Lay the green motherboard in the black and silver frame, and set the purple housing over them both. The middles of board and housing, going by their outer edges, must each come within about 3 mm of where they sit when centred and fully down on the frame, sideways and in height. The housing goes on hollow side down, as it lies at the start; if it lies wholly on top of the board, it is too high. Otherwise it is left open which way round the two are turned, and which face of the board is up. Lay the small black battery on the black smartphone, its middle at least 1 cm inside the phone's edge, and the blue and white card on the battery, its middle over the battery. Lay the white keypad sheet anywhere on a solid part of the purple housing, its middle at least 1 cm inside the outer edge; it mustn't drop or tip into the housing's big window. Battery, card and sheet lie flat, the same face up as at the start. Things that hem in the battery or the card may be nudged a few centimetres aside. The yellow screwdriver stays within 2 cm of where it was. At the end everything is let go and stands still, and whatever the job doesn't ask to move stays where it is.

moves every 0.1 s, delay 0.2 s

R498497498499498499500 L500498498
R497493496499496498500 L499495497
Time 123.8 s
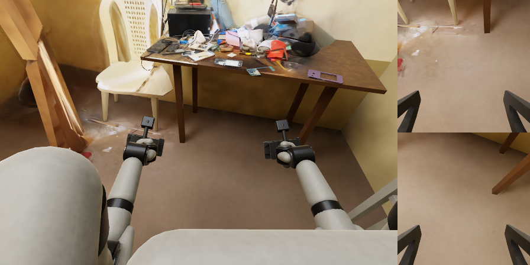C546 R582658383511567573598481502089e573604266 L447655384490566575598520496089e454604266

R494490493498493497500 L500491495498500499500
R494491490497491497500 L499492492497500499500
R492487487496488495500 L500488491497500499500
R490484484495486494500 L500487489497500499500
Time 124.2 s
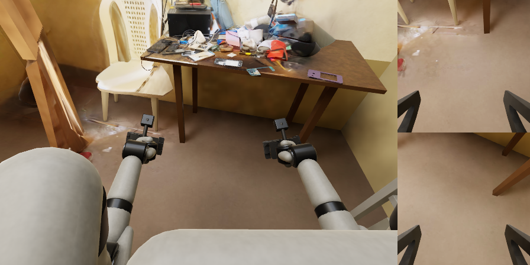C546 R580655382508568573597479509089e576604265 L447652384490566574598520495089e454604265

R488482482494485493500 L500484488497500498500
R489482481494484493500 L500484487496500498500
R488480481494483493500 L498482487496500498500
R489479482494484493500 L499482487496501498500
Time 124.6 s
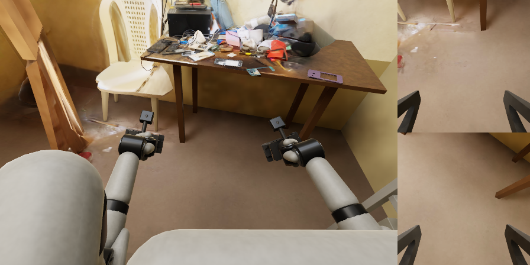C546 R575649375500573568592473529089e586600261 L449646380492569571598518494089e452605263

R488477483494483493500 L499482487497500499500
R488476484495483493500 L499482487497500499500
R488477483495483492500 L499482487496500498500
R488479482494484493500 L498482488496500498500
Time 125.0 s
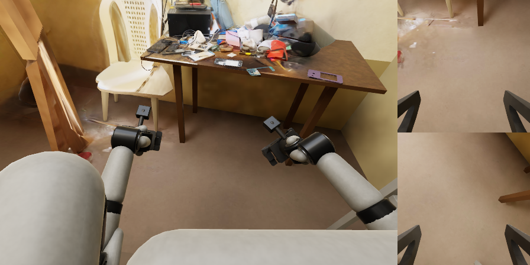C546 R569641367491579561579469552089e598592260 L449638375494573568599515492089e450604262

R488477482494484493500 L500481488497500498500
R490476483495484492500 L500480488497501498500
R488476483495483492500 L499479489497501499500
R491476484495483492500 L499480489496500499500
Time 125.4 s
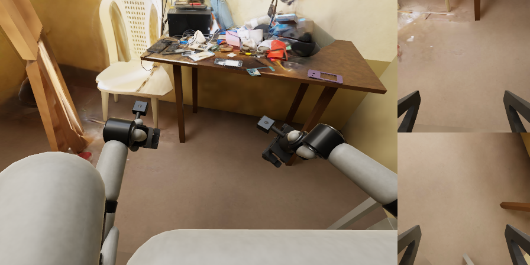C546 R562633359485585551562468572089e607580263 L449631370496577564599512491089e448604261

R491475485495484492500 L501478490497500498500
R490474486496484492500 L501477491498500498500
R488474485496483493500e508454512 L501478490497500498500
R489474486496483493500e505453511 L501478490497501498500
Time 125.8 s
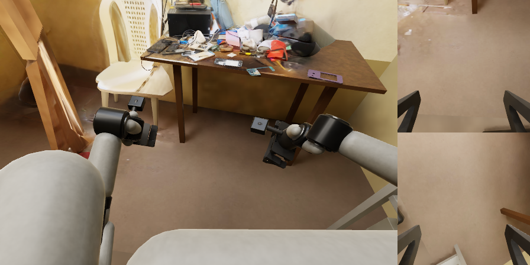C546 R556625351483591539540470587089e613565267 L449624364498580560599510490089e446602262

R489473487496484493500 L494477490497500501500
R488472487496484493500 L493480489497499501500
R487471485495483493500 L497477488496499500500
R488468487496483493500 L497477487498501499500
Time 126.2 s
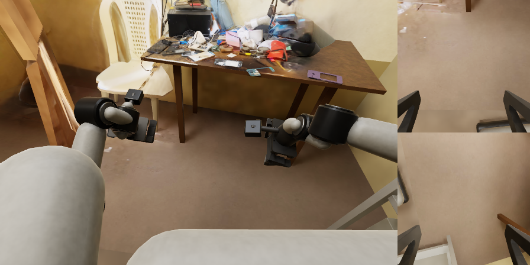C546 R551619344484595527515475596089e614550271 L451616361502582557599506488089e441598263

R493477495499490496500e495458508 L498482491496499500500
R492479493498490497500e494459509 L499483491495498500500
R490475488496487495500 L499481489497500499500
R490476494498490496500 L499485490496499500500
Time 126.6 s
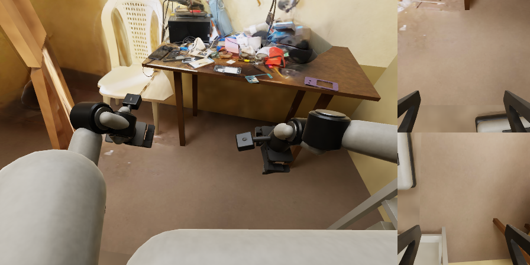C546 R548620336487598517493482598089e614543273 L452617356503584555599504488089e441597259

R491477494498490496500 L500482490495499500500
R491477486495486494500 L499478489496499500500
R485473482494483494500 L500477487495499500500
R486470489496484494500e489458514 L499477487497501499500
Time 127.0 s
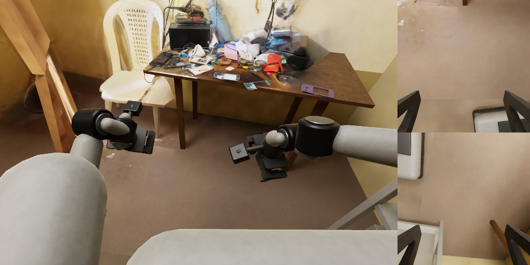C546 R544624331491599511478487597089e611543275 L452621354505585552599502487089e441598258

R492480493498491496500e491465511 L497481491496498500500
R494481496498493497500 L498484492496498501500
R494481493497491497500 L499485492496499501500
R492484490497491497500 L500487492497499500500
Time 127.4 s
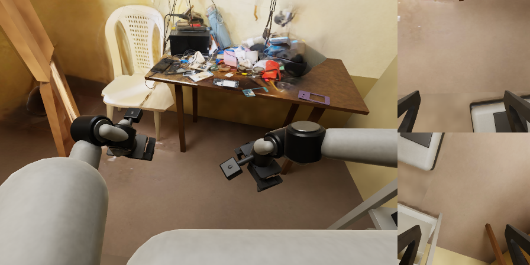C545 R544622329496600504459495591089e613536283 L457620352506587549599500487089e446594257

R494485495499493497500 L498489494497499500500
R499491499499497498500 L498494496
R501495500 L497497498
R502497501 L498500498
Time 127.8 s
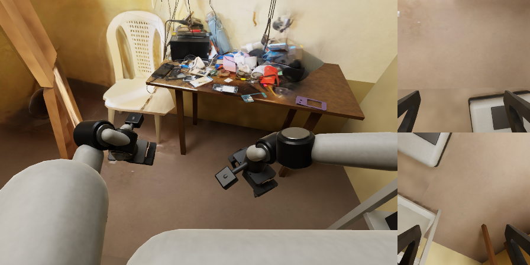C545 R536630327499600501451499587089e606543285 L452628351506589546599500487089e441600257

L498501498
L498502498
L498502498
L499501498
hold
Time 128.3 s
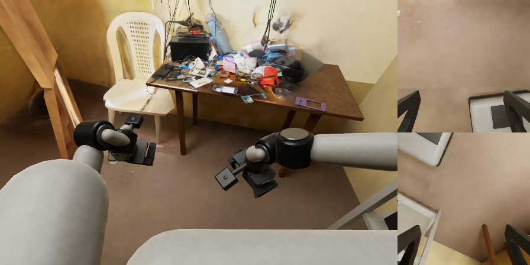C545 R537631326500600500451500587089e605543285 L452629350506589546599500488089e441600256

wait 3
B505500498
B510501496
B515501496
B518502496
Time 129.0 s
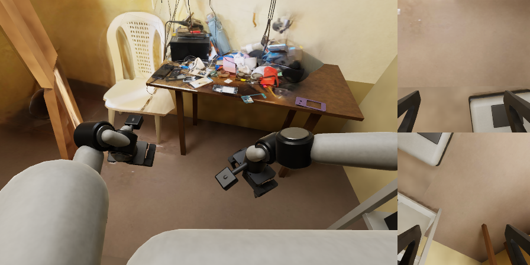C545 R537631327500600500450500587089e605543286 L452630350506589545599500488089e441600257

B519502495
B519503495
B519503495
B519503496
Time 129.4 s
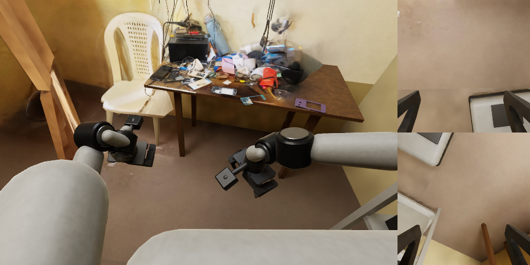C546 R536631326500600500451500587089e605543284 L452630350506589545599500487089e440600257

B519502496
B520502496
B520502495
B520503495
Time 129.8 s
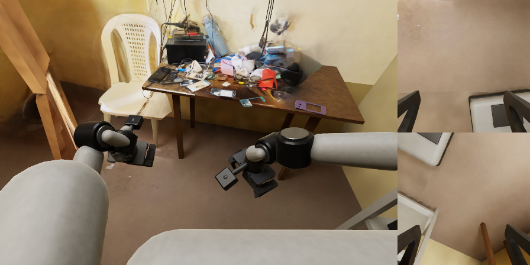C547 R538632324500600500452500587089e606544281 L454631348506589545599500486089e442602255

B519503495
B519503495
B519503496
B519502496
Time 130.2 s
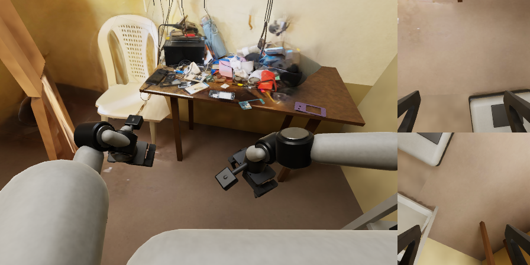C546 R539633326500600500450500587089e608545284 L454632349506589545599500488089e443602256

B519502496
B519502495
B519503495
B519503495
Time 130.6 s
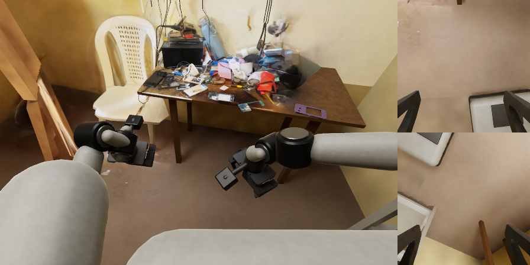C546 R539637325500600500451500587089e608549283 L455636349506589545599500487089e443606255

B520503496
B520503496
B520502496
B519502495
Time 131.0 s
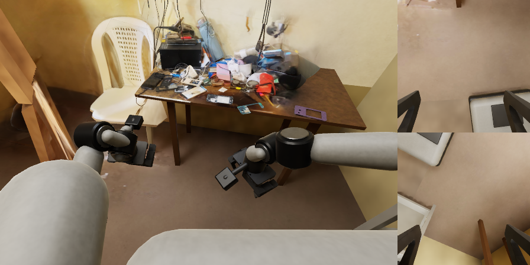C546 R541634326500600500450500587089e611546285 L457633349505589545599500488089e446603255

B519502495
B519503495
B519503495
B519503496
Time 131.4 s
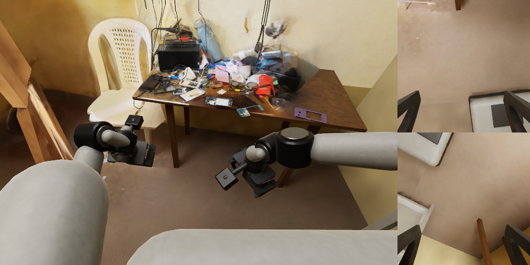C546 R535634324500600500451500587089e603546282 L450633348506589545599500487089e439603254

B519503496
B519502496
B519502495
B519502495
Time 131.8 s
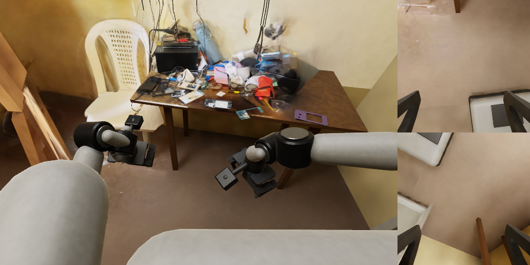C546 R541631327500600500451500587089e610542286 L457630351506589545599500487089e445600258

B520503495
B520503496
B520503496
B519503495
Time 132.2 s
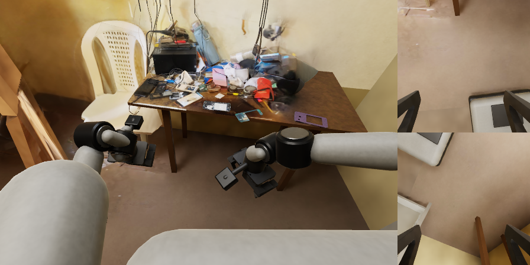C546 R536631326500600500451500587089e604543284 L451630350506589545599500487089e440600256

B519502495
B519502496
B519502496
B519502496
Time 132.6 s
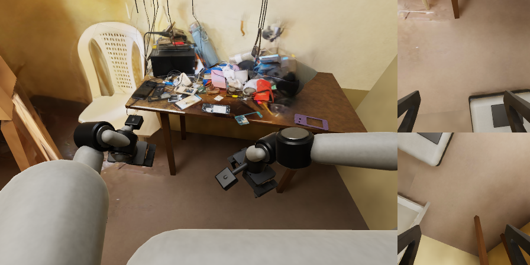C546 R538634327500600500452500588089e607546285 L454633352506589545599500486089e442603259

B519503495
B519503495
B519503495
B520502495
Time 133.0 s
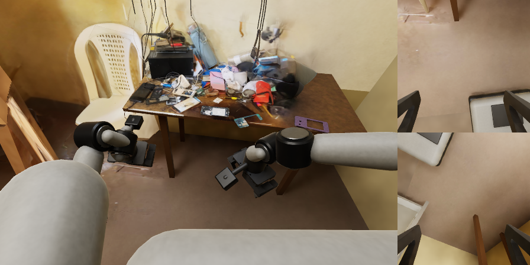C546 R538630330500600500451500587089e606542289 L453629354506589545599500487089e442599260

B520502496
B520502496
B519502496
B519502495
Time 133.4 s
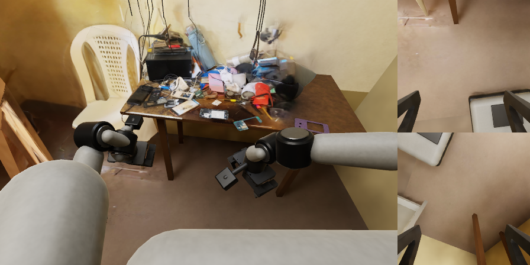C546 R537632326500600500451500587089e605544285 L452631350506589545599500487089e441602256

B519502495
B519502495
B519502495
B519502496
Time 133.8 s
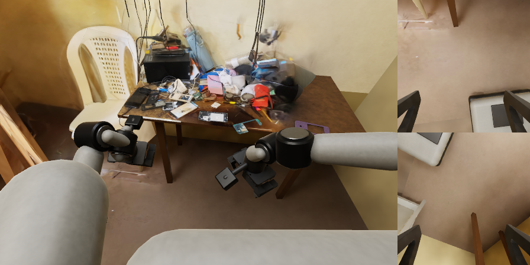C546 R538633325500600500451500587089e606545283 L453632348506589545599500487089e442602255

B519502496
B519502496
B519502495
B520502495
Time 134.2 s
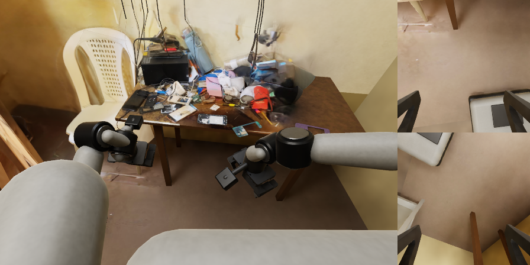C546 R531633325500600500452500588089e600545283 L447632350506589545599500486089e435602256

B520502495
B520502495
B520502496
B519501496
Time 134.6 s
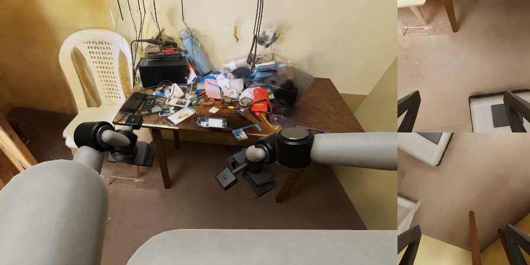C546 R536633323500600500451500587089e604545281 L451632346506589545599500487089e440602253

B519501496
B519501495
B519501495
B519501495
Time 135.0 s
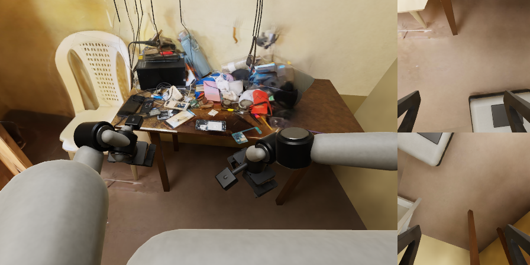C545 R538632326500600500450500587089e607544284 L453632349506589545599500488089e443602255

B519501495
B520501496
B520502496
B520502496
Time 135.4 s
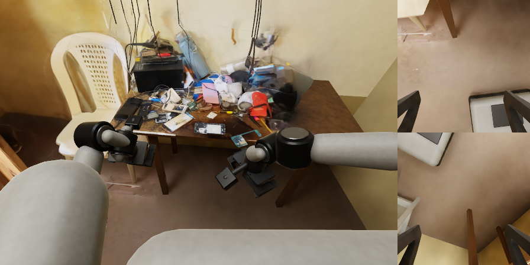C546 R539633325500600500452500588089e607545282 L455632349506589545599500486089e442602256

B520502495
B519501495
B519501495
B519501495
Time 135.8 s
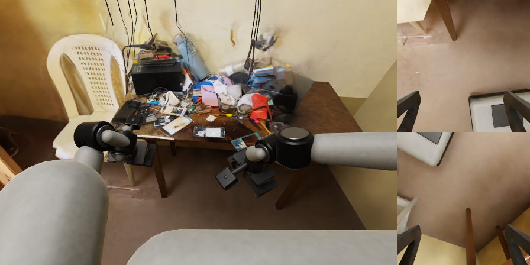C546 R536630322500600500452500587089e605542280 L452630347506589545599500486089e440600253

B519501496
B519501496
B520501496
B520501495
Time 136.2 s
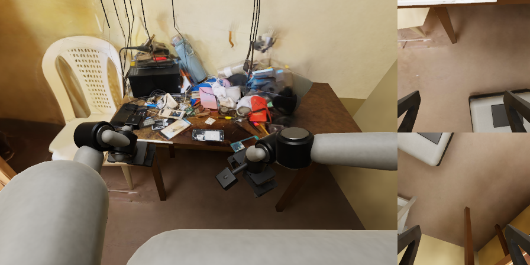C545 R537631327500600500450500587089e606543286 L452630350506589545599500488089e442600257

B520502495
B519502495
B519502496
B519501496
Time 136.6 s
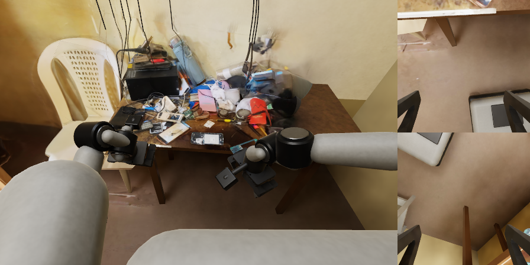C546 R536632323500600500451500587089e605543282 L452631347506589545599500487089e441601253

B519501496
B520501495
B520501495
B520501496
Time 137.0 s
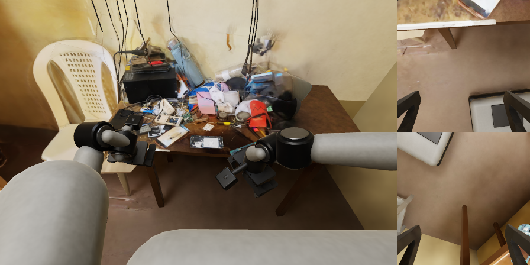C546 R536633325500600500450500587089e605545283 L451632348506589545599500488089e440602255

B520501496
B519501495
B519502495
B519502495
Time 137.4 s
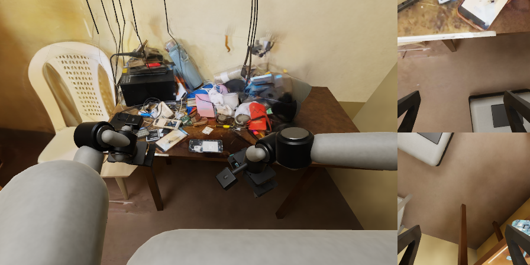C545 R537630326500600500451500587089e606542284 L452629350506589545599500487089e441599256

B519502496
B519501496
B519501496
B520501495
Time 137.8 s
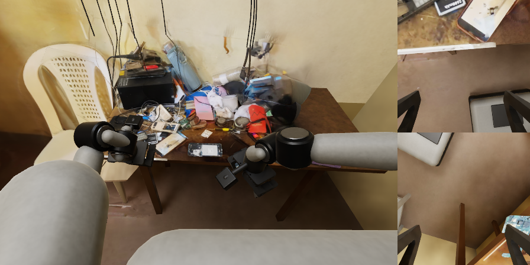C545 R540636328500600500451500587089e609548286 L455635351506589545599500488089e444605257

B520501495
B520501495
B520501495
B519502496
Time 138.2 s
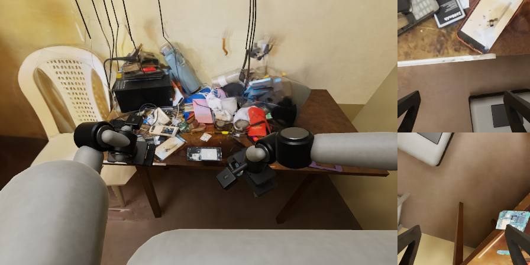C546 R539632326500600500451500587089e607544284 L454631350506589545599500487089e442602256

B519502496
B519502496
B519501495
B520501495
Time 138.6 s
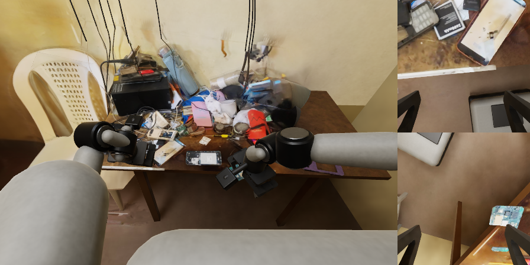C546 R536632326500600500452500587089e604543284 L452631350506589545599500486089e440601257

B520501495
B520501495
B520502496
B519502496
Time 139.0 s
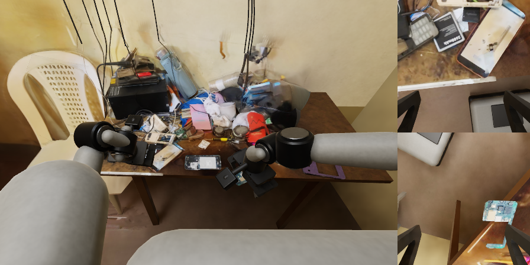C546 R534633325500600500451500587089e602545283 L449632349506589545599500487089e438602255

B519502496
B519501496
B519501495
B520501495
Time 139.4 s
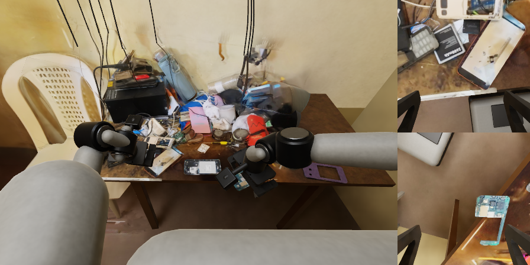C546 R533635323500600500452500588089e601546280 L449634348507589545599500486089e436604255

B520501495
B520501495
B519501496
B519502496
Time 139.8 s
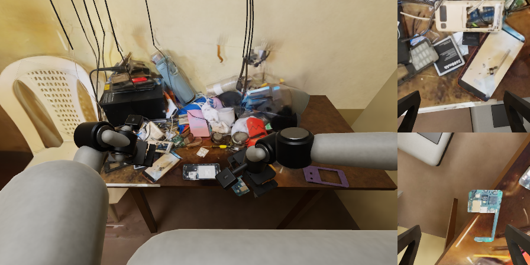C546 R537632325500600500451500587089e605543283 L452631349506589545599500487089e441601255

B519502496
B519502495
B520501495
B520501495
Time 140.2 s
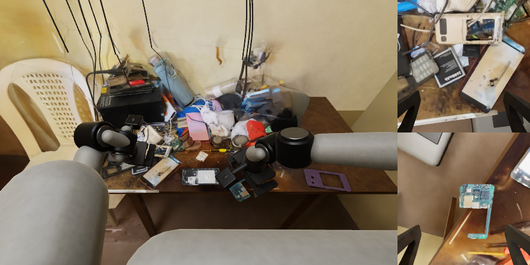C546 R536632325500600500452500588089e604544283 L452631350507589545599500486089e439601257

B520501496
B520501496
B519502496
B514501497
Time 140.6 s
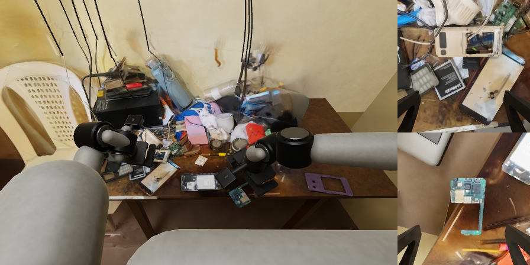C546 R533631323500600500451500587089e602543281 L448631347506589545599500487089e437601253

B509501498
hold
hold
hold
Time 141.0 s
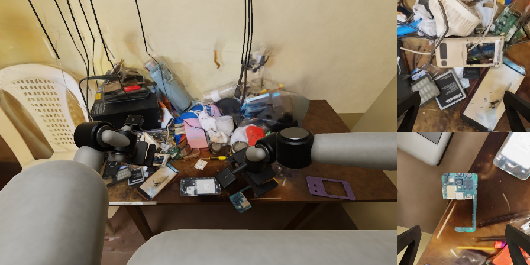C545 R537629327500600500450500587089e606541286 L452628350506589545599500488089e442598257

hold
L501504500500500500488
L503508500501500500488
L506516500500501500469
L506522498499500500476
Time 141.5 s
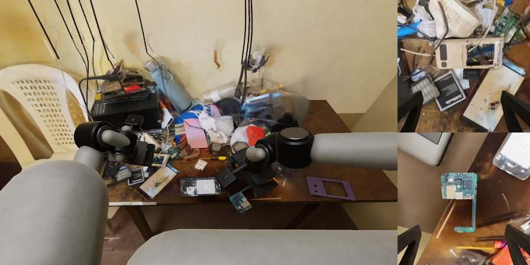C545 R537629327500600500450500587089e606541286 L453628351506589546599500488080e442598256

L507524499499500500460e509506494
L507523499499501500467e511507495
L510520499499501498479
L507515500
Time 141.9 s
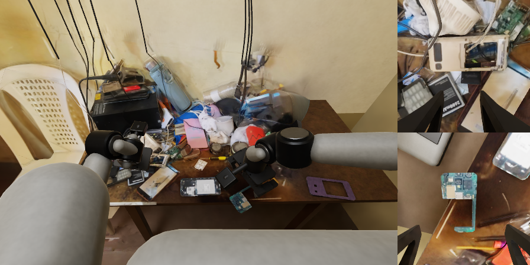C545 R537629327500600500450500587089e606541286 L454636351504589546599502487029e442599255

L503512502
L503510502
L502509502e507503500
L502507503e508504499
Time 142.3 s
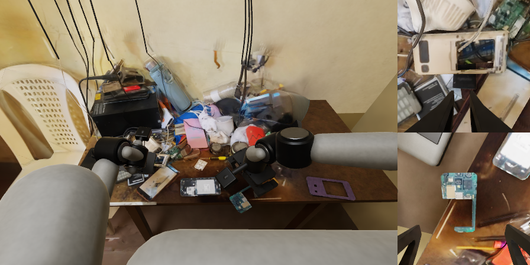C545 R537629327500600500450500587089e606541286 L456642351506589545599500487016e444600254

L505507502
L505506500
L502505501
L502505502
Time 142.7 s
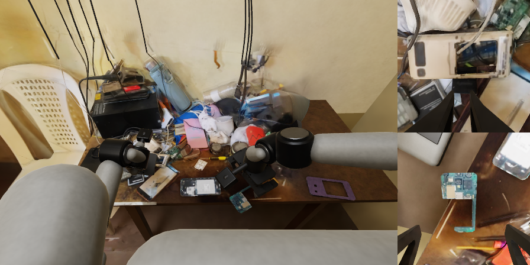C545 R537629327500600500450500587089e606541286 L456645352505589545599501487016e446601254

L502504501
L502501501
L502500501
L502501500
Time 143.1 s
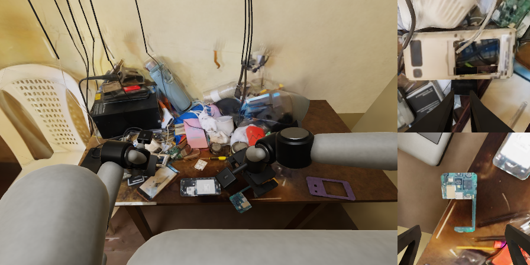C545 R537629327500600500450500587089e606541286 L456647353505589545599500487016e446601254

L502501500
L502501500
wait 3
L501502502500502500500
L502504504500503500500
L501504504
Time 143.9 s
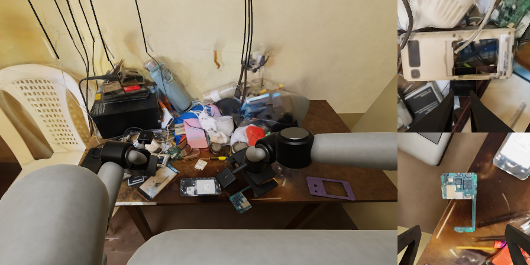C545 R537629327500600500450500587089e606541286 L457647353506589545599500486016e446601255

L498503505
L499502504
L499503504
L499503505
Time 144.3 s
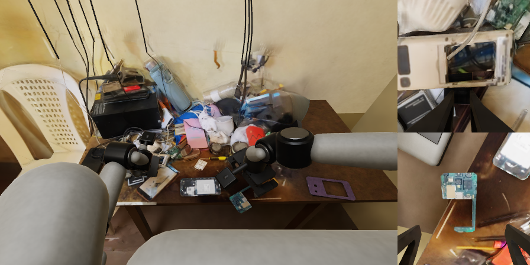C545 R537629327500600500450500587089e606541286 L458650354508589544599499484016e445600256

L499502503
hold
Le504502499
L499501499500500501528e504502499
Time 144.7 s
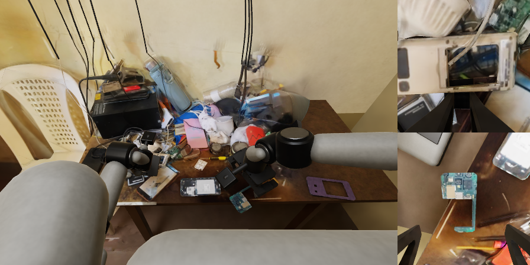C545 R537629327500600500450500587089e606541286 L458651355508589545599500484016e445600257

L500499500500500500528
L500499499500500500516
hold
hold
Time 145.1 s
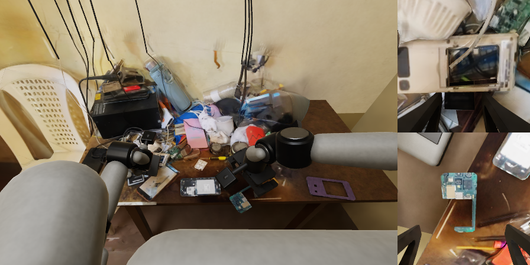C545 R537629327500600500450500587089e606541286 L458651356507589546599500484043e445600257

hold
hold
hold
hold
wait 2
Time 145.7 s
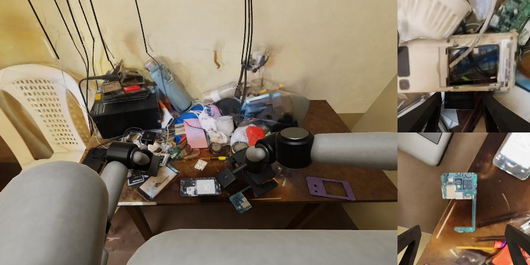C545 R537629327500600500450500587089e606541286 L458651356507589546599501484044e445600257

L499501500
L497502501500501500500
L498502502
L499503502
L500500500
L500500500
hold
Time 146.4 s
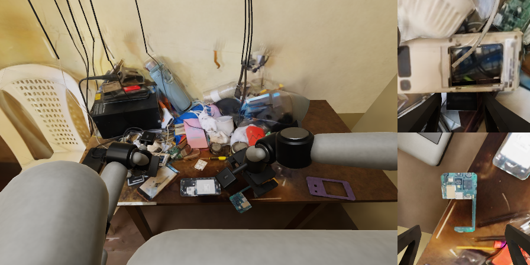C545 R537629327500600500450500587089e606541286 L457652356507589546599501484044e445600257

hold
L501500500500500500495
L501499500500500500495
L501499501500500500492
L501498502501500500492
L500498502501500500492
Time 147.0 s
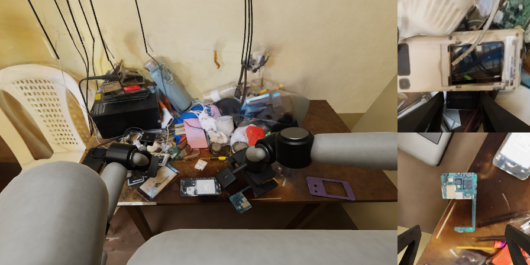C545 R537629327500600500450500587089e606541286 L457652356507589545599501484038e445600256

L500498501500500500492
L500499501500500500495
L500499501500500500495
L500500500500500500506
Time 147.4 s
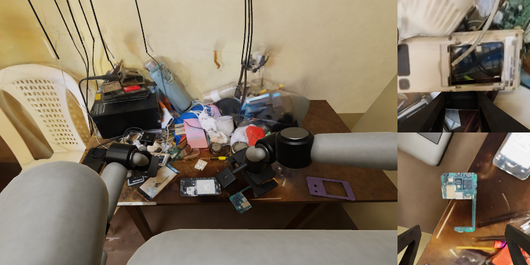C545 R537629327500600500450500587089e606541286 L457652356507589545599500484033e445600256

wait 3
L501497499
L501495499
L501493499498500500500
L500493498497500501500
L497494497495500502500
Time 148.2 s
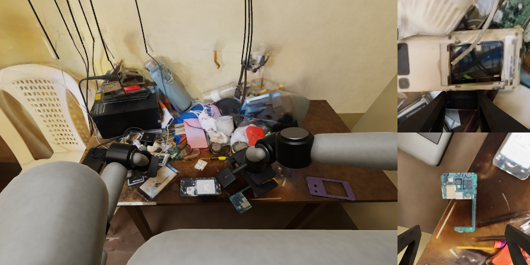C545 R537629327500600500450500587089e606541286 L457652355507589544599501483033e445600257

L495494496494500501500
L495493496495500501500
L493494495495499501500
L493494494497499501500
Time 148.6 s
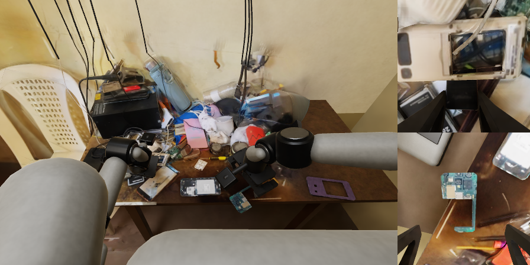C545 R537629327500600500450500587089e606541286 L456651353505593537599501483033e445599259

L492494495
L492491493
L491489490
L488485488502500499500
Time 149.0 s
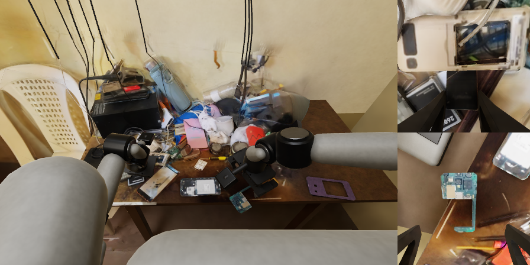C545 R537629327500600500450500587089e606541286 L454649351505594534599501483033e444599259

L487480488505500498500
L476484489505500499500
L470490491503501499500
L463494496
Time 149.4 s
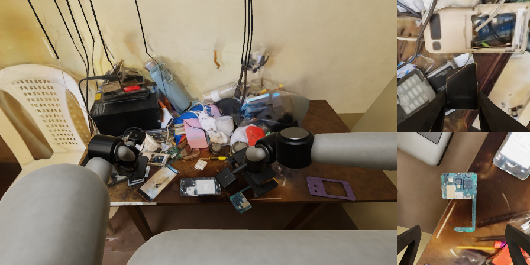C545 R537629327500600500450500587089e606541286 L449643347506592538599501484033e440598253

L464496499502500500500
L466498500e475479493
L465500498501500500500e474477493
L460498500
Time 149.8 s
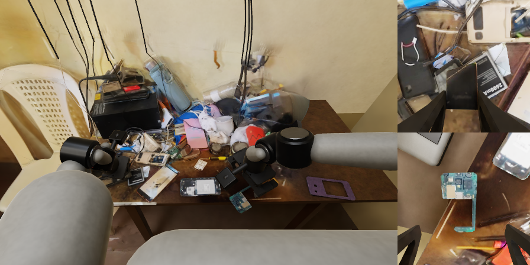C545 R537629327500600500450500587089e606541286 L436641346507591541599500483033e431593249

L462497501502500501500
L466498500
L465499499
L465498500501500500500
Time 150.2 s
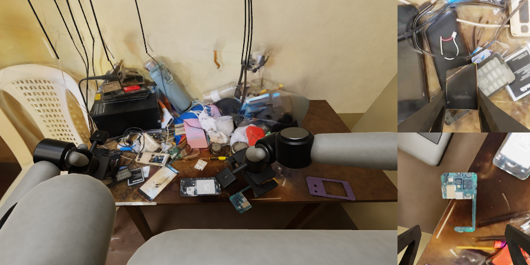C545 R537629327500600500450500587089e606541286 L421641346507590543599501483033e423585247

L469496501
L474497500
L478498500501500500500
L481497501
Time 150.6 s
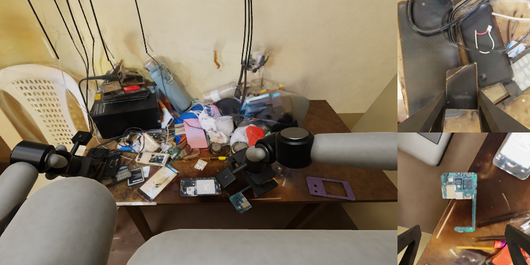C545 R537629327500600500450500587089e606541286 L409642346508590543599500484033e419580246

L487500501
L491503501
L494503502
L497504501501501500500
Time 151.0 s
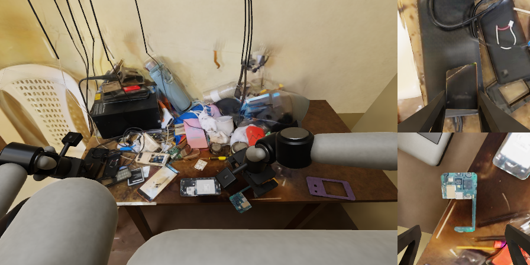C545 R537629327500600500450500587089e606541286 L402643346507590544599500484033e417578246

L497502503
L497503502
L500505501
L501500503
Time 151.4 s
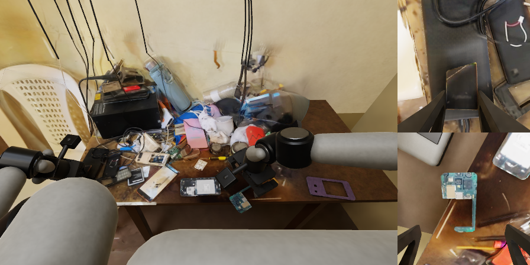C545 R537629327500600500450500587089e606541286 L400646345507589544599500484033e417578246

L500497503
L500496503
L500496503
L500496503
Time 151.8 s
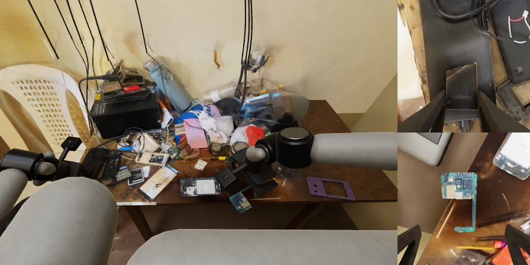C545 R537629327500600500450500587089e606541286 L400647345507590544599500484033e418578247

L500496503
L500497502
L500498501
L500498501
hold
L500502502
L499504503
L500505503
L500505501
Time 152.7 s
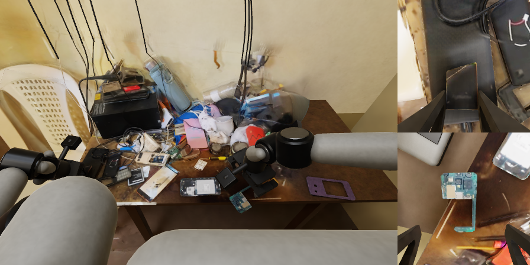C545 R537629327500600500450500587089e606541286 L399647346507589545599501483033e418578247

L500504501
L500503501
L500504500
L500503500
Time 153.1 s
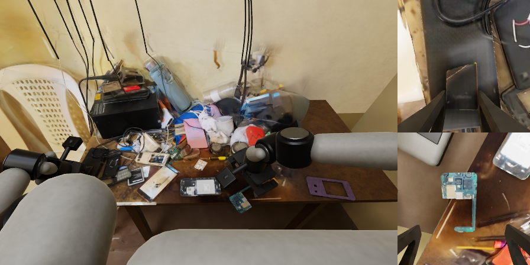C545 R537629327500600500450500587089e606541286 L399649347507589545599501483033e418578248

L500502499
hold
hold
L501500500500500500514
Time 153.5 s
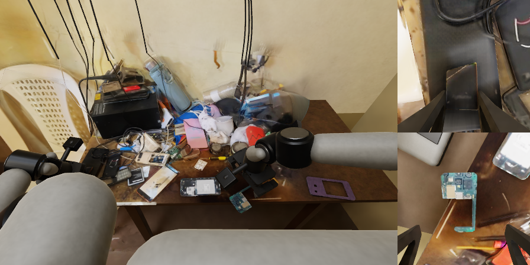C545 R537629327500600500450500587089e606541286 L399649347507589545599501483033e418578248

L501500500500500500512
L501500500500500500507
hold
hold
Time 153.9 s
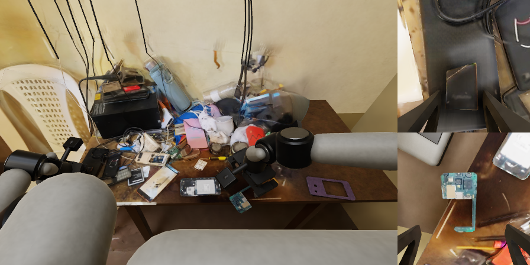C545 R537629327500600500450500587089e606541286 L399649347507589545599501483045e418578248

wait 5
L500497500
L500494500
L500488500
L500482500
L504481501499503501500
L510486501497506501500
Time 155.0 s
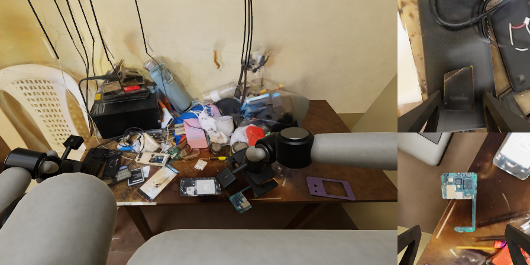C545 R537629327500600500450500587089e606541286 L400647348507589545599501483045e418578249

L520492503494511501495
L526496505492515502495
L527492510494517504492
L522488513495516505492
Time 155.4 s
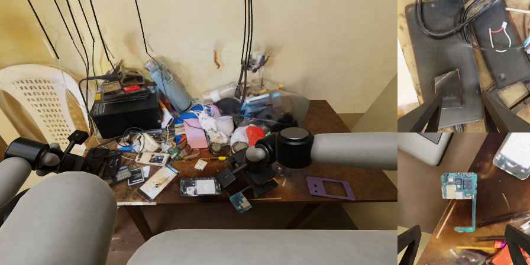C545 R537629327500600500450500587089e606541286 L406644348511591539596500472041e415573251

L525490512494517504492
L525490513494517503492
L522489514495516503492
L522490515495515504492
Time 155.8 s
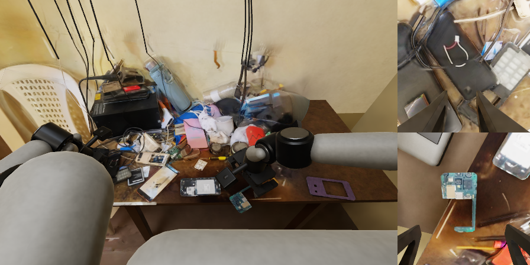C545 R537629327500600500450500587089e606541286 L418643351515595526586501449029e413566260

L524496513496512502492
L521500511498508501492
L512502507499505501493
L510505504499502500494
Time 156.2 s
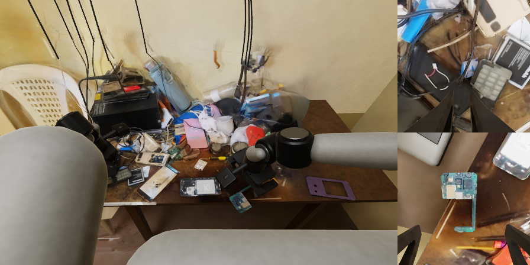C545 R537629327500600500450500587089e606541286 L427642355514598516574500433015e415562268

L507506503499500500495
L507507501499500499495
L506506500
L503505500
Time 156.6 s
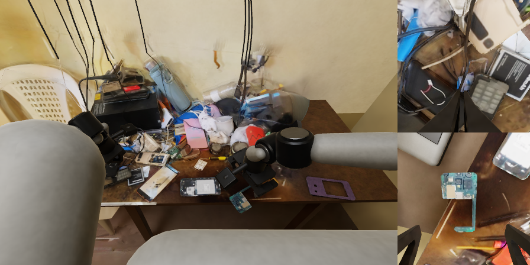C545 R537629327500600500450500587089e606541286 L431644357514598515571500430002e417563271

L503504499
L503504500
L503505501
L502504500
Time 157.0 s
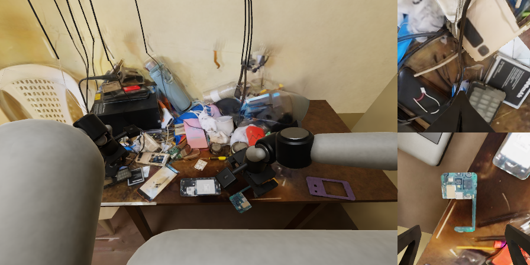C545 R537629327500600500450500587089e606541286 L433646357515598514571499430000e418565272

hold
L498499500
L498499500
L498499500
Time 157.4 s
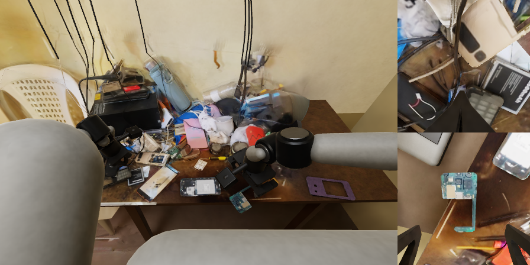C545 R537629327500600500450500587089e606541286 L434647357515598514571499430000e419566272

L498499500
L498499500
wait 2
L497502501
L496504501
L494505501
L497504503
L499502502
L501502500
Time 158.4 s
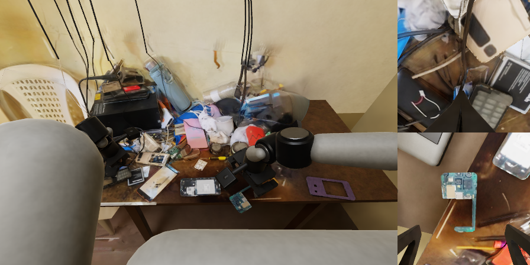C545 R537629327500600500450500587089e606541286 L432649358514598514572500430000e419566272

L503504501
L502506500
L500506500
L500504499
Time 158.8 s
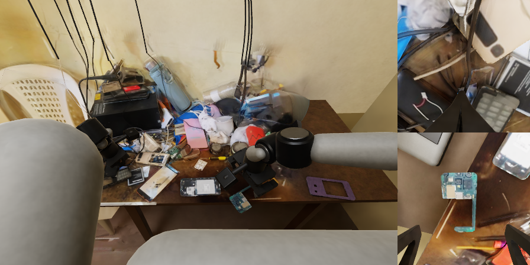C545 R537629327500600500450500587089e606541286 L431651358514598515572500431000e420567273

L501504499
L502503500
L502503500
L502502499
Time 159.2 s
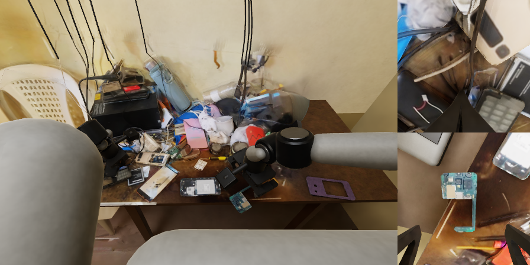C545 R537629327500600500450500587089e606541286 L431652359514598515572500430000e420568273

L502503499
L502503499
L500500500
L500500500500500500500
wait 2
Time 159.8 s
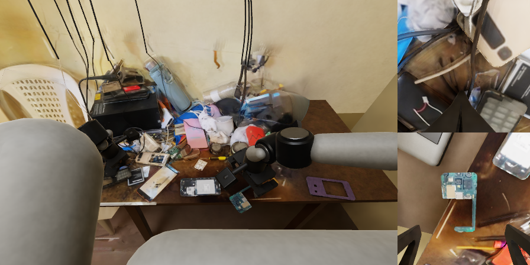C545 R537629327500600500450500587089e606541286 L431652359514598515572501430000e421568273

L503501503
L505502507
L507502509
L508502508
L510502508
L510502507
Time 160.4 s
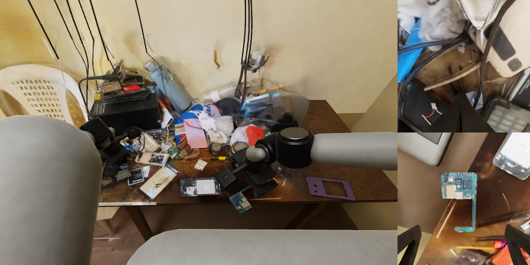C545 R537629327500600500450500587089e606541286 L431652363513598516572502431000e423569276

L511501508
L511501508
L511502509
L512501509
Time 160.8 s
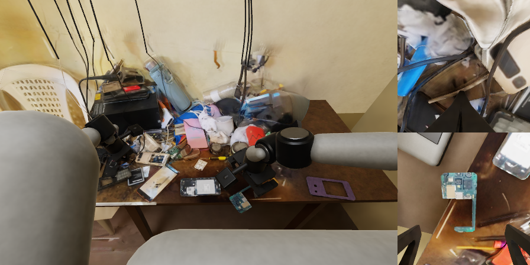C545 R537629327500600500450500587089e606541286 L432653366513598516573502431000e425570279

L500500500500500500505 B500500500
L500500500500500500505
L500499500500500500505
L500500500500500500505
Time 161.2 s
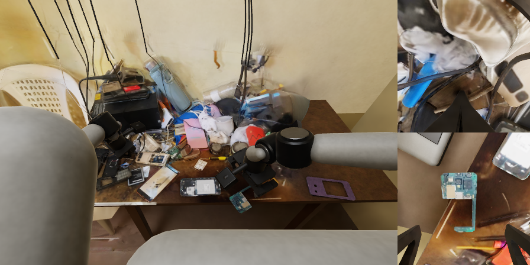C545 R537629327500600500450500587089e606541286 L434652369513598516572502431000e427570281

L500500499500500500505
L500500499500500500505
L500499500500500500540
L500499500500500500540
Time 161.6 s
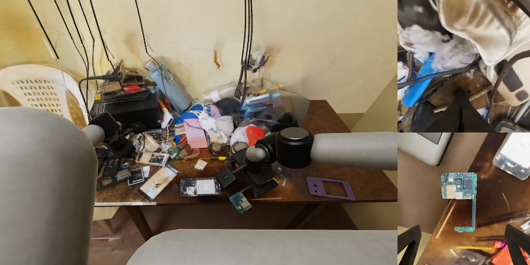C545 R537629327500600500450500587089e606541286 L434652368512598516572502431000e427570281

L501499500500500500529
L500500500500500500509
hold
hold
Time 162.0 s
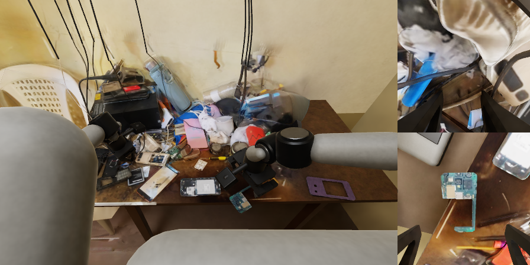C545 R537629327500600500450500587089e606541286 L434652368512598516572502431041e427570281

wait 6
L501496500
L501493500
L500494500
L499495497499500500495
L499494496499500500495
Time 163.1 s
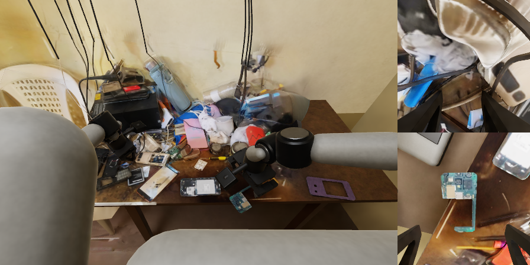C545 R537629327500600500450500587089e606541286 L434651369512598517572503431041e427570281

L500493496499500499492
L500496496499499499492
L499497494499500499492
L500497492499502499492
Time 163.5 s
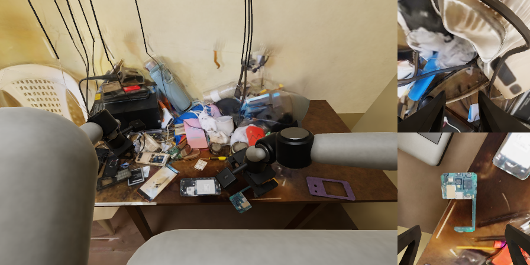C545 R537629327500600500450500587089e606541286 L434649368512598517572503431032e425568280

L498498490499503499492
L498500490498502499492
L500501490498502499492
L501500491498503498492
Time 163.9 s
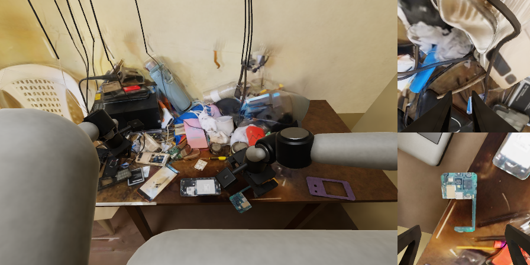C545 R537629327500600500450500587089e606541286 L433648367513598517570503429019e423567278

L500501490498503498494
L499502489498502499495
L501502491499502499495
L501503492
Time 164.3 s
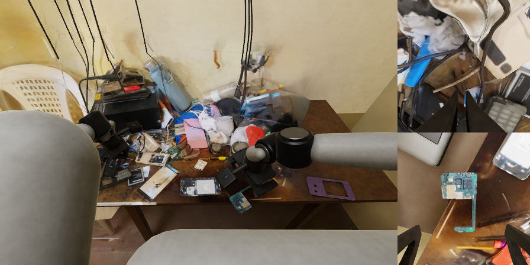C545 R537629327500600500450500587089e606541286 L432647364514598515568502427006e422566277

L500505492
L500505492
L500505496
L500505499
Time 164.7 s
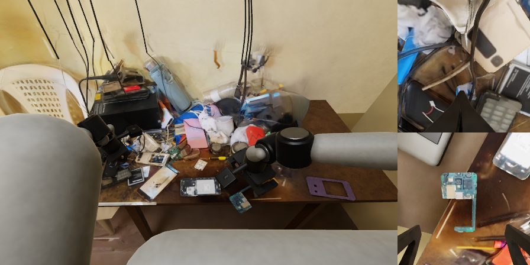C545 R537629327500600500450500587089e606541286 L432649361515598514567500426000e421566275

L499505500
L499506499
L500505499
L500504499
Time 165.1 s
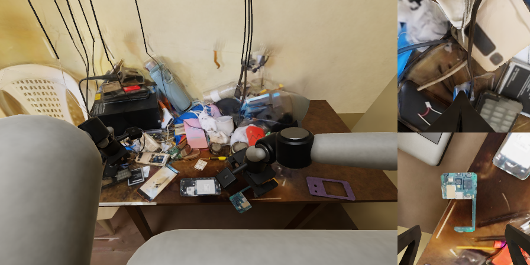C545 R537629327500600500450500587089e606541286 L432651360515598514567500425000e421566274

L499503499
L499503500
L500503500
L500503500
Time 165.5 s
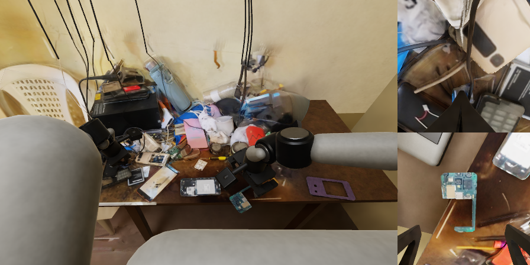C545 R537629327500600500450500587089e606541286 L432652360515598514567500425000e421567275

L500504499
L500500500
hold
L500499499
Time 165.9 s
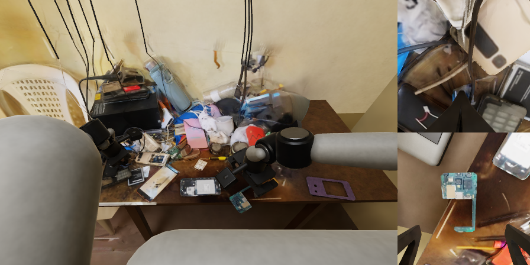C545 R537629327500600500450500587089e606541286 L432652360515598514567500425000e421567275

hold
L501500500
L503500500
L504500501
L506500502
L507499502
L508500502
L508501501
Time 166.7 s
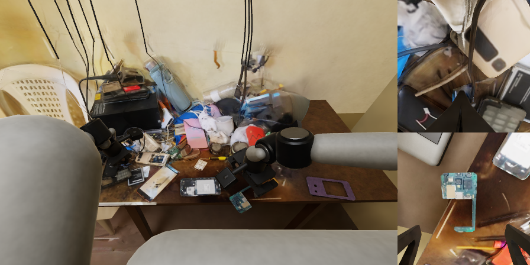C545 R537629327500600500450500587089e606541286 L433652361515598514567500426000e422568275

L510501501
L508502500
L508502500
L508502500
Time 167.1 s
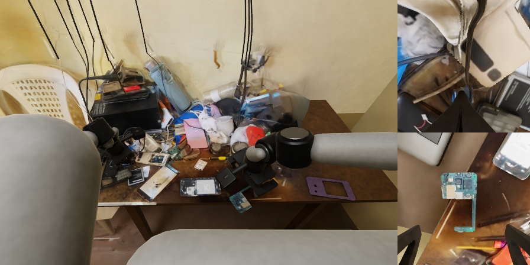C545 R537629327500600500450500587089e606541286 L435652362515598514567500426000e423568276

L508502500
L508502500
L507503500
L504503499
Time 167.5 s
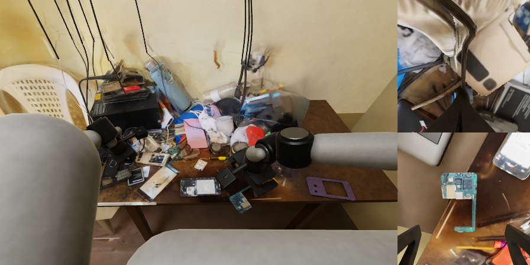C545 R537629327500600500450500587089e606541286 L437652363515598515567501426000e423569276

L502503498
L502502498
L502503498
L500500500
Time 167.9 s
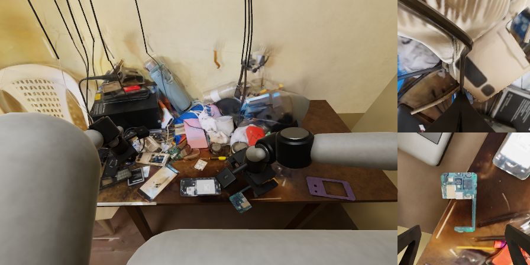C545 R537629327500600500450500587089e606541286 L438652363516598515567501426000e424569277

L500500500
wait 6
L499496499
L499492499
L499493497500499500500
L497495495500498500500
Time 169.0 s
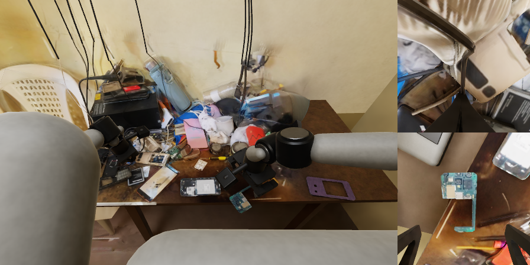C545 R537629327500600500450500587089e606541286 L438652364515598515567501426000e424569277

L496496495500497499500
L497498497500498500538
L497497500501499500538
L499496503501500500527
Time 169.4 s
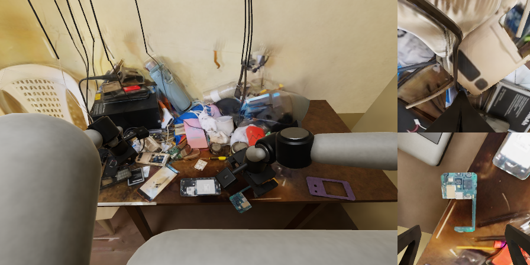C545 R537629327500600500450500587089e606541286 L438652361515598513568499427005e423569276

L499496502501500500507
L500496502
L500497502
L499497502
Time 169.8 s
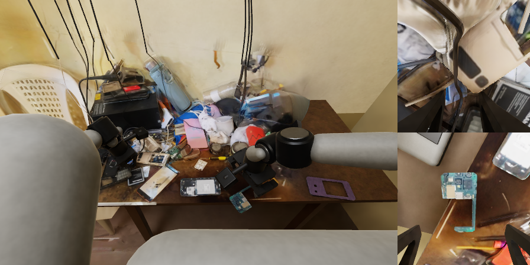C545 R537629327500600500450500587089e606541286 L438651361515598513568499427037e423569276

L499497502
L499497501
hold
hold
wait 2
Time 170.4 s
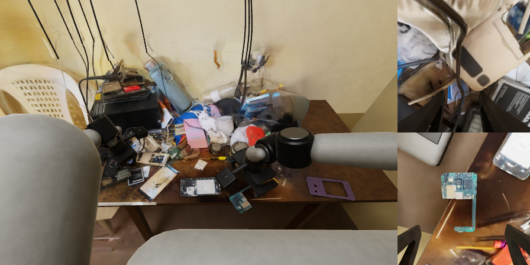C545 R537629327500600500450500587089e606541286 L438651361515598514568500427037e423568276

L498501502500500500509
L496503503500500500509
L496504503500500500505
L499504502
L501503501
L500502500
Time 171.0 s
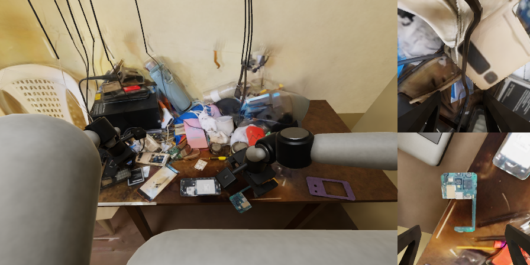C545 R537629327500600500450500587089e606541286 L436652361515598514569500427045e423569276

L500503500
L500503500
L500500500
hold
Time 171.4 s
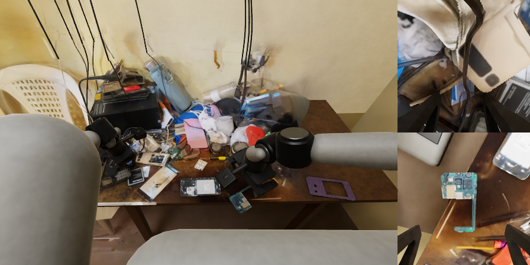C545 R537629327500600500450500587089e606541286 L436653362515598514569500427045e423569276

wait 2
L500501499500500500495
L500501500500500500495
L500500500500500500495
L500500500500500500495
L500500500500500500495
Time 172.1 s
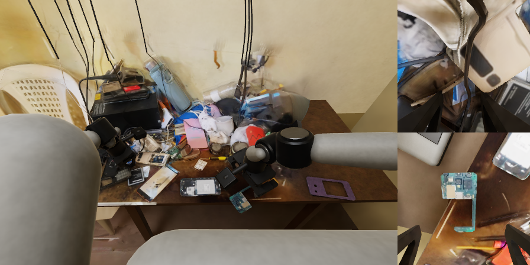C545 R537629327500600500450500587089e606541286 L436653362515598514569500427040e423569276

L500499500500500500495
L500499500500500500495
L500499500500500500495
L500499500500500500495
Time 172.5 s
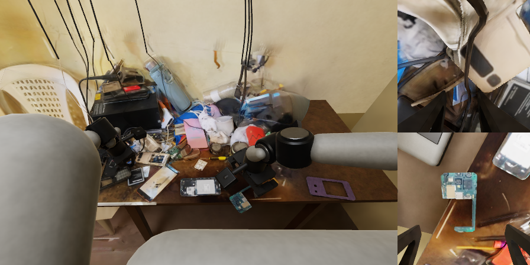C545 R537629327500600500450500587089e606541286 L436653362515598514569500427032e423569276

L500499500500500500495
L500499500500500500495
L500499500500500500495
L500500500500500500495
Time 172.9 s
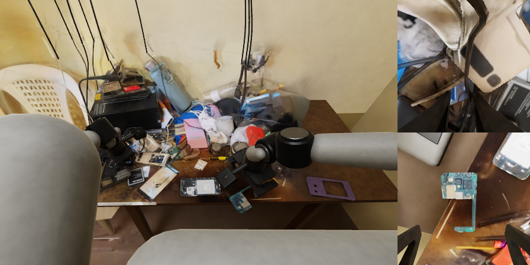C545 R537629327500600500450500587089e606541286 L436653362515598514569500427025e423569276

L500500500500500500495
L500500500500500500508
hold
hold
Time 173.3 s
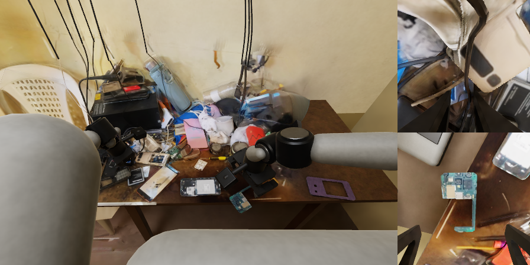C545 R537629327500600500450500587089e606541286 L436653362515598514569500427024e423569276

hold
L499498500
L497497500
L497496499
L500495499
L500490499
L501486499
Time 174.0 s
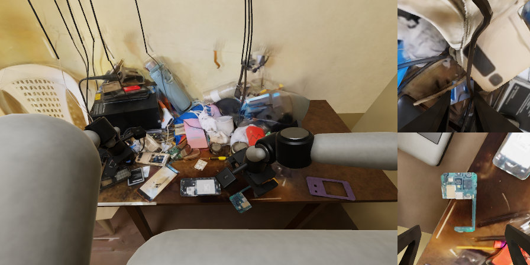C545 R537629327500600500450500587089e606541286 L435652362515598515569501427024e423569276

L500481498
L498476499
L486477496
L475483491
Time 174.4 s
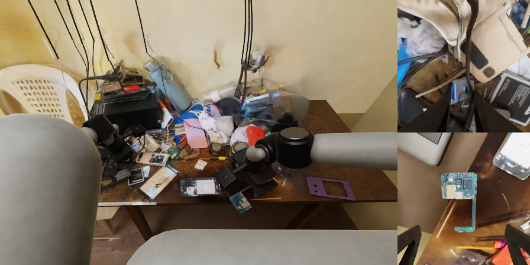C545 R537629327500600500450500587089e606541286 L436648362515598514568500427024e421566275

L465493485
L466502480
L471504480
L470502481
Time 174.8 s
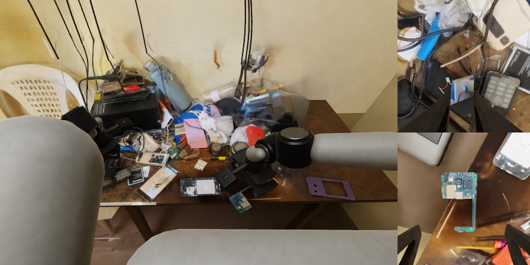C545 R537629327500600500450500587089e606541286 L425641360514598516569502427024e416561271

L467501482
L468502482
L471503483
L477503486
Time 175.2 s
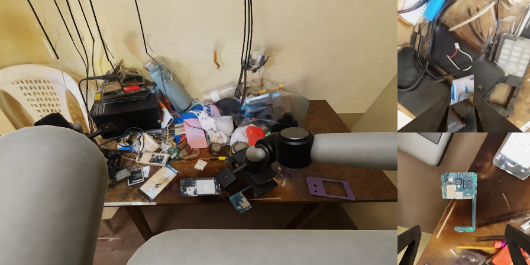C545 R537629327500600500450500587089e606541286 L413641354515598516568502427024e412557266

L480502488
L484501489
L492501492
L494503494
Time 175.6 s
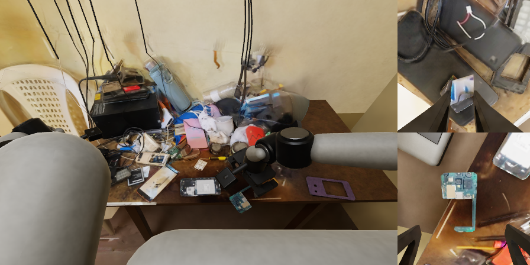C545 R537629327500600500450500587089e606541286 L404641350514598515568501427024e411554264

L495505495
L494506494
L495506494
L496505495
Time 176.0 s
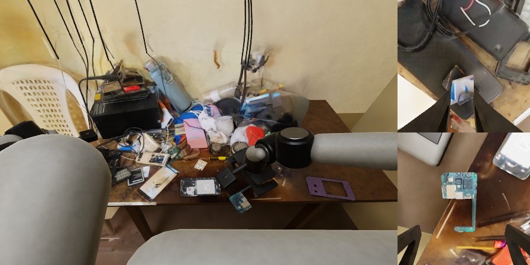C545 R537629327500600500450500587089e606541286 L400642349514598515569501427024e410554263

L497506496
L500507498
L502505498
L503503498
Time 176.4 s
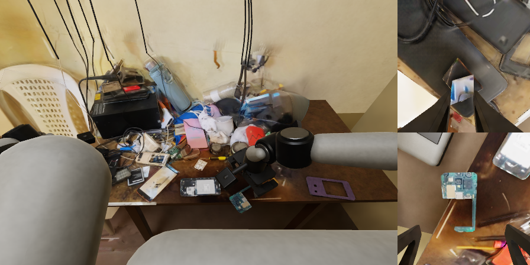C545 R537629327500600500450500587089e606541286 L398644348514598515569501427024e410554263

L501501498
L501501498
L501501498
L501501498
L501501498
L501501498
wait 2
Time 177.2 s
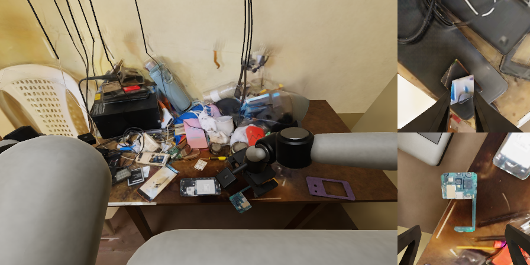C545 R537629327500600500450500587089e606541286 L399645347515598515569500427024e411556263

hold
L500502499
L499505498
L498506498
L498505498
L499503499
L499503500
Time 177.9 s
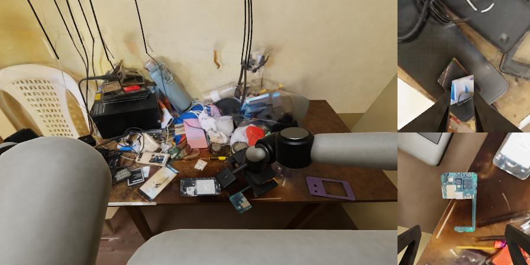C545 R537629327500600500450500587089e606541286 L398647346515598514569500427024e411556263

L499504500
L500503500
hold
L499500500500500500514
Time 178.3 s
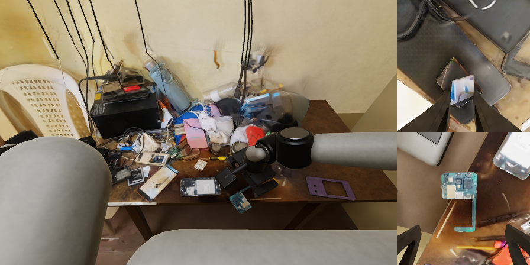C545 R537629327500600500450500587089e606541286 L398648346515598514569500427024e411557263

L499500500500500500511
L499499500500500500506
hold
hold
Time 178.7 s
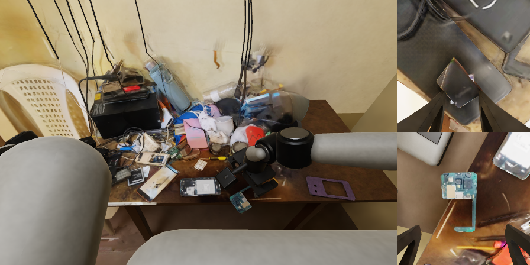C545 R537629327500600500450500587089e606541286 L398649346515598514569500427035e411557263

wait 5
R500502500 L500497500
R500505499 L500494500
R501511499 L501488500
R500516499 L501482500
R500525496501499500489 L499477490
R501532493500498500489 L498476479
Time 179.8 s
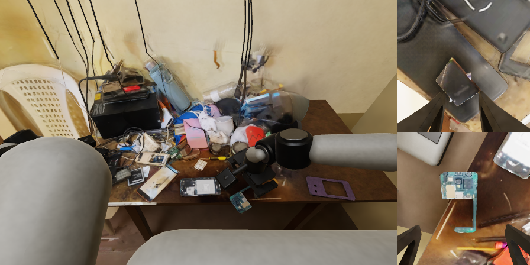C545 R538631328500600500451500587089e606542286 L399646346516598514568500427035e410554262

R500529493499498501493 L495481468
R499521497 L494485464
R498516499 L495487464
R498512499 L496488463
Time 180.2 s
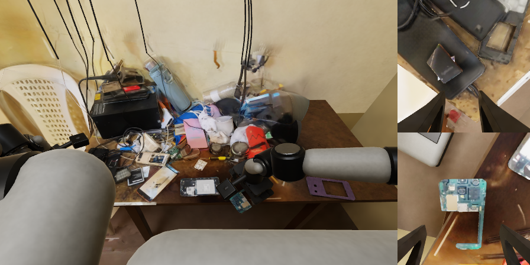C545 R538642326500600500450500587078e605548286 L400637338517597516569500427035e407539259

R498508499 L496485467
R498506500 L496481471
R498504500 L497480475
R499502500 L498484477
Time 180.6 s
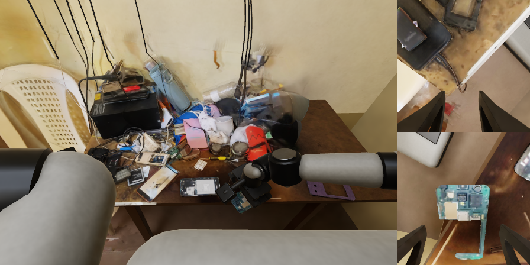C545 R538646326500600500450500587078e604550286 L400635322517598513569498427035e409520259

L499487482
L499490488
L500492491
L500493492
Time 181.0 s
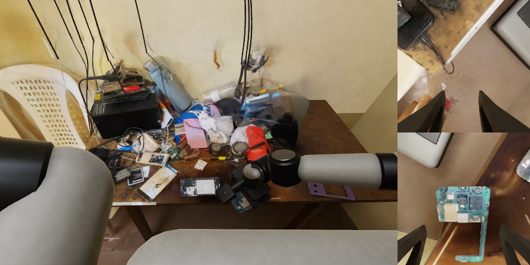C545 R538646326500600500450500587078e604551286 L399630312516598513568498427035e413510258

L500494492
L500494495
L500494496
L500495497
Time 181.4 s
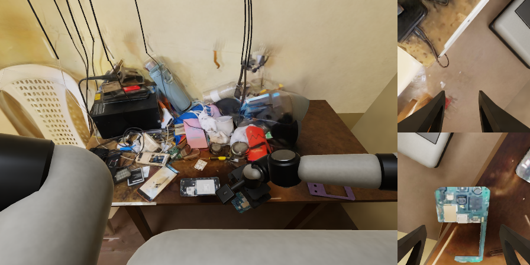C545 R538647326500600500450500586077e604551286 L399628308516598513568499427035e414506257

L500496496
L501496496
L500496497
L499497500
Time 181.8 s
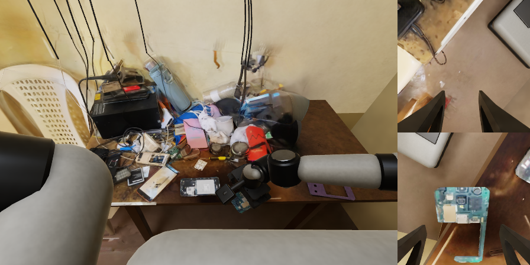C545 R538647326500600500450500586078e603551286 L400627306516598513569499427035e415505257

L500497502
L500498501
L500498501
L500498501
L500498501
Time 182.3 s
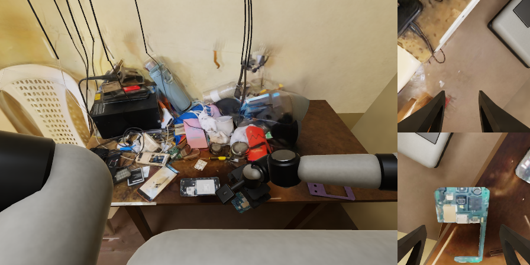C545 R538647326500600500450500586077e603551286 L399627305516598513569499427035e415504257

hold
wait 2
R499502499
R499505498
R499506497
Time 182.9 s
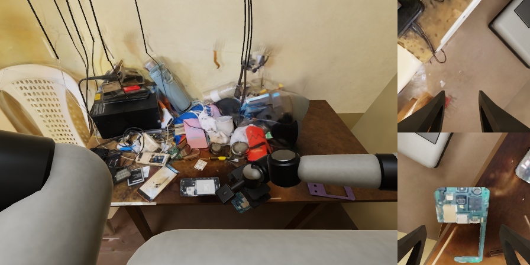C545 R538647326500600500450500586077e603551286 L399626305516598514569499427035e416504257

R499506497
R499507498
R499506498
R499506498
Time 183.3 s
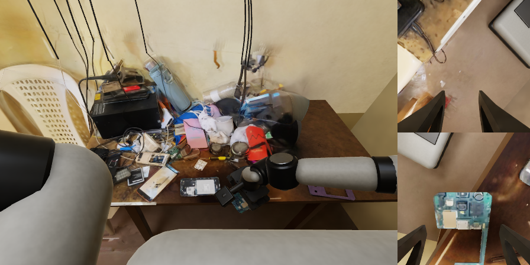C545 R538649325500600500449499586077e603553286 L399626305516598514569500427035e416504257

R500506499
R500505499
R500503500
R499502500
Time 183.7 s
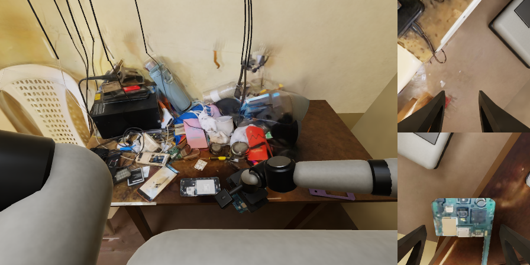C545 R537652325500600500450500586077e602554287 L399626305516598514569500427035e416504257

R500502500
R500502500
R500502500
R500502500
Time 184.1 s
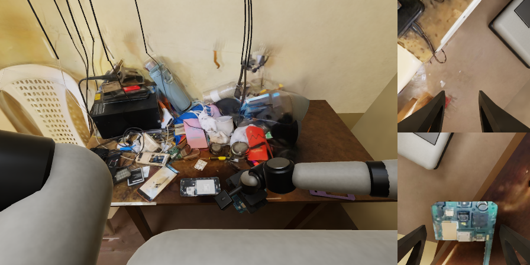C545 R537653325500600500449500586077e602555287 L399626305516598514569500427035e416504257

R500500500
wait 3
R500500500500500500495
R500500500500500500495
R500500499500500500492
R501500499500500500492
R501500499499500500492
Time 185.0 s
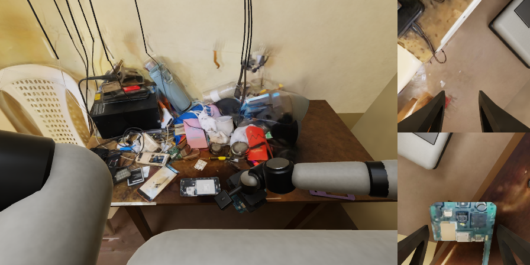C545 R537653325500600501449499586071e602555287 L399626305516598514569500427035e416504257

R500500499499500500492
R500500499500500500492
R501500500500500500492
R501500499499501500495
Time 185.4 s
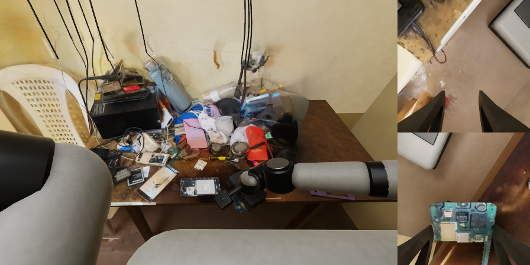C545 R537653325499600501449499586062e602555287 L399626305516598514569500427035e416504257

R501500499499500500495
R501500499500500500506
hold
hold
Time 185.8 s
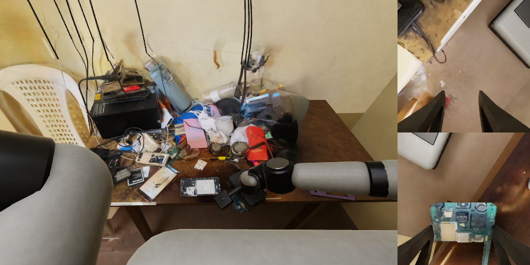C545 R537653325499600501449499586062e602555287 L399626305516598514569500427035e416504257

hold
R500497499
R500494499
R500487499
R499481500
R491477503500503499500
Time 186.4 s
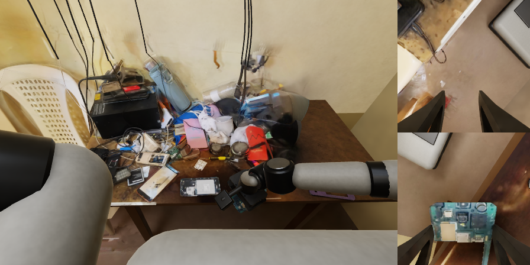C545 R537652325499600501449499586062e602555287 L399626305516598514569500427035e416504257

R484477506500507499500
R469483508499508501500
R461489509499509501500
R463493512500510501500
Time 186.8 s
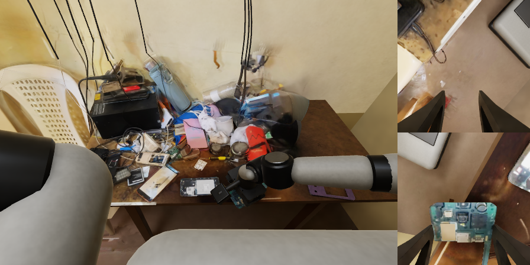C545 R534646326501600501454500589062e600554288 L399626305516598514569500427035e416504257

R464495510500510501500
R463495509500511500500
R463494509500510501500
R462493510500510502500
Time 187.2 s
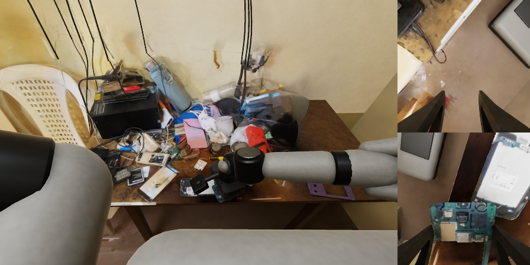C545 R520644330501600501467499594062e590560295 L399626305516598514569500427035e416504257

R464494511500511501500
R463494510500510500500
R465494508500509501500
R471494509500508501500
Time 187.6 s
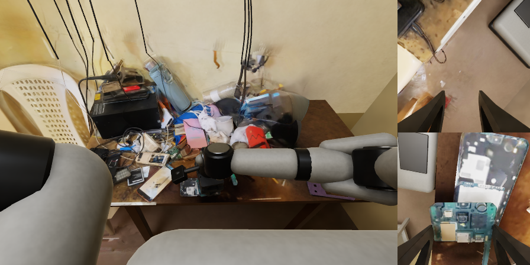C545 R507644333501600501481499598062e577566299 L399626305516598514569500427035e416504257

R478496507500507501500
R483496506500506501500
R490500504500504500500
R495504504
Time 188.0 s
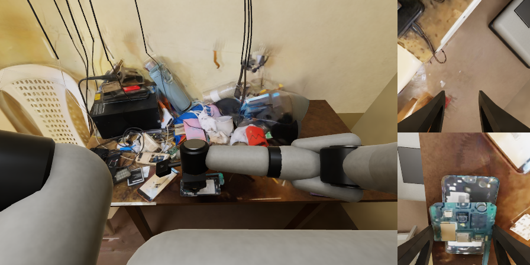C545 R496643336500600500490500600062e566569302 L399626305516598514569500427035e416504257

R498505503
R497504503
R496503505
R496501505
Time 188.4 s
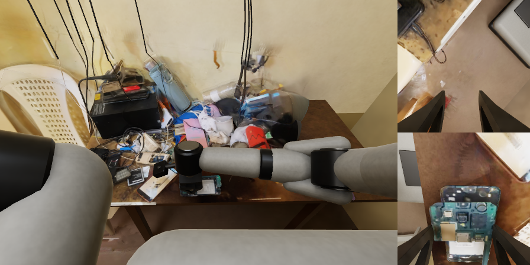C545 R495646335501600499493501600062e563570301 L399626305516598514569500427035e416504257

R498501504
R499501505
R499500504
R498498504
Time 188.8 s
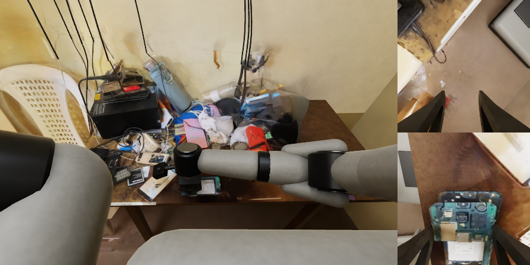C545 R494648335501600499493501600062e562572301 L399626305516598514569500427035e416504257

R498496505
R498496505
R498496505
R498496505
R499497503
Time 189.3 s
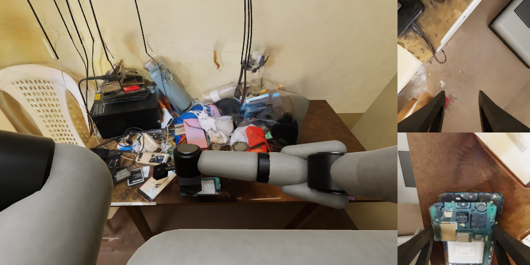C545 R494649335501600499493501600062e562572301 L399626305516598514569500427035e416504257

R500498502
R500499502
hold
hold
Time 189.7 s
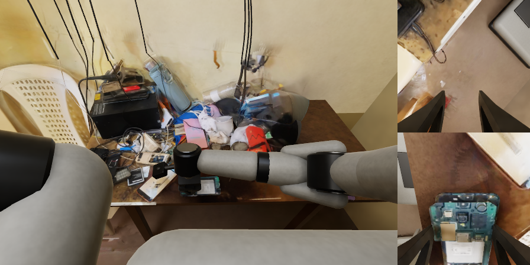C545 R494648336501600500493500600062e562572301 L399626305516598514569500427035e416504257

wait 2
R500502501
R501505502
R500504501
R500504499
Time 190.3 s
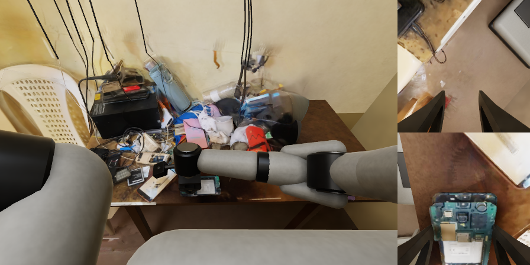C545 R494649337501600500493500600062e561572301 L399626305516598514569500427035e416504257

R499504500
R500504501
R500504500
R499503499
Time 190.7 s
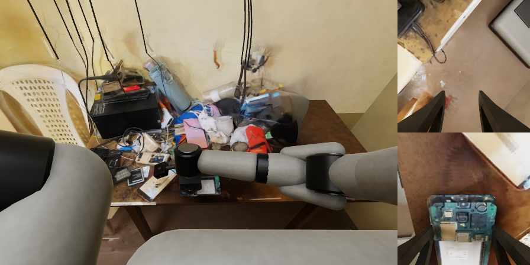C545 R494650338501600500493500600062e561573300 L399626305516598514569500427035e416504257

R499503498
R499501499
hold
hold
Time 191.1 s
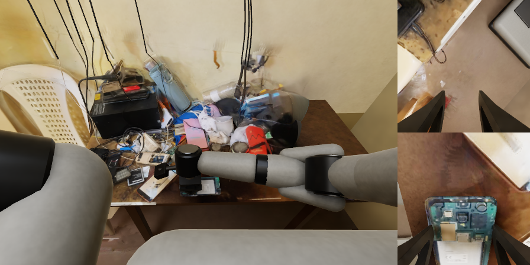C545 R494652338501600500493500600062e561574300 L399626305516598514569500427035e416504257

hold
hold
hold
R499501498
R498502497500501500500
R499501498
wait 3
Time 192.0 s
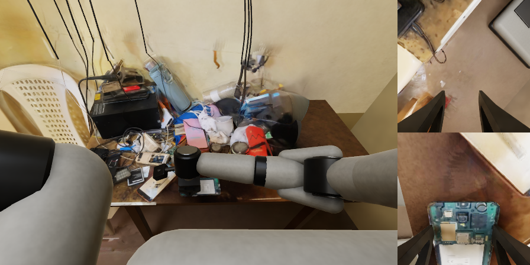C545 R493652337500600500493500600062e560574299 L399626305516598514569500427035e416504257

R502499500
R504498501
R503498501
R501498500
hold
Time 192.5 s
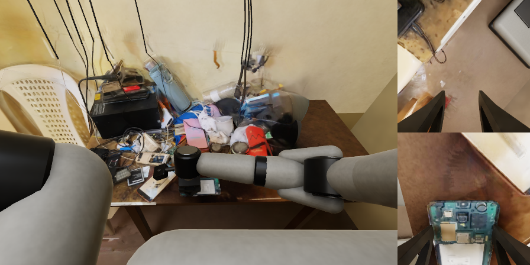C545 R494652337500600500494500600062e561574299 L399626305516598514569500427035e416504257

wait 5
R501499501
R501499502
R500499502
hold
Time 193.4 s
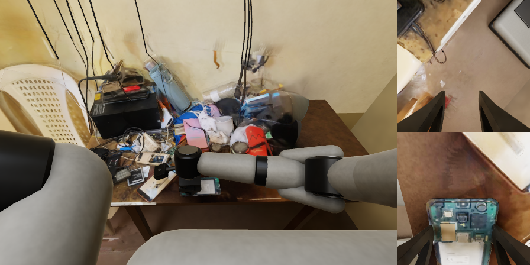C545 R494652337501600501494499600062e561574300 L399626305516598514569500427035e416504257

hold
hold
R500499501500500501514
R500500501500501501512
R500500499500500500508
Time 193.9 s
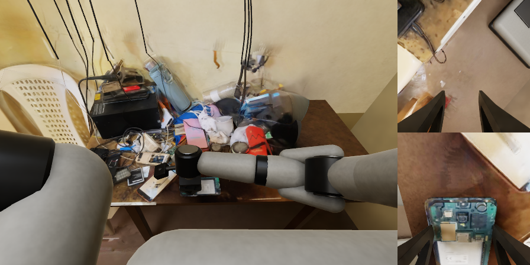C545 R494652338500600501494499600064e561574300 L399626305516598514569500427035e416504257

hold
hold
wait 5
R500499500500500500512
R500499500500500500512
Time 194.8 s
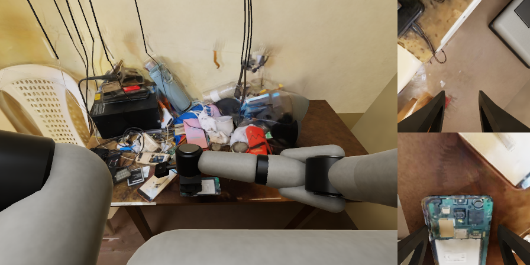C545 R495651338500600501495499600073e561574300 L399626305516598514569500427035e416504257

R502498499501500500506
R505498499502499501500
R509500499503500500500
R512502500504500499500
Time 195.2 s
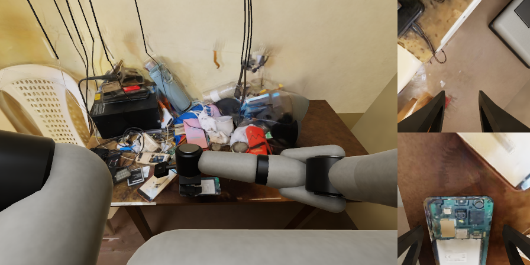C545 R494651338499600501494498600084e562574299 L399626305516598514569500427035e416504257

R507503500
R503503500
R502502501
R502502502
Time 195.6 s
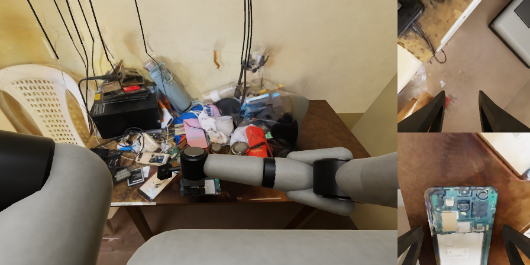C545 R497651338499600505494495600084e565574299 L399626305516598514569500427035e416504257

R502502502
R502503502
R502503502
R502503502
R502503503
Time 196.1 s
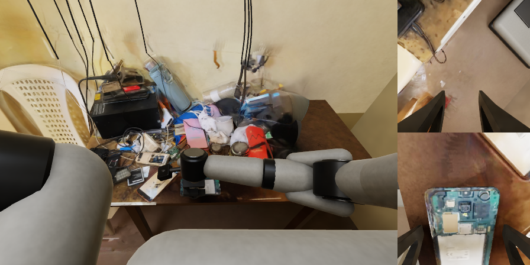C545 R497652337499600505494495600084e565575298 L399626305516598514569500427035e416504257

R502503503
R500500500
hold
R500499501
R501498501
R501497500
R501498500
hold
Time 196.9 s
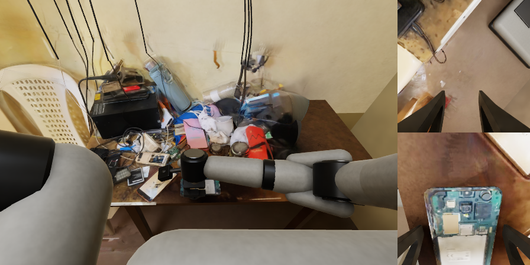C545 R497652337499600505494495600084e565575298 L399626305516598514569500427035e416504257

R502500501
R502500501
R502499503
R502501506
R501502506
R501504506
R501501505
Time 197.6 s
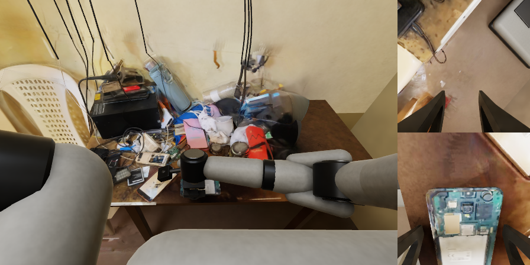C545 R497652337500600505494495600084e565575298 L399626305516598514569500427035e416504257

R501499505
R501499505
R501499504
R501499504
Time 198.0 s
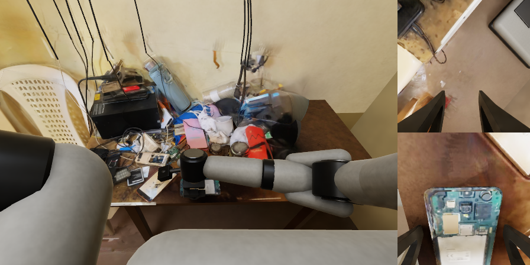C545 R497653337500600504494496600085e564575298 L399626305516598514569500427035e416504257

R501499504
R500500500
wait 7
R500500501499500500495
R500502501498500500495
R500504500498500500492
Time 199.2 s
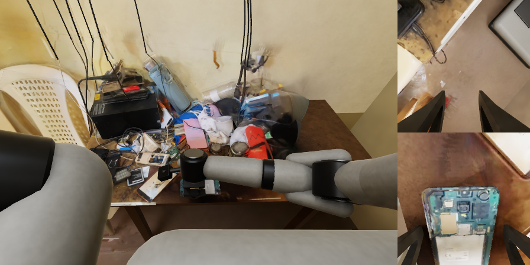C545 R497652338500600505494495600084e564575298 L399626305516598514569500427035e416504257

R501504501499500500492
R501504501499500500493
R501502501
R502502501
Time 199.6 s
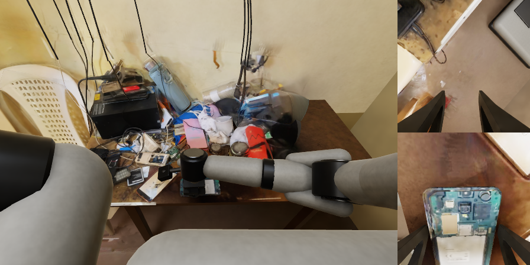C545 R497653337500600504494496600073e564575298 L399626305516598514569500427035e416504257

R501502501
R501502501
R501499501500500500495
R501498501500500500495
R501499501500501500495
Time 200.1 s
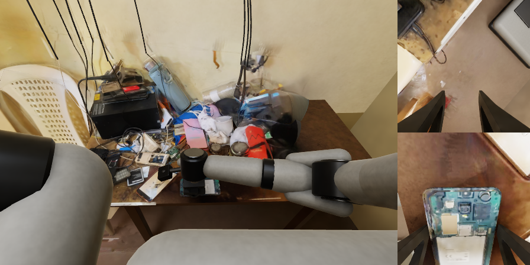C545 R497653338500600504493496600071e564575298 L399626305516598514569500427035e416504257

hold
hold
hold
hold
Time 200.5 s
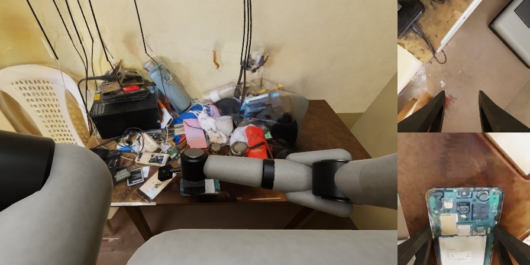C545 R497653338500600504493496600065e564575298 L399626305516598514569500427035e416504257

hold
hold
R500501500
R500503500
R500504500
R500500500
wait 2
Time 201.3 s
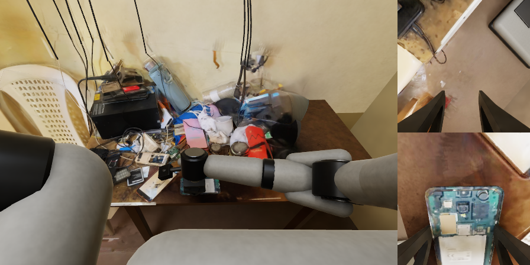C545 R497653338500600504494496600065e564575298 L399626305516598514569500427035e416504257

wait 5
R500498500500500500518
R500496500500500500518
R500494499500500500511
R499491499
R498490497497500500500
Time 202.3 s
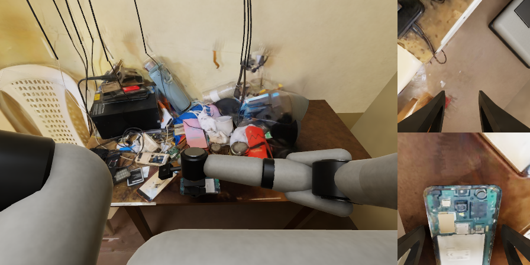C545 R497652339500600505495495600081e564575299 L399626305516598514569500427035e416504257

R500490497494500499500
R500494497496500500500
R500497499
R499500497
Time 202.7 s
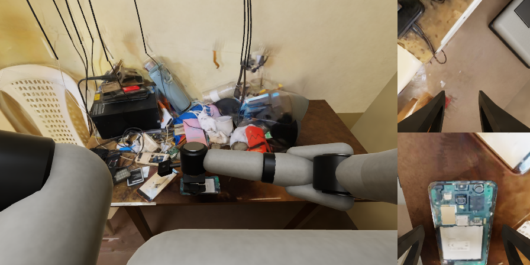C545 R497648339500600502495498600082e564573300 L399626305516598514569500427035e416504257

R498499497
R498499497
R498500497
R499500497
R499500498
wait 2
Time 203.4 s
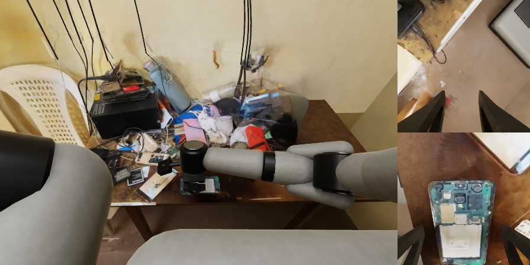C545 R497648339500600501495499600082e564572300 L399626305516598514569500427035e416504257

hold
R501497499
R501494499
R500487500
R502482502
R514482502
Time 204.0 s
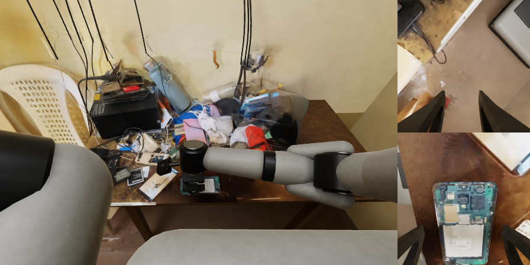C545 R496647338499600500495500600082e565571300 L399626305516598514569500427035e416504257

R526487500500501499500
R539495500
R541499501
R538500501500501499500
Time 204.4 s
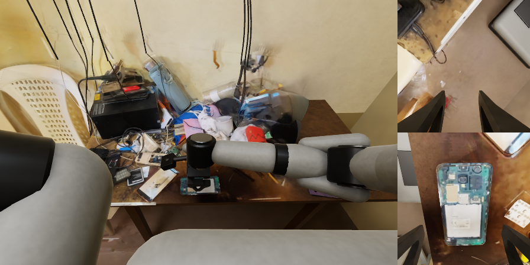C545 R502641338499600500496499600082e571568301 L399626305516598514569500427035e416504257

R537499503501502500500
R537499503
R537500502501501500500
R538501501500502499500
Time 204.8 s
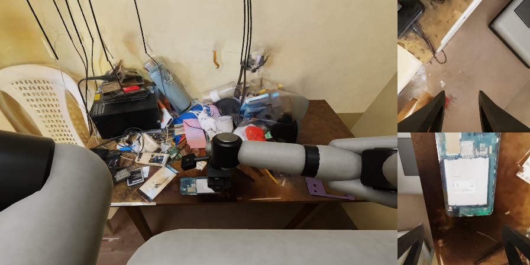C545 R517641338500600500498500600082e583565297 L399626305516598514569500427035e416504257

R537500501
R536499502501501500500
R537500501
R538500501501501500500
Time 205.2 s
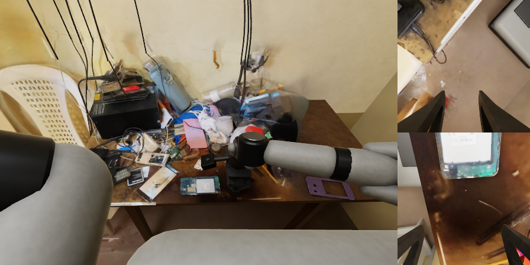C545 R532641338500600499501501600082e594562292 L399626305516598514569500427035e416504257

R537500501501502500500
R537500501
R537500500500501500500
R537500500
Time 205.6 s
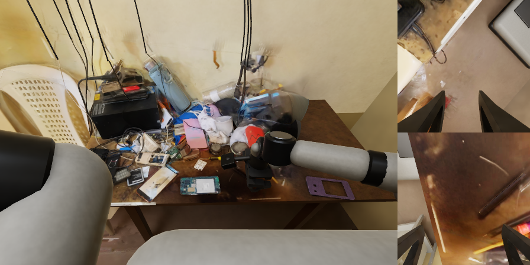C545 R546641338500600500503500600082e603558285 L399626305516598514569500427035e416504257

R536500501501501499505
R536499500501502499505
R535499500
R536499501
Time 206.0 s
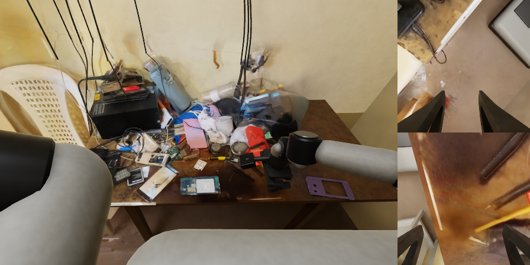C545 R561641338500600499505501600085e610554279 L399626305516598514569500427035e416504257

R537500501500501500500
R538500501
R540501500501502499500
R539500500
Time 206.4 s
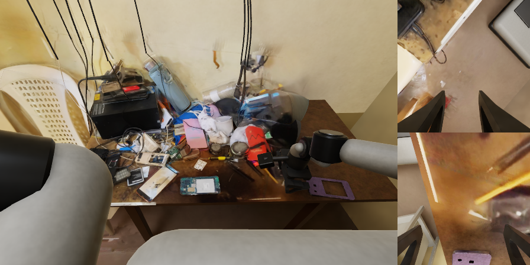C545 R574641338500600499507501600086e615548274 L399626305516598514569500427035e416504257

R539500500500502499500
R540500501
R539500501501502500500
R539500501
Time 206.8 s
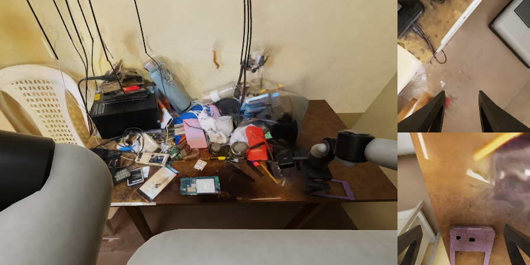C545 R589641337500600498509502600086e618543270 L399626305516598514569500427035e416504257

R536500500
R530499501501501499500
R525499501
R520499501
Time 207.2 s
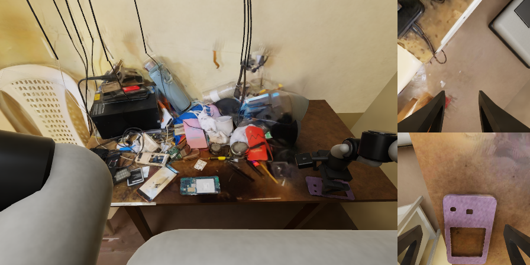C545 R603642337500600499511501599086e619539267 L399626305516598514569500427035e416504257

R515503501501501500500
R511506502
R507506501
R505505502
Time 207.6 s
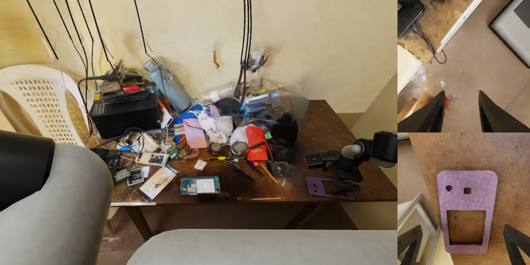C545 R610642337501600499513501599086e620538266 L399626305516598514569500427035e416504257

R504504504
R503505504
R501506503
R501505503
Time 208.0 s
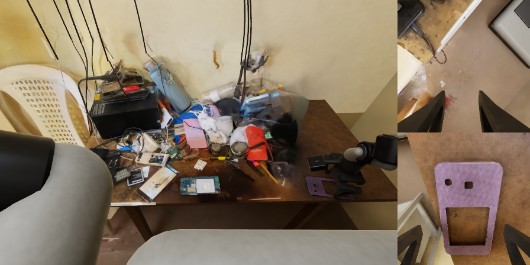C545 R612645336501600498514502599086e620540266 L399626305516598514569500427035e416504257

R502503503
R502500504
R501499505
R502499504
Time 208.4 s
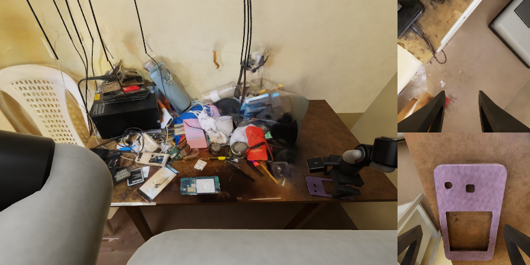C545 R612647336500600498514502599086e620541267 L399626305516598514569500427035e416504257

R502498504
R502498504
R502499503
R501499502
hold
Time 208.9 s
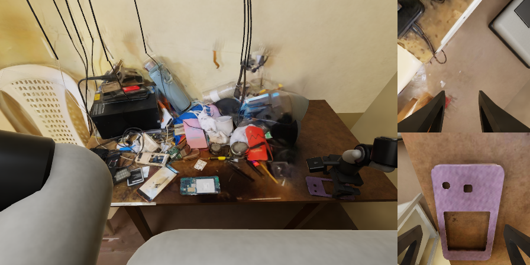C545 R612647337500600499513501599086e620541267 L399626305516598514569500427035e416504257

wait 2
R500504501
R500508502
R501507501
R500507500
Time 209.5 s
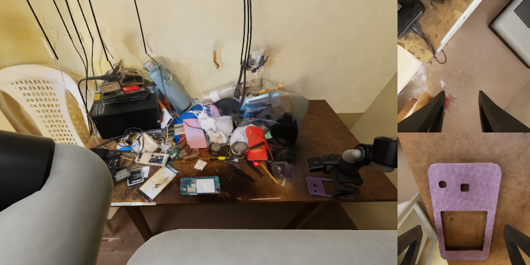C545 R612647338501600500513500599086e619542267 L399626305516598514569500427035e416504257

R501507501
R501508501
R499506499
R500504499
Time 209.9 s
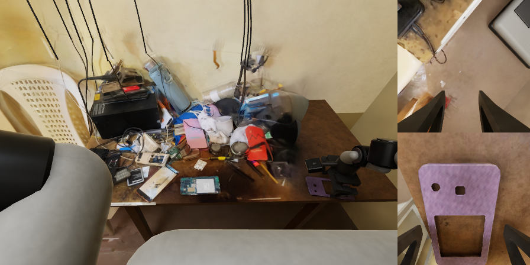C545 R613650338501600500513500599086e619544268 L399626305516598514569500427035e416504257

R501504499
R501504499
R500504499
R500502499500500500495
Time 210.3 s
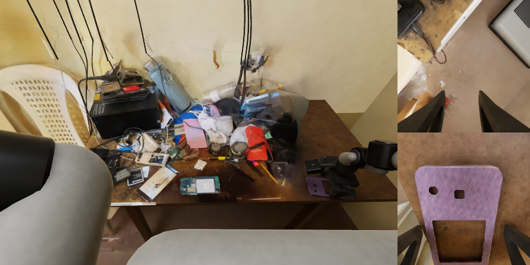C545 R613652338501600499513500599086e619546268 L399626305516598514569500427035e416504257

R500501499500500500495
R500501499499500500492
R500501499499500500492
R500500499500500500492
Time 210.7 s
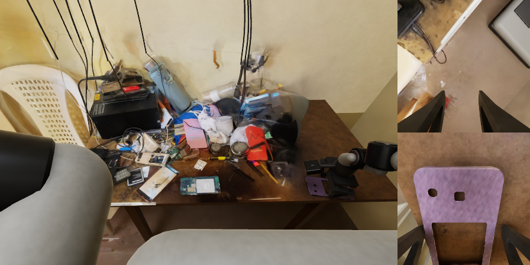C545 R613652339501600500513500599081e619546268 L399626305516598514569500427035e416504257

R501500499500500500492
R500500498499500501495
R499500499499500501495
R500500499500501500506
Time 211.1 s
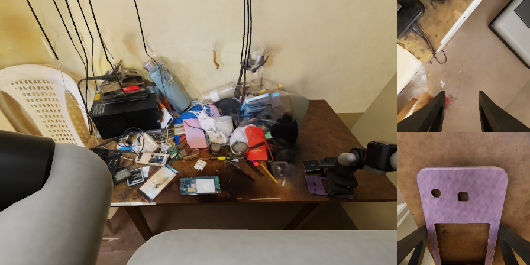C545 R612652339500600500512500599074e618546268 L399626305516598514569500427035e416504257

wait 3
R500497499
R500494499
R499487500
R499481502
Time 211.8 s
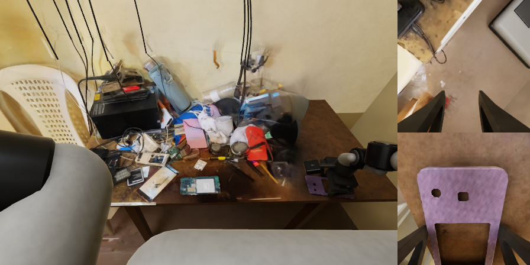C545 R613652339500600500513500599074e619546268 L399626305516598514569500427035e416504257

R489478503
R479478501500499500500
R466487500
R462494500499498501500
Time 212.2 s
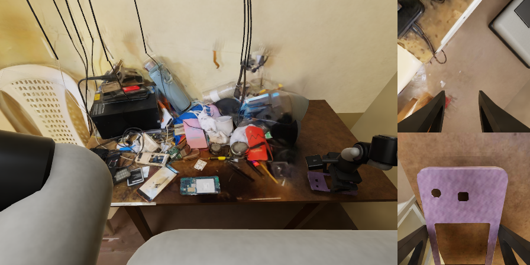C545 R611645339501600500513499599074e619542267 L399626305516598514569500427035e416504257

R462498500499497500500
R460498502500496500500
R461497503501497500500
R461496503
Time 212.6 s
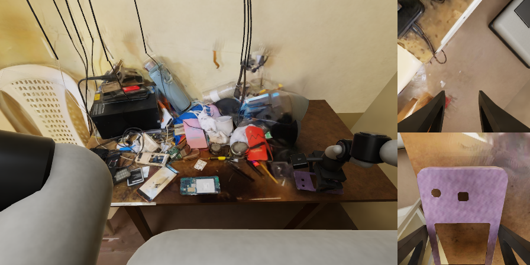C545 R597644338501600499512501599074e618542269 L399626305516598514569500427035e416504257

R460497502500497501500
R460497502501497501500
R461497502501497500500
R460497502500497500500
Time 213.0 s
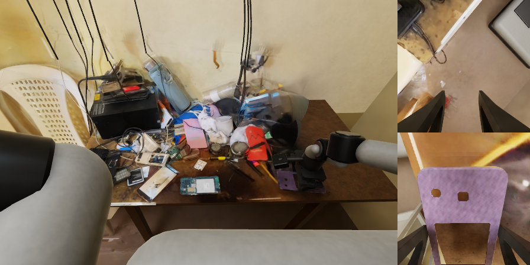C545 R583643338500600499510501600074e616547272 L399626305516598514569500427035e416504257

R459495503501497501500
R459495503501497501500
R460496502501497500500
R459497503501497500500
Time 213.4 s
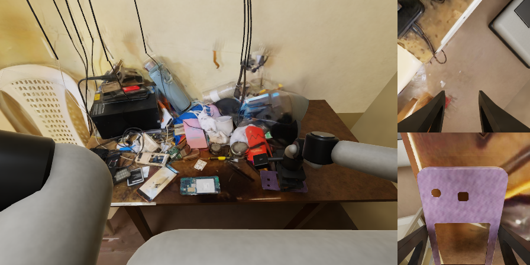C545 R568643338500600499507501600074e612552277 L399626305516598514569500427035e416504257

R460496503501497501500
R461496503
R464497503500498499500
R463497502500497499500
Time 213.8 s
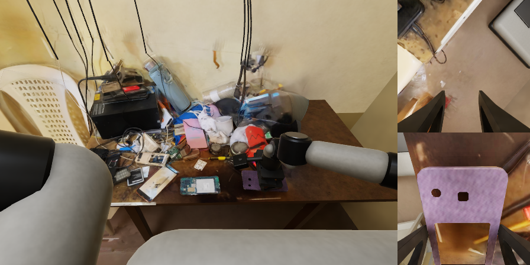C545 R552643338499600500504500600074e606557283 L399626305516598514569500427035e416504257

R461496503501497500500
R462497503
R462497502501497500500
R462497502501497500500
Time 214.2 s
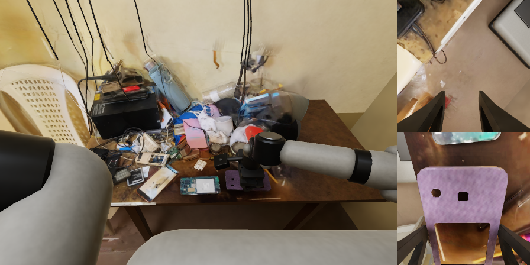C545 R538642338500600499502501600074e598561289 L399626305516598514569500427035e416504257

R462496503
R462496503501498500500
R461496502501497500500
R461497502501497500500
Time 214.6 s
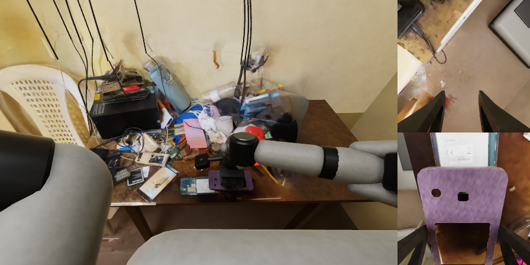C545 R523642338500600499500501600074e587565295 L399626305516598514569500427035e416504257

R462497502501497500500
R466499501
R472501501
R477503500501498500500
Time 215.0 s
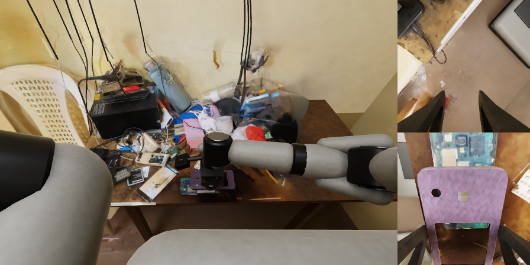C545 R509642339500600499498501600074e576567300 L399626305516598514569500427035e416504257

R484503500
R491507499
R497509501
R499510500
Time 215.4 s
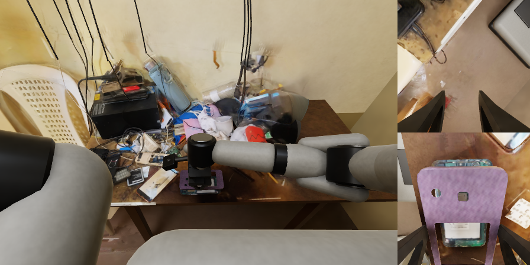C545 R501643339499600500497500600074e569568301 L399626305516598514569500427035e416504257

R498507502
R497506503
R497504503
R497504503
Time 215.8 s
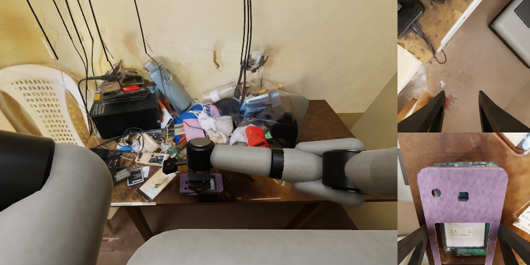C545 R501647338500600499497501600074e568571300 L399626305516598514569500427035e416504257

R497505503
R498503503
R498500503
R499498504
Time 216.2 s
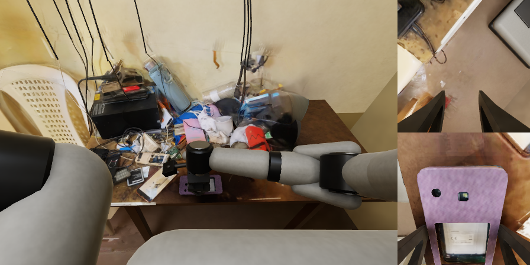C545 R501650338500600499496501600074e567572300 L399626305516598514569500427035e416504257

R499498504
R499498504
R498498504
R499498503
R499498502
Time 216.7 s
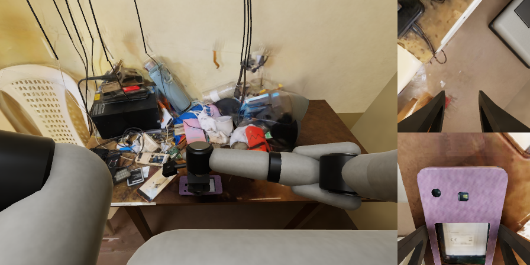C545 R501650338500600499496501600074e567572300 L399626305516598514569500427035e416504257

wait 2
R499501502
R499502504
R500502503
R500501502
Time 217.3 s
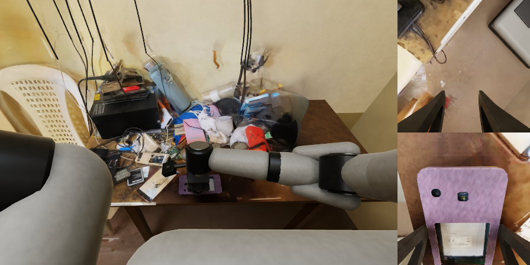C545 R500650339500600500495500600075e567572300 L399626305516598514569500427035e416504257

hold
hold
hold
hold
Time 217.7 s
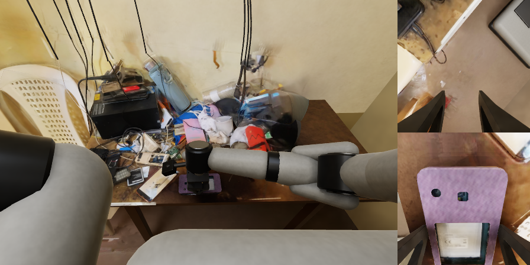C545 R500650339500600500495500600075e566572300 L399626305516598514569500427035e416504257

R501501499
R501502499
R501503499
R501503499
R501502499
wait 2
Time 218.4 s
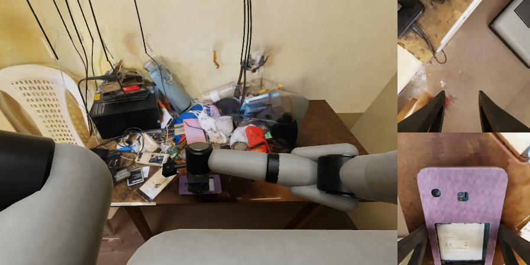C545 R500651339500600500495500600075e566573299 L399626305516598514569500427035e416504257

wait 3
R501500500500500499514
R500500500500500499510
R500500500499499500506
hold
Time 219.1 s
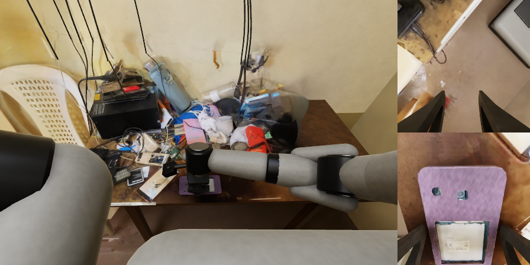C545 R500652339500600500496500600082e566573299 L399626305516598514569500427035e416504257

hold
hold
hold
hold
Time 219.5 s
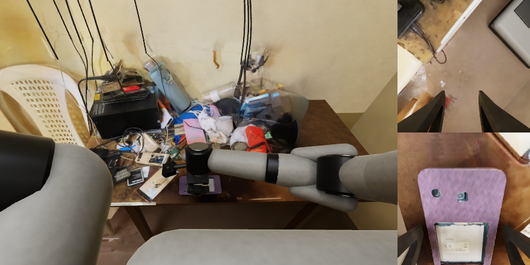C545 R500652339500600500495500600085e566573300 L399626305516598514569500427035e416504257

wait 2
R500497500
R500494500
R500487500
R499482500
R500483503500497500500
R501488504500493500500
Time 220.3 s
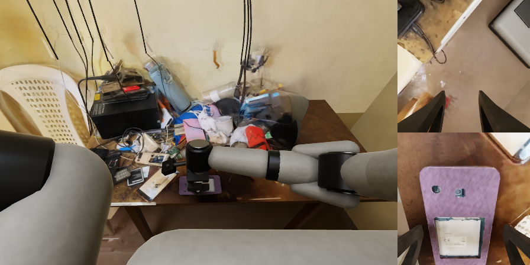C545 R500648340500600500494500600085e567571300 L399626305516598514569500427035e416504257

R502493505500487500495
R501495506499483500495
R501497508499481499492
R503499511500481499493
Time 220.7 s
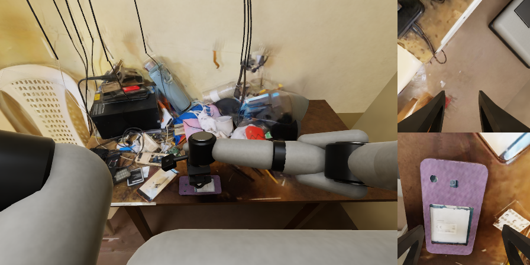C545 R500644343499600501481499598081e569566302 L399626305516598514569500427035e416504257

R505500511500482499492
R505500511500482499494
R504499513501482499492
R504498514501482499495
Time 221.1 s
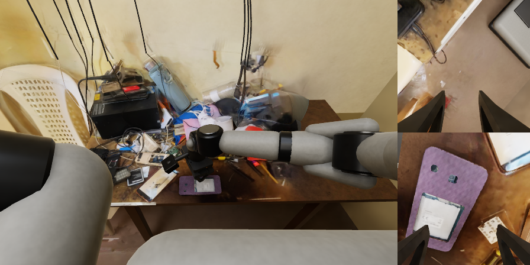C545 R499643346499600499455500589070e570561304 L399626305516598514569500427035e416504257

R504498514501482499493
R503497516501482500495
R503496516501482500492
R502496515501482500495
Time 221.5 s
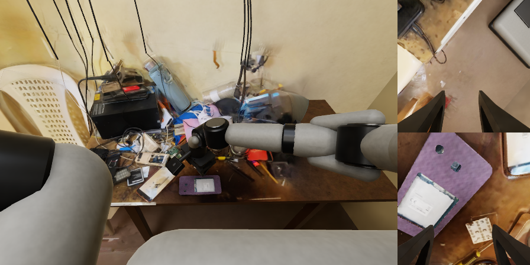C545 R500644350500600499432501573060e571558305 L399626305516598514569500427035e416504257

R500497513501484500494
R497497511501485501500
R497502507501491501500
R497504506501496501500
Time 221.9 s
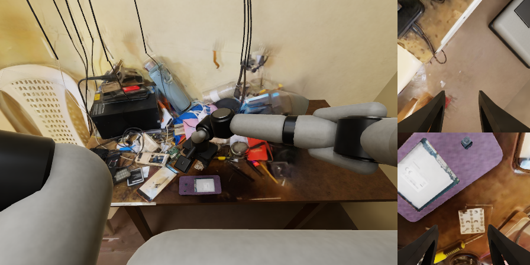C545 R502644355502600499416502554051e569556307 L399626305516598514569500427035e416504257

R496505504
R496505504501498502500
R496506502
R497507501
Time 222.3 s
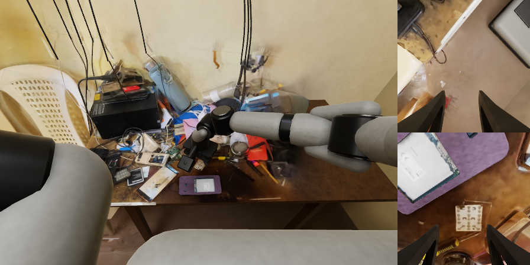C545 R503645357502600499412502548050e567556307 L399626305516598514569500427035e416504257

R496505501
R495502500
R496499501
R496499501
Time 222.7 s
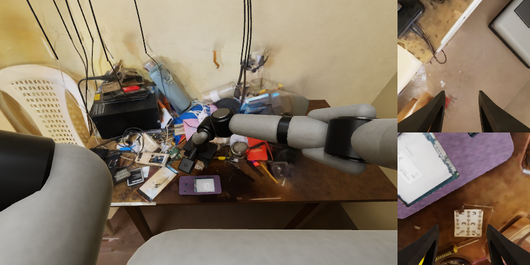C545 R503648357502600499412502547050e566557307 L399626305516598514569500427035e416504257

R496499501
R497499501
R497499501
R498499500
hold
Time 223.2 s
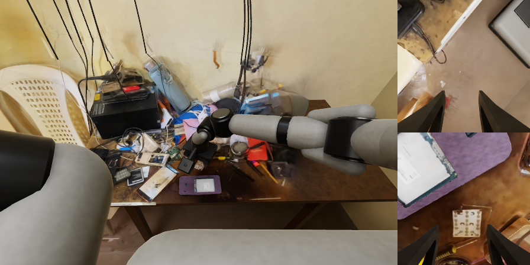C545 R502648358501600500412501547050e566557307 L399626305516598514569500427035e416504257

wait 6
R500503501500500500506
R499506501500500500506
R500507501
R500507501
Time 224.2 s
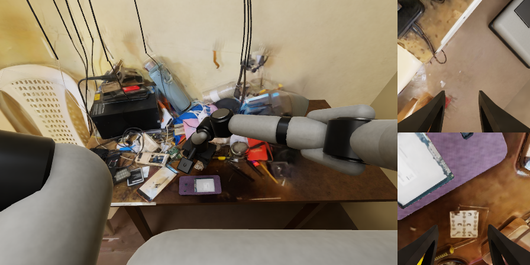C545 R501648358500600500412500547053e566557307 L399626305516598514569500427035e416504257

R500507502
R501506501
R500505500
R501504500
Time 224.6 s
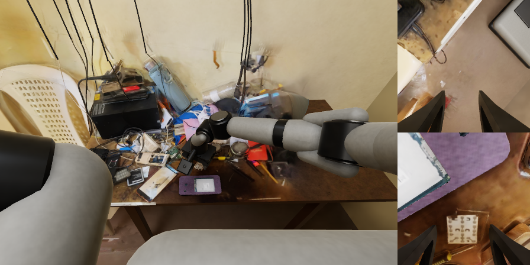C545 R501651358500600500412500547055e564559307 L399626305516598514569500427035e416504257

R501504500
R501503500
R501503500
R501503501
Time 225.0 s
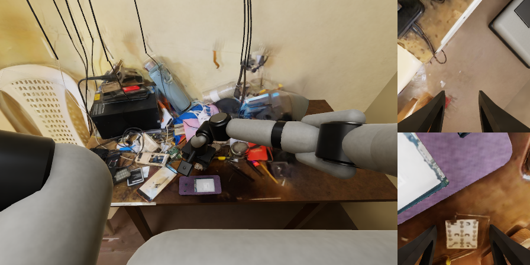C545 R501652358500600500412500547055e563560307 L399626305516598514569500427035e416504257

R501504501
R502503500
R501503500
R502504500
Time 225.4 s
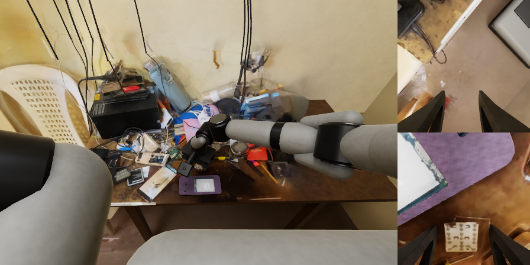C545 R501653358500600500412500547055e563560307 L399626305516598514569500427035e416504257

R502505499
R500500500
hold
hold
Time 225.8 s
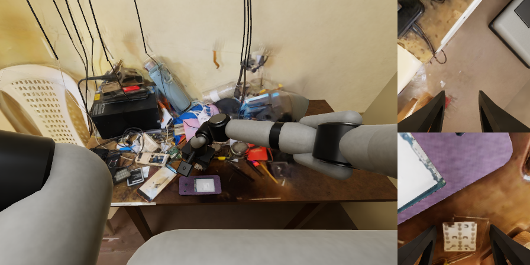C545 R501653358500600500412500547056e562560307 L399626305516598514569500427035e416504257

hold
R501501500500500500495
R501500500500500500495
R501500500500500500495
R501500500500500500495
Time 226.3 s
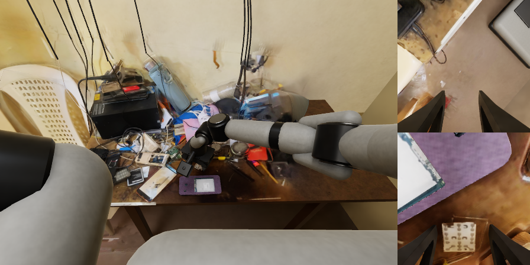C545 R500653358500600500412500547053e562560307 L399626305516598514569500427035e416504257

R501500500500500500495
R500500500500500500495
R500500500500500500495
R501500500500500500495
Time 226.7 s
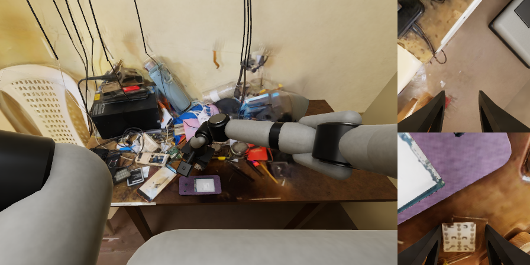C545 R500653358500600500412500547045e562560307 L399626305516598514569500427035e416504257

R501500500500500500495
R500500500500500500495
R500500500500500500495
R500500500500500500495
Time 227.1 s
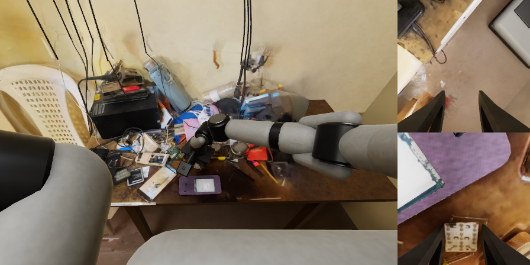C545 R500653358500600500412500547038e562560307 L399626305516598514569500427035e416504257

R501500500500500500495
R500500500500500500495
R500500500500500500495
R500500499500500500495
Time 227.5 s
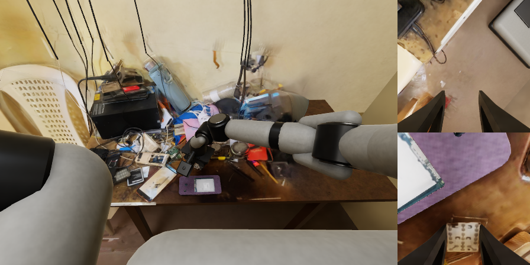C545 R500653358500600500412500547034e562560307 L399626305516598514569500427035e416504257

R501500500500500500508
hold
hold
hold
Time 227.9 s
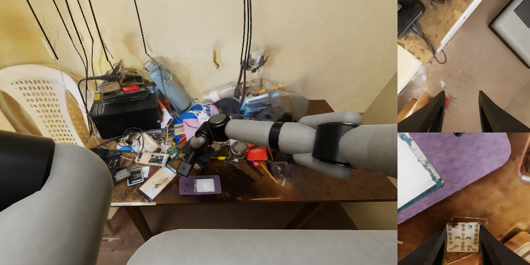C545 R500653358500600500412500547034e562560307 L399626305516598514569500427035e416504257

R497499497
R494498495
R494495496
R498495498
R501491499
R502487499
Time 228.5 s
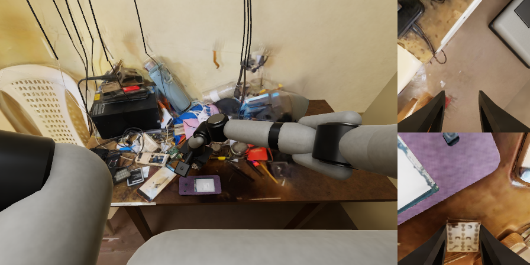C545 R498652358498600501411498546034e563560307 L399626305516598514569500427035e416504257

R501482498
R500480497500502499500
R495487485499506499500
R491494474499510498500
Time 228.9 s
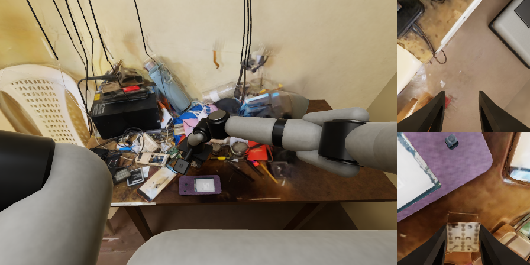C545 R498647357498600501412498547034e565558307 L399626305516598514569500427035e416504257

R488498468499510499500
R489499471499509499500
R494500477498508499500
R495500481498506499500
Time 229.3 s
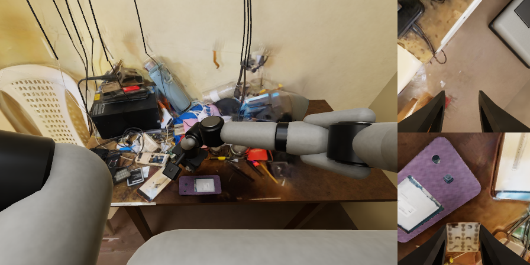C545 R493644349498600503418497558034e567558306 L399626305516598514569500427035e416504257

R498500487498503499500
R498502488499503499500
R497502488499504499500
R496503487
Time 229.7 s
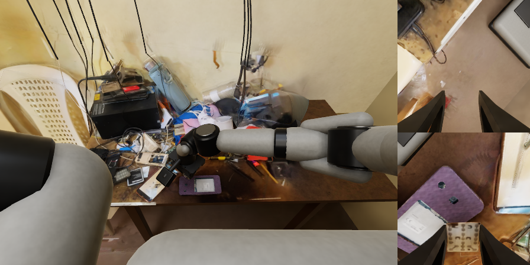C545 R491644344499600502423498563034e568560305 L399626305516598514569500427035e416504257

R496501489499502500500
R495500490499503500500
R497503492
R499506495
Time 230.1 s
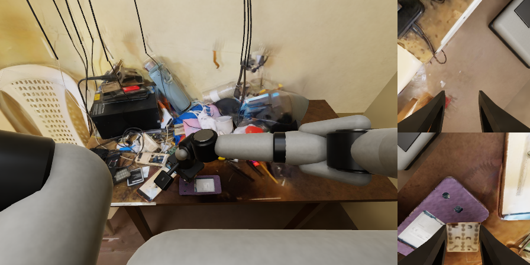C545 R491645341499600502426498567034e567561305 L399626305516598514569500427035e416504257

R500505497
R501503498
hold
hold
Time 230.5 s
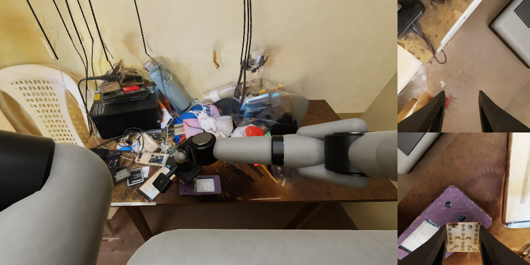C545 R490647339499600500427499568034e567562304 L399626305516598514569500427035e416504257

hold
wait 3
R499503501
R499505501
R499505500
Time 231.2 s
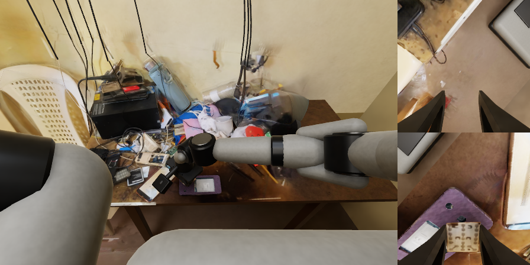C545 R490647339500600500426499568034e567562304 L399626305516598514569500427035e416504257

R498504500
R498504500
R498504500
R498504500
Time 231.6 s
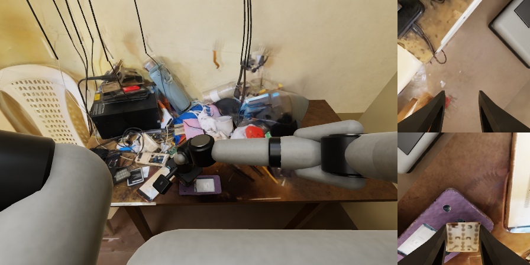C545 R490649339500600501427500568034e566563304 L399626305516598514569500427035e416504257

R498503500
R499502500
hold
hold
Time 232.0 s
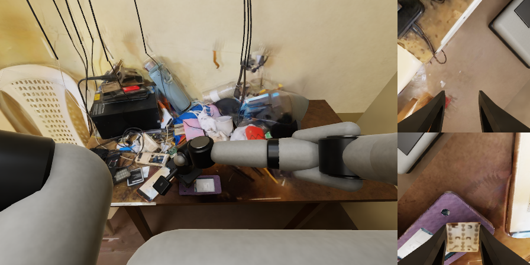C545 R490651339500600500427500568034e565564304 L399626305516598514569500427035e416504257

R499499500500499500514
R499499500500499500513
R499499500500500500508
hold
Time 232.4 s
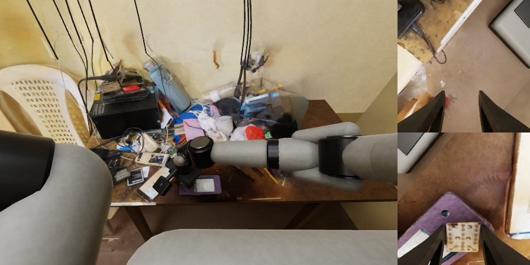C545 R490651339500600500426500568042e565564304 L399626305516598514569500427035e416504257

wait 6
R500497500
R500495500
R500488500
R500481499
R509475499
R517474496
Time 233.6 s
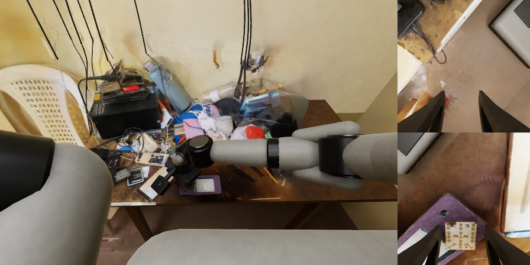C545 R488648339499600501426499567045e566563304 L399626305516598514569500427035e416504257

R528478494
R535484492
R536489491
R536488491
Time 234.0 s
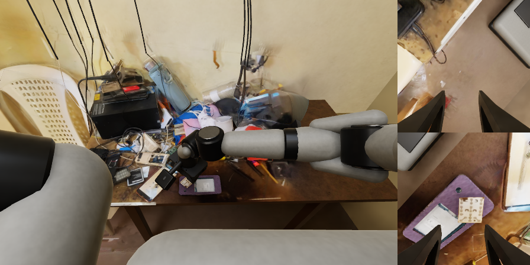C545 R495639338499600502425498567045e574557304 L399626305516598514569500427035e416504257

R534486491
R532487492
R520493495
R514494494
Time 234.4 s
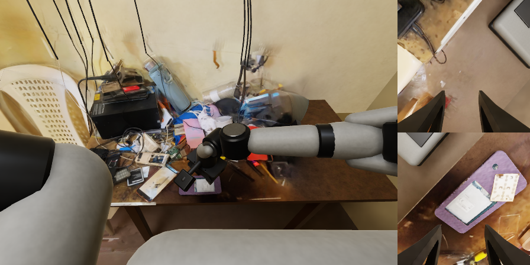C545 R508634335500600501426499567045e585551301 L399626305516598514569500427035e416504257

R513492492
R515492493
R514494495
R508495494
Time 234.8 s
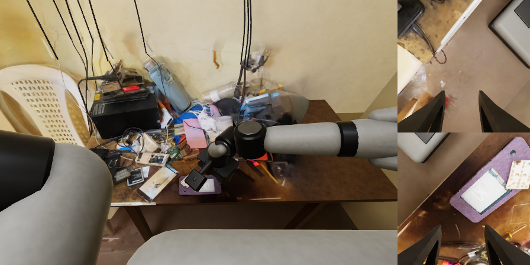C545 R515632333500600501426499568045e591547298 L399626305516598514569500427035e416504257

R506495494
R506496495
R506496495
R506496495
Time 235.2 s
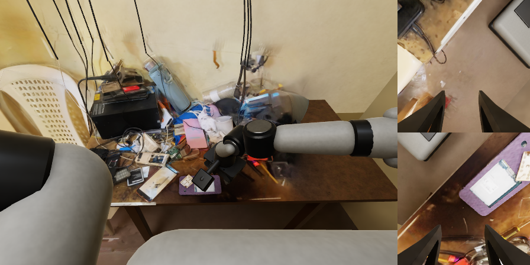C545 R519630333501600501427500568045e594544297 L399626305516598514569500427035e416504257

R506495494
R504496495
R501498496
R498499496
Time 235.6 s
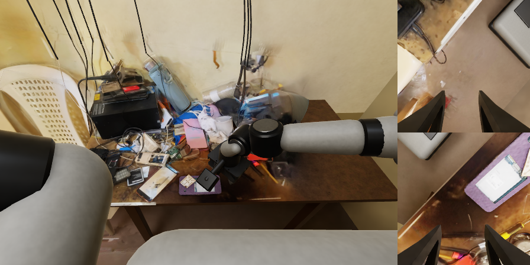C545 R522629332501600501427500568045e596543295 L399626305516598514569500427035e416504257

R498499496
R498499496
R498499496
R499498498
hold
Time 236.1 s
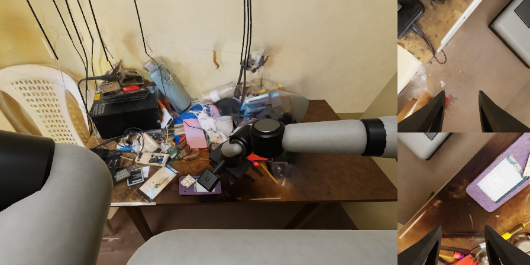C545 R522629331500600501426500568045e597542295 L399626305516598514569500427035e416504257

hold
hold
hold
hold
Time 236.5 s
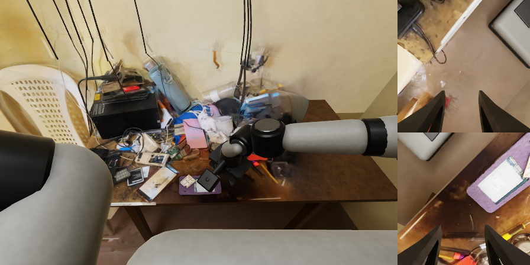C545 R522629331500600500426500568046e597542295 L399626305516598514569500427035e416504257

hold
hold
hold
hold
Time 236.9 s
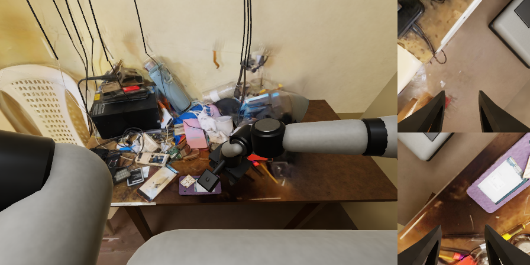C545 R522629331500600500426500567046e597542295 L399626305516598514569500427035e416504257

hold
hold
hold
hold
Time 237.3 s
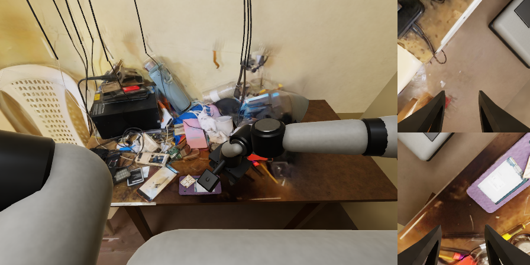C545 R522629331500600500426500567046e597542295 L399626305516598514569500427035e416504257

hold
hold
hold
hold
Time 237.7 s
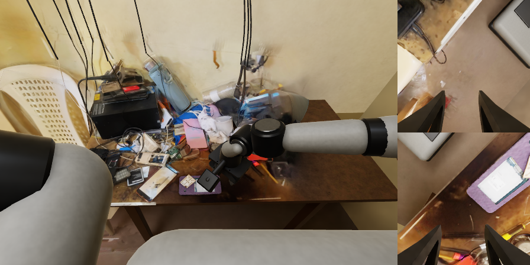C545 R522629331500600500426500567046e597542295 L399626305516598514569500427035e416504257

done
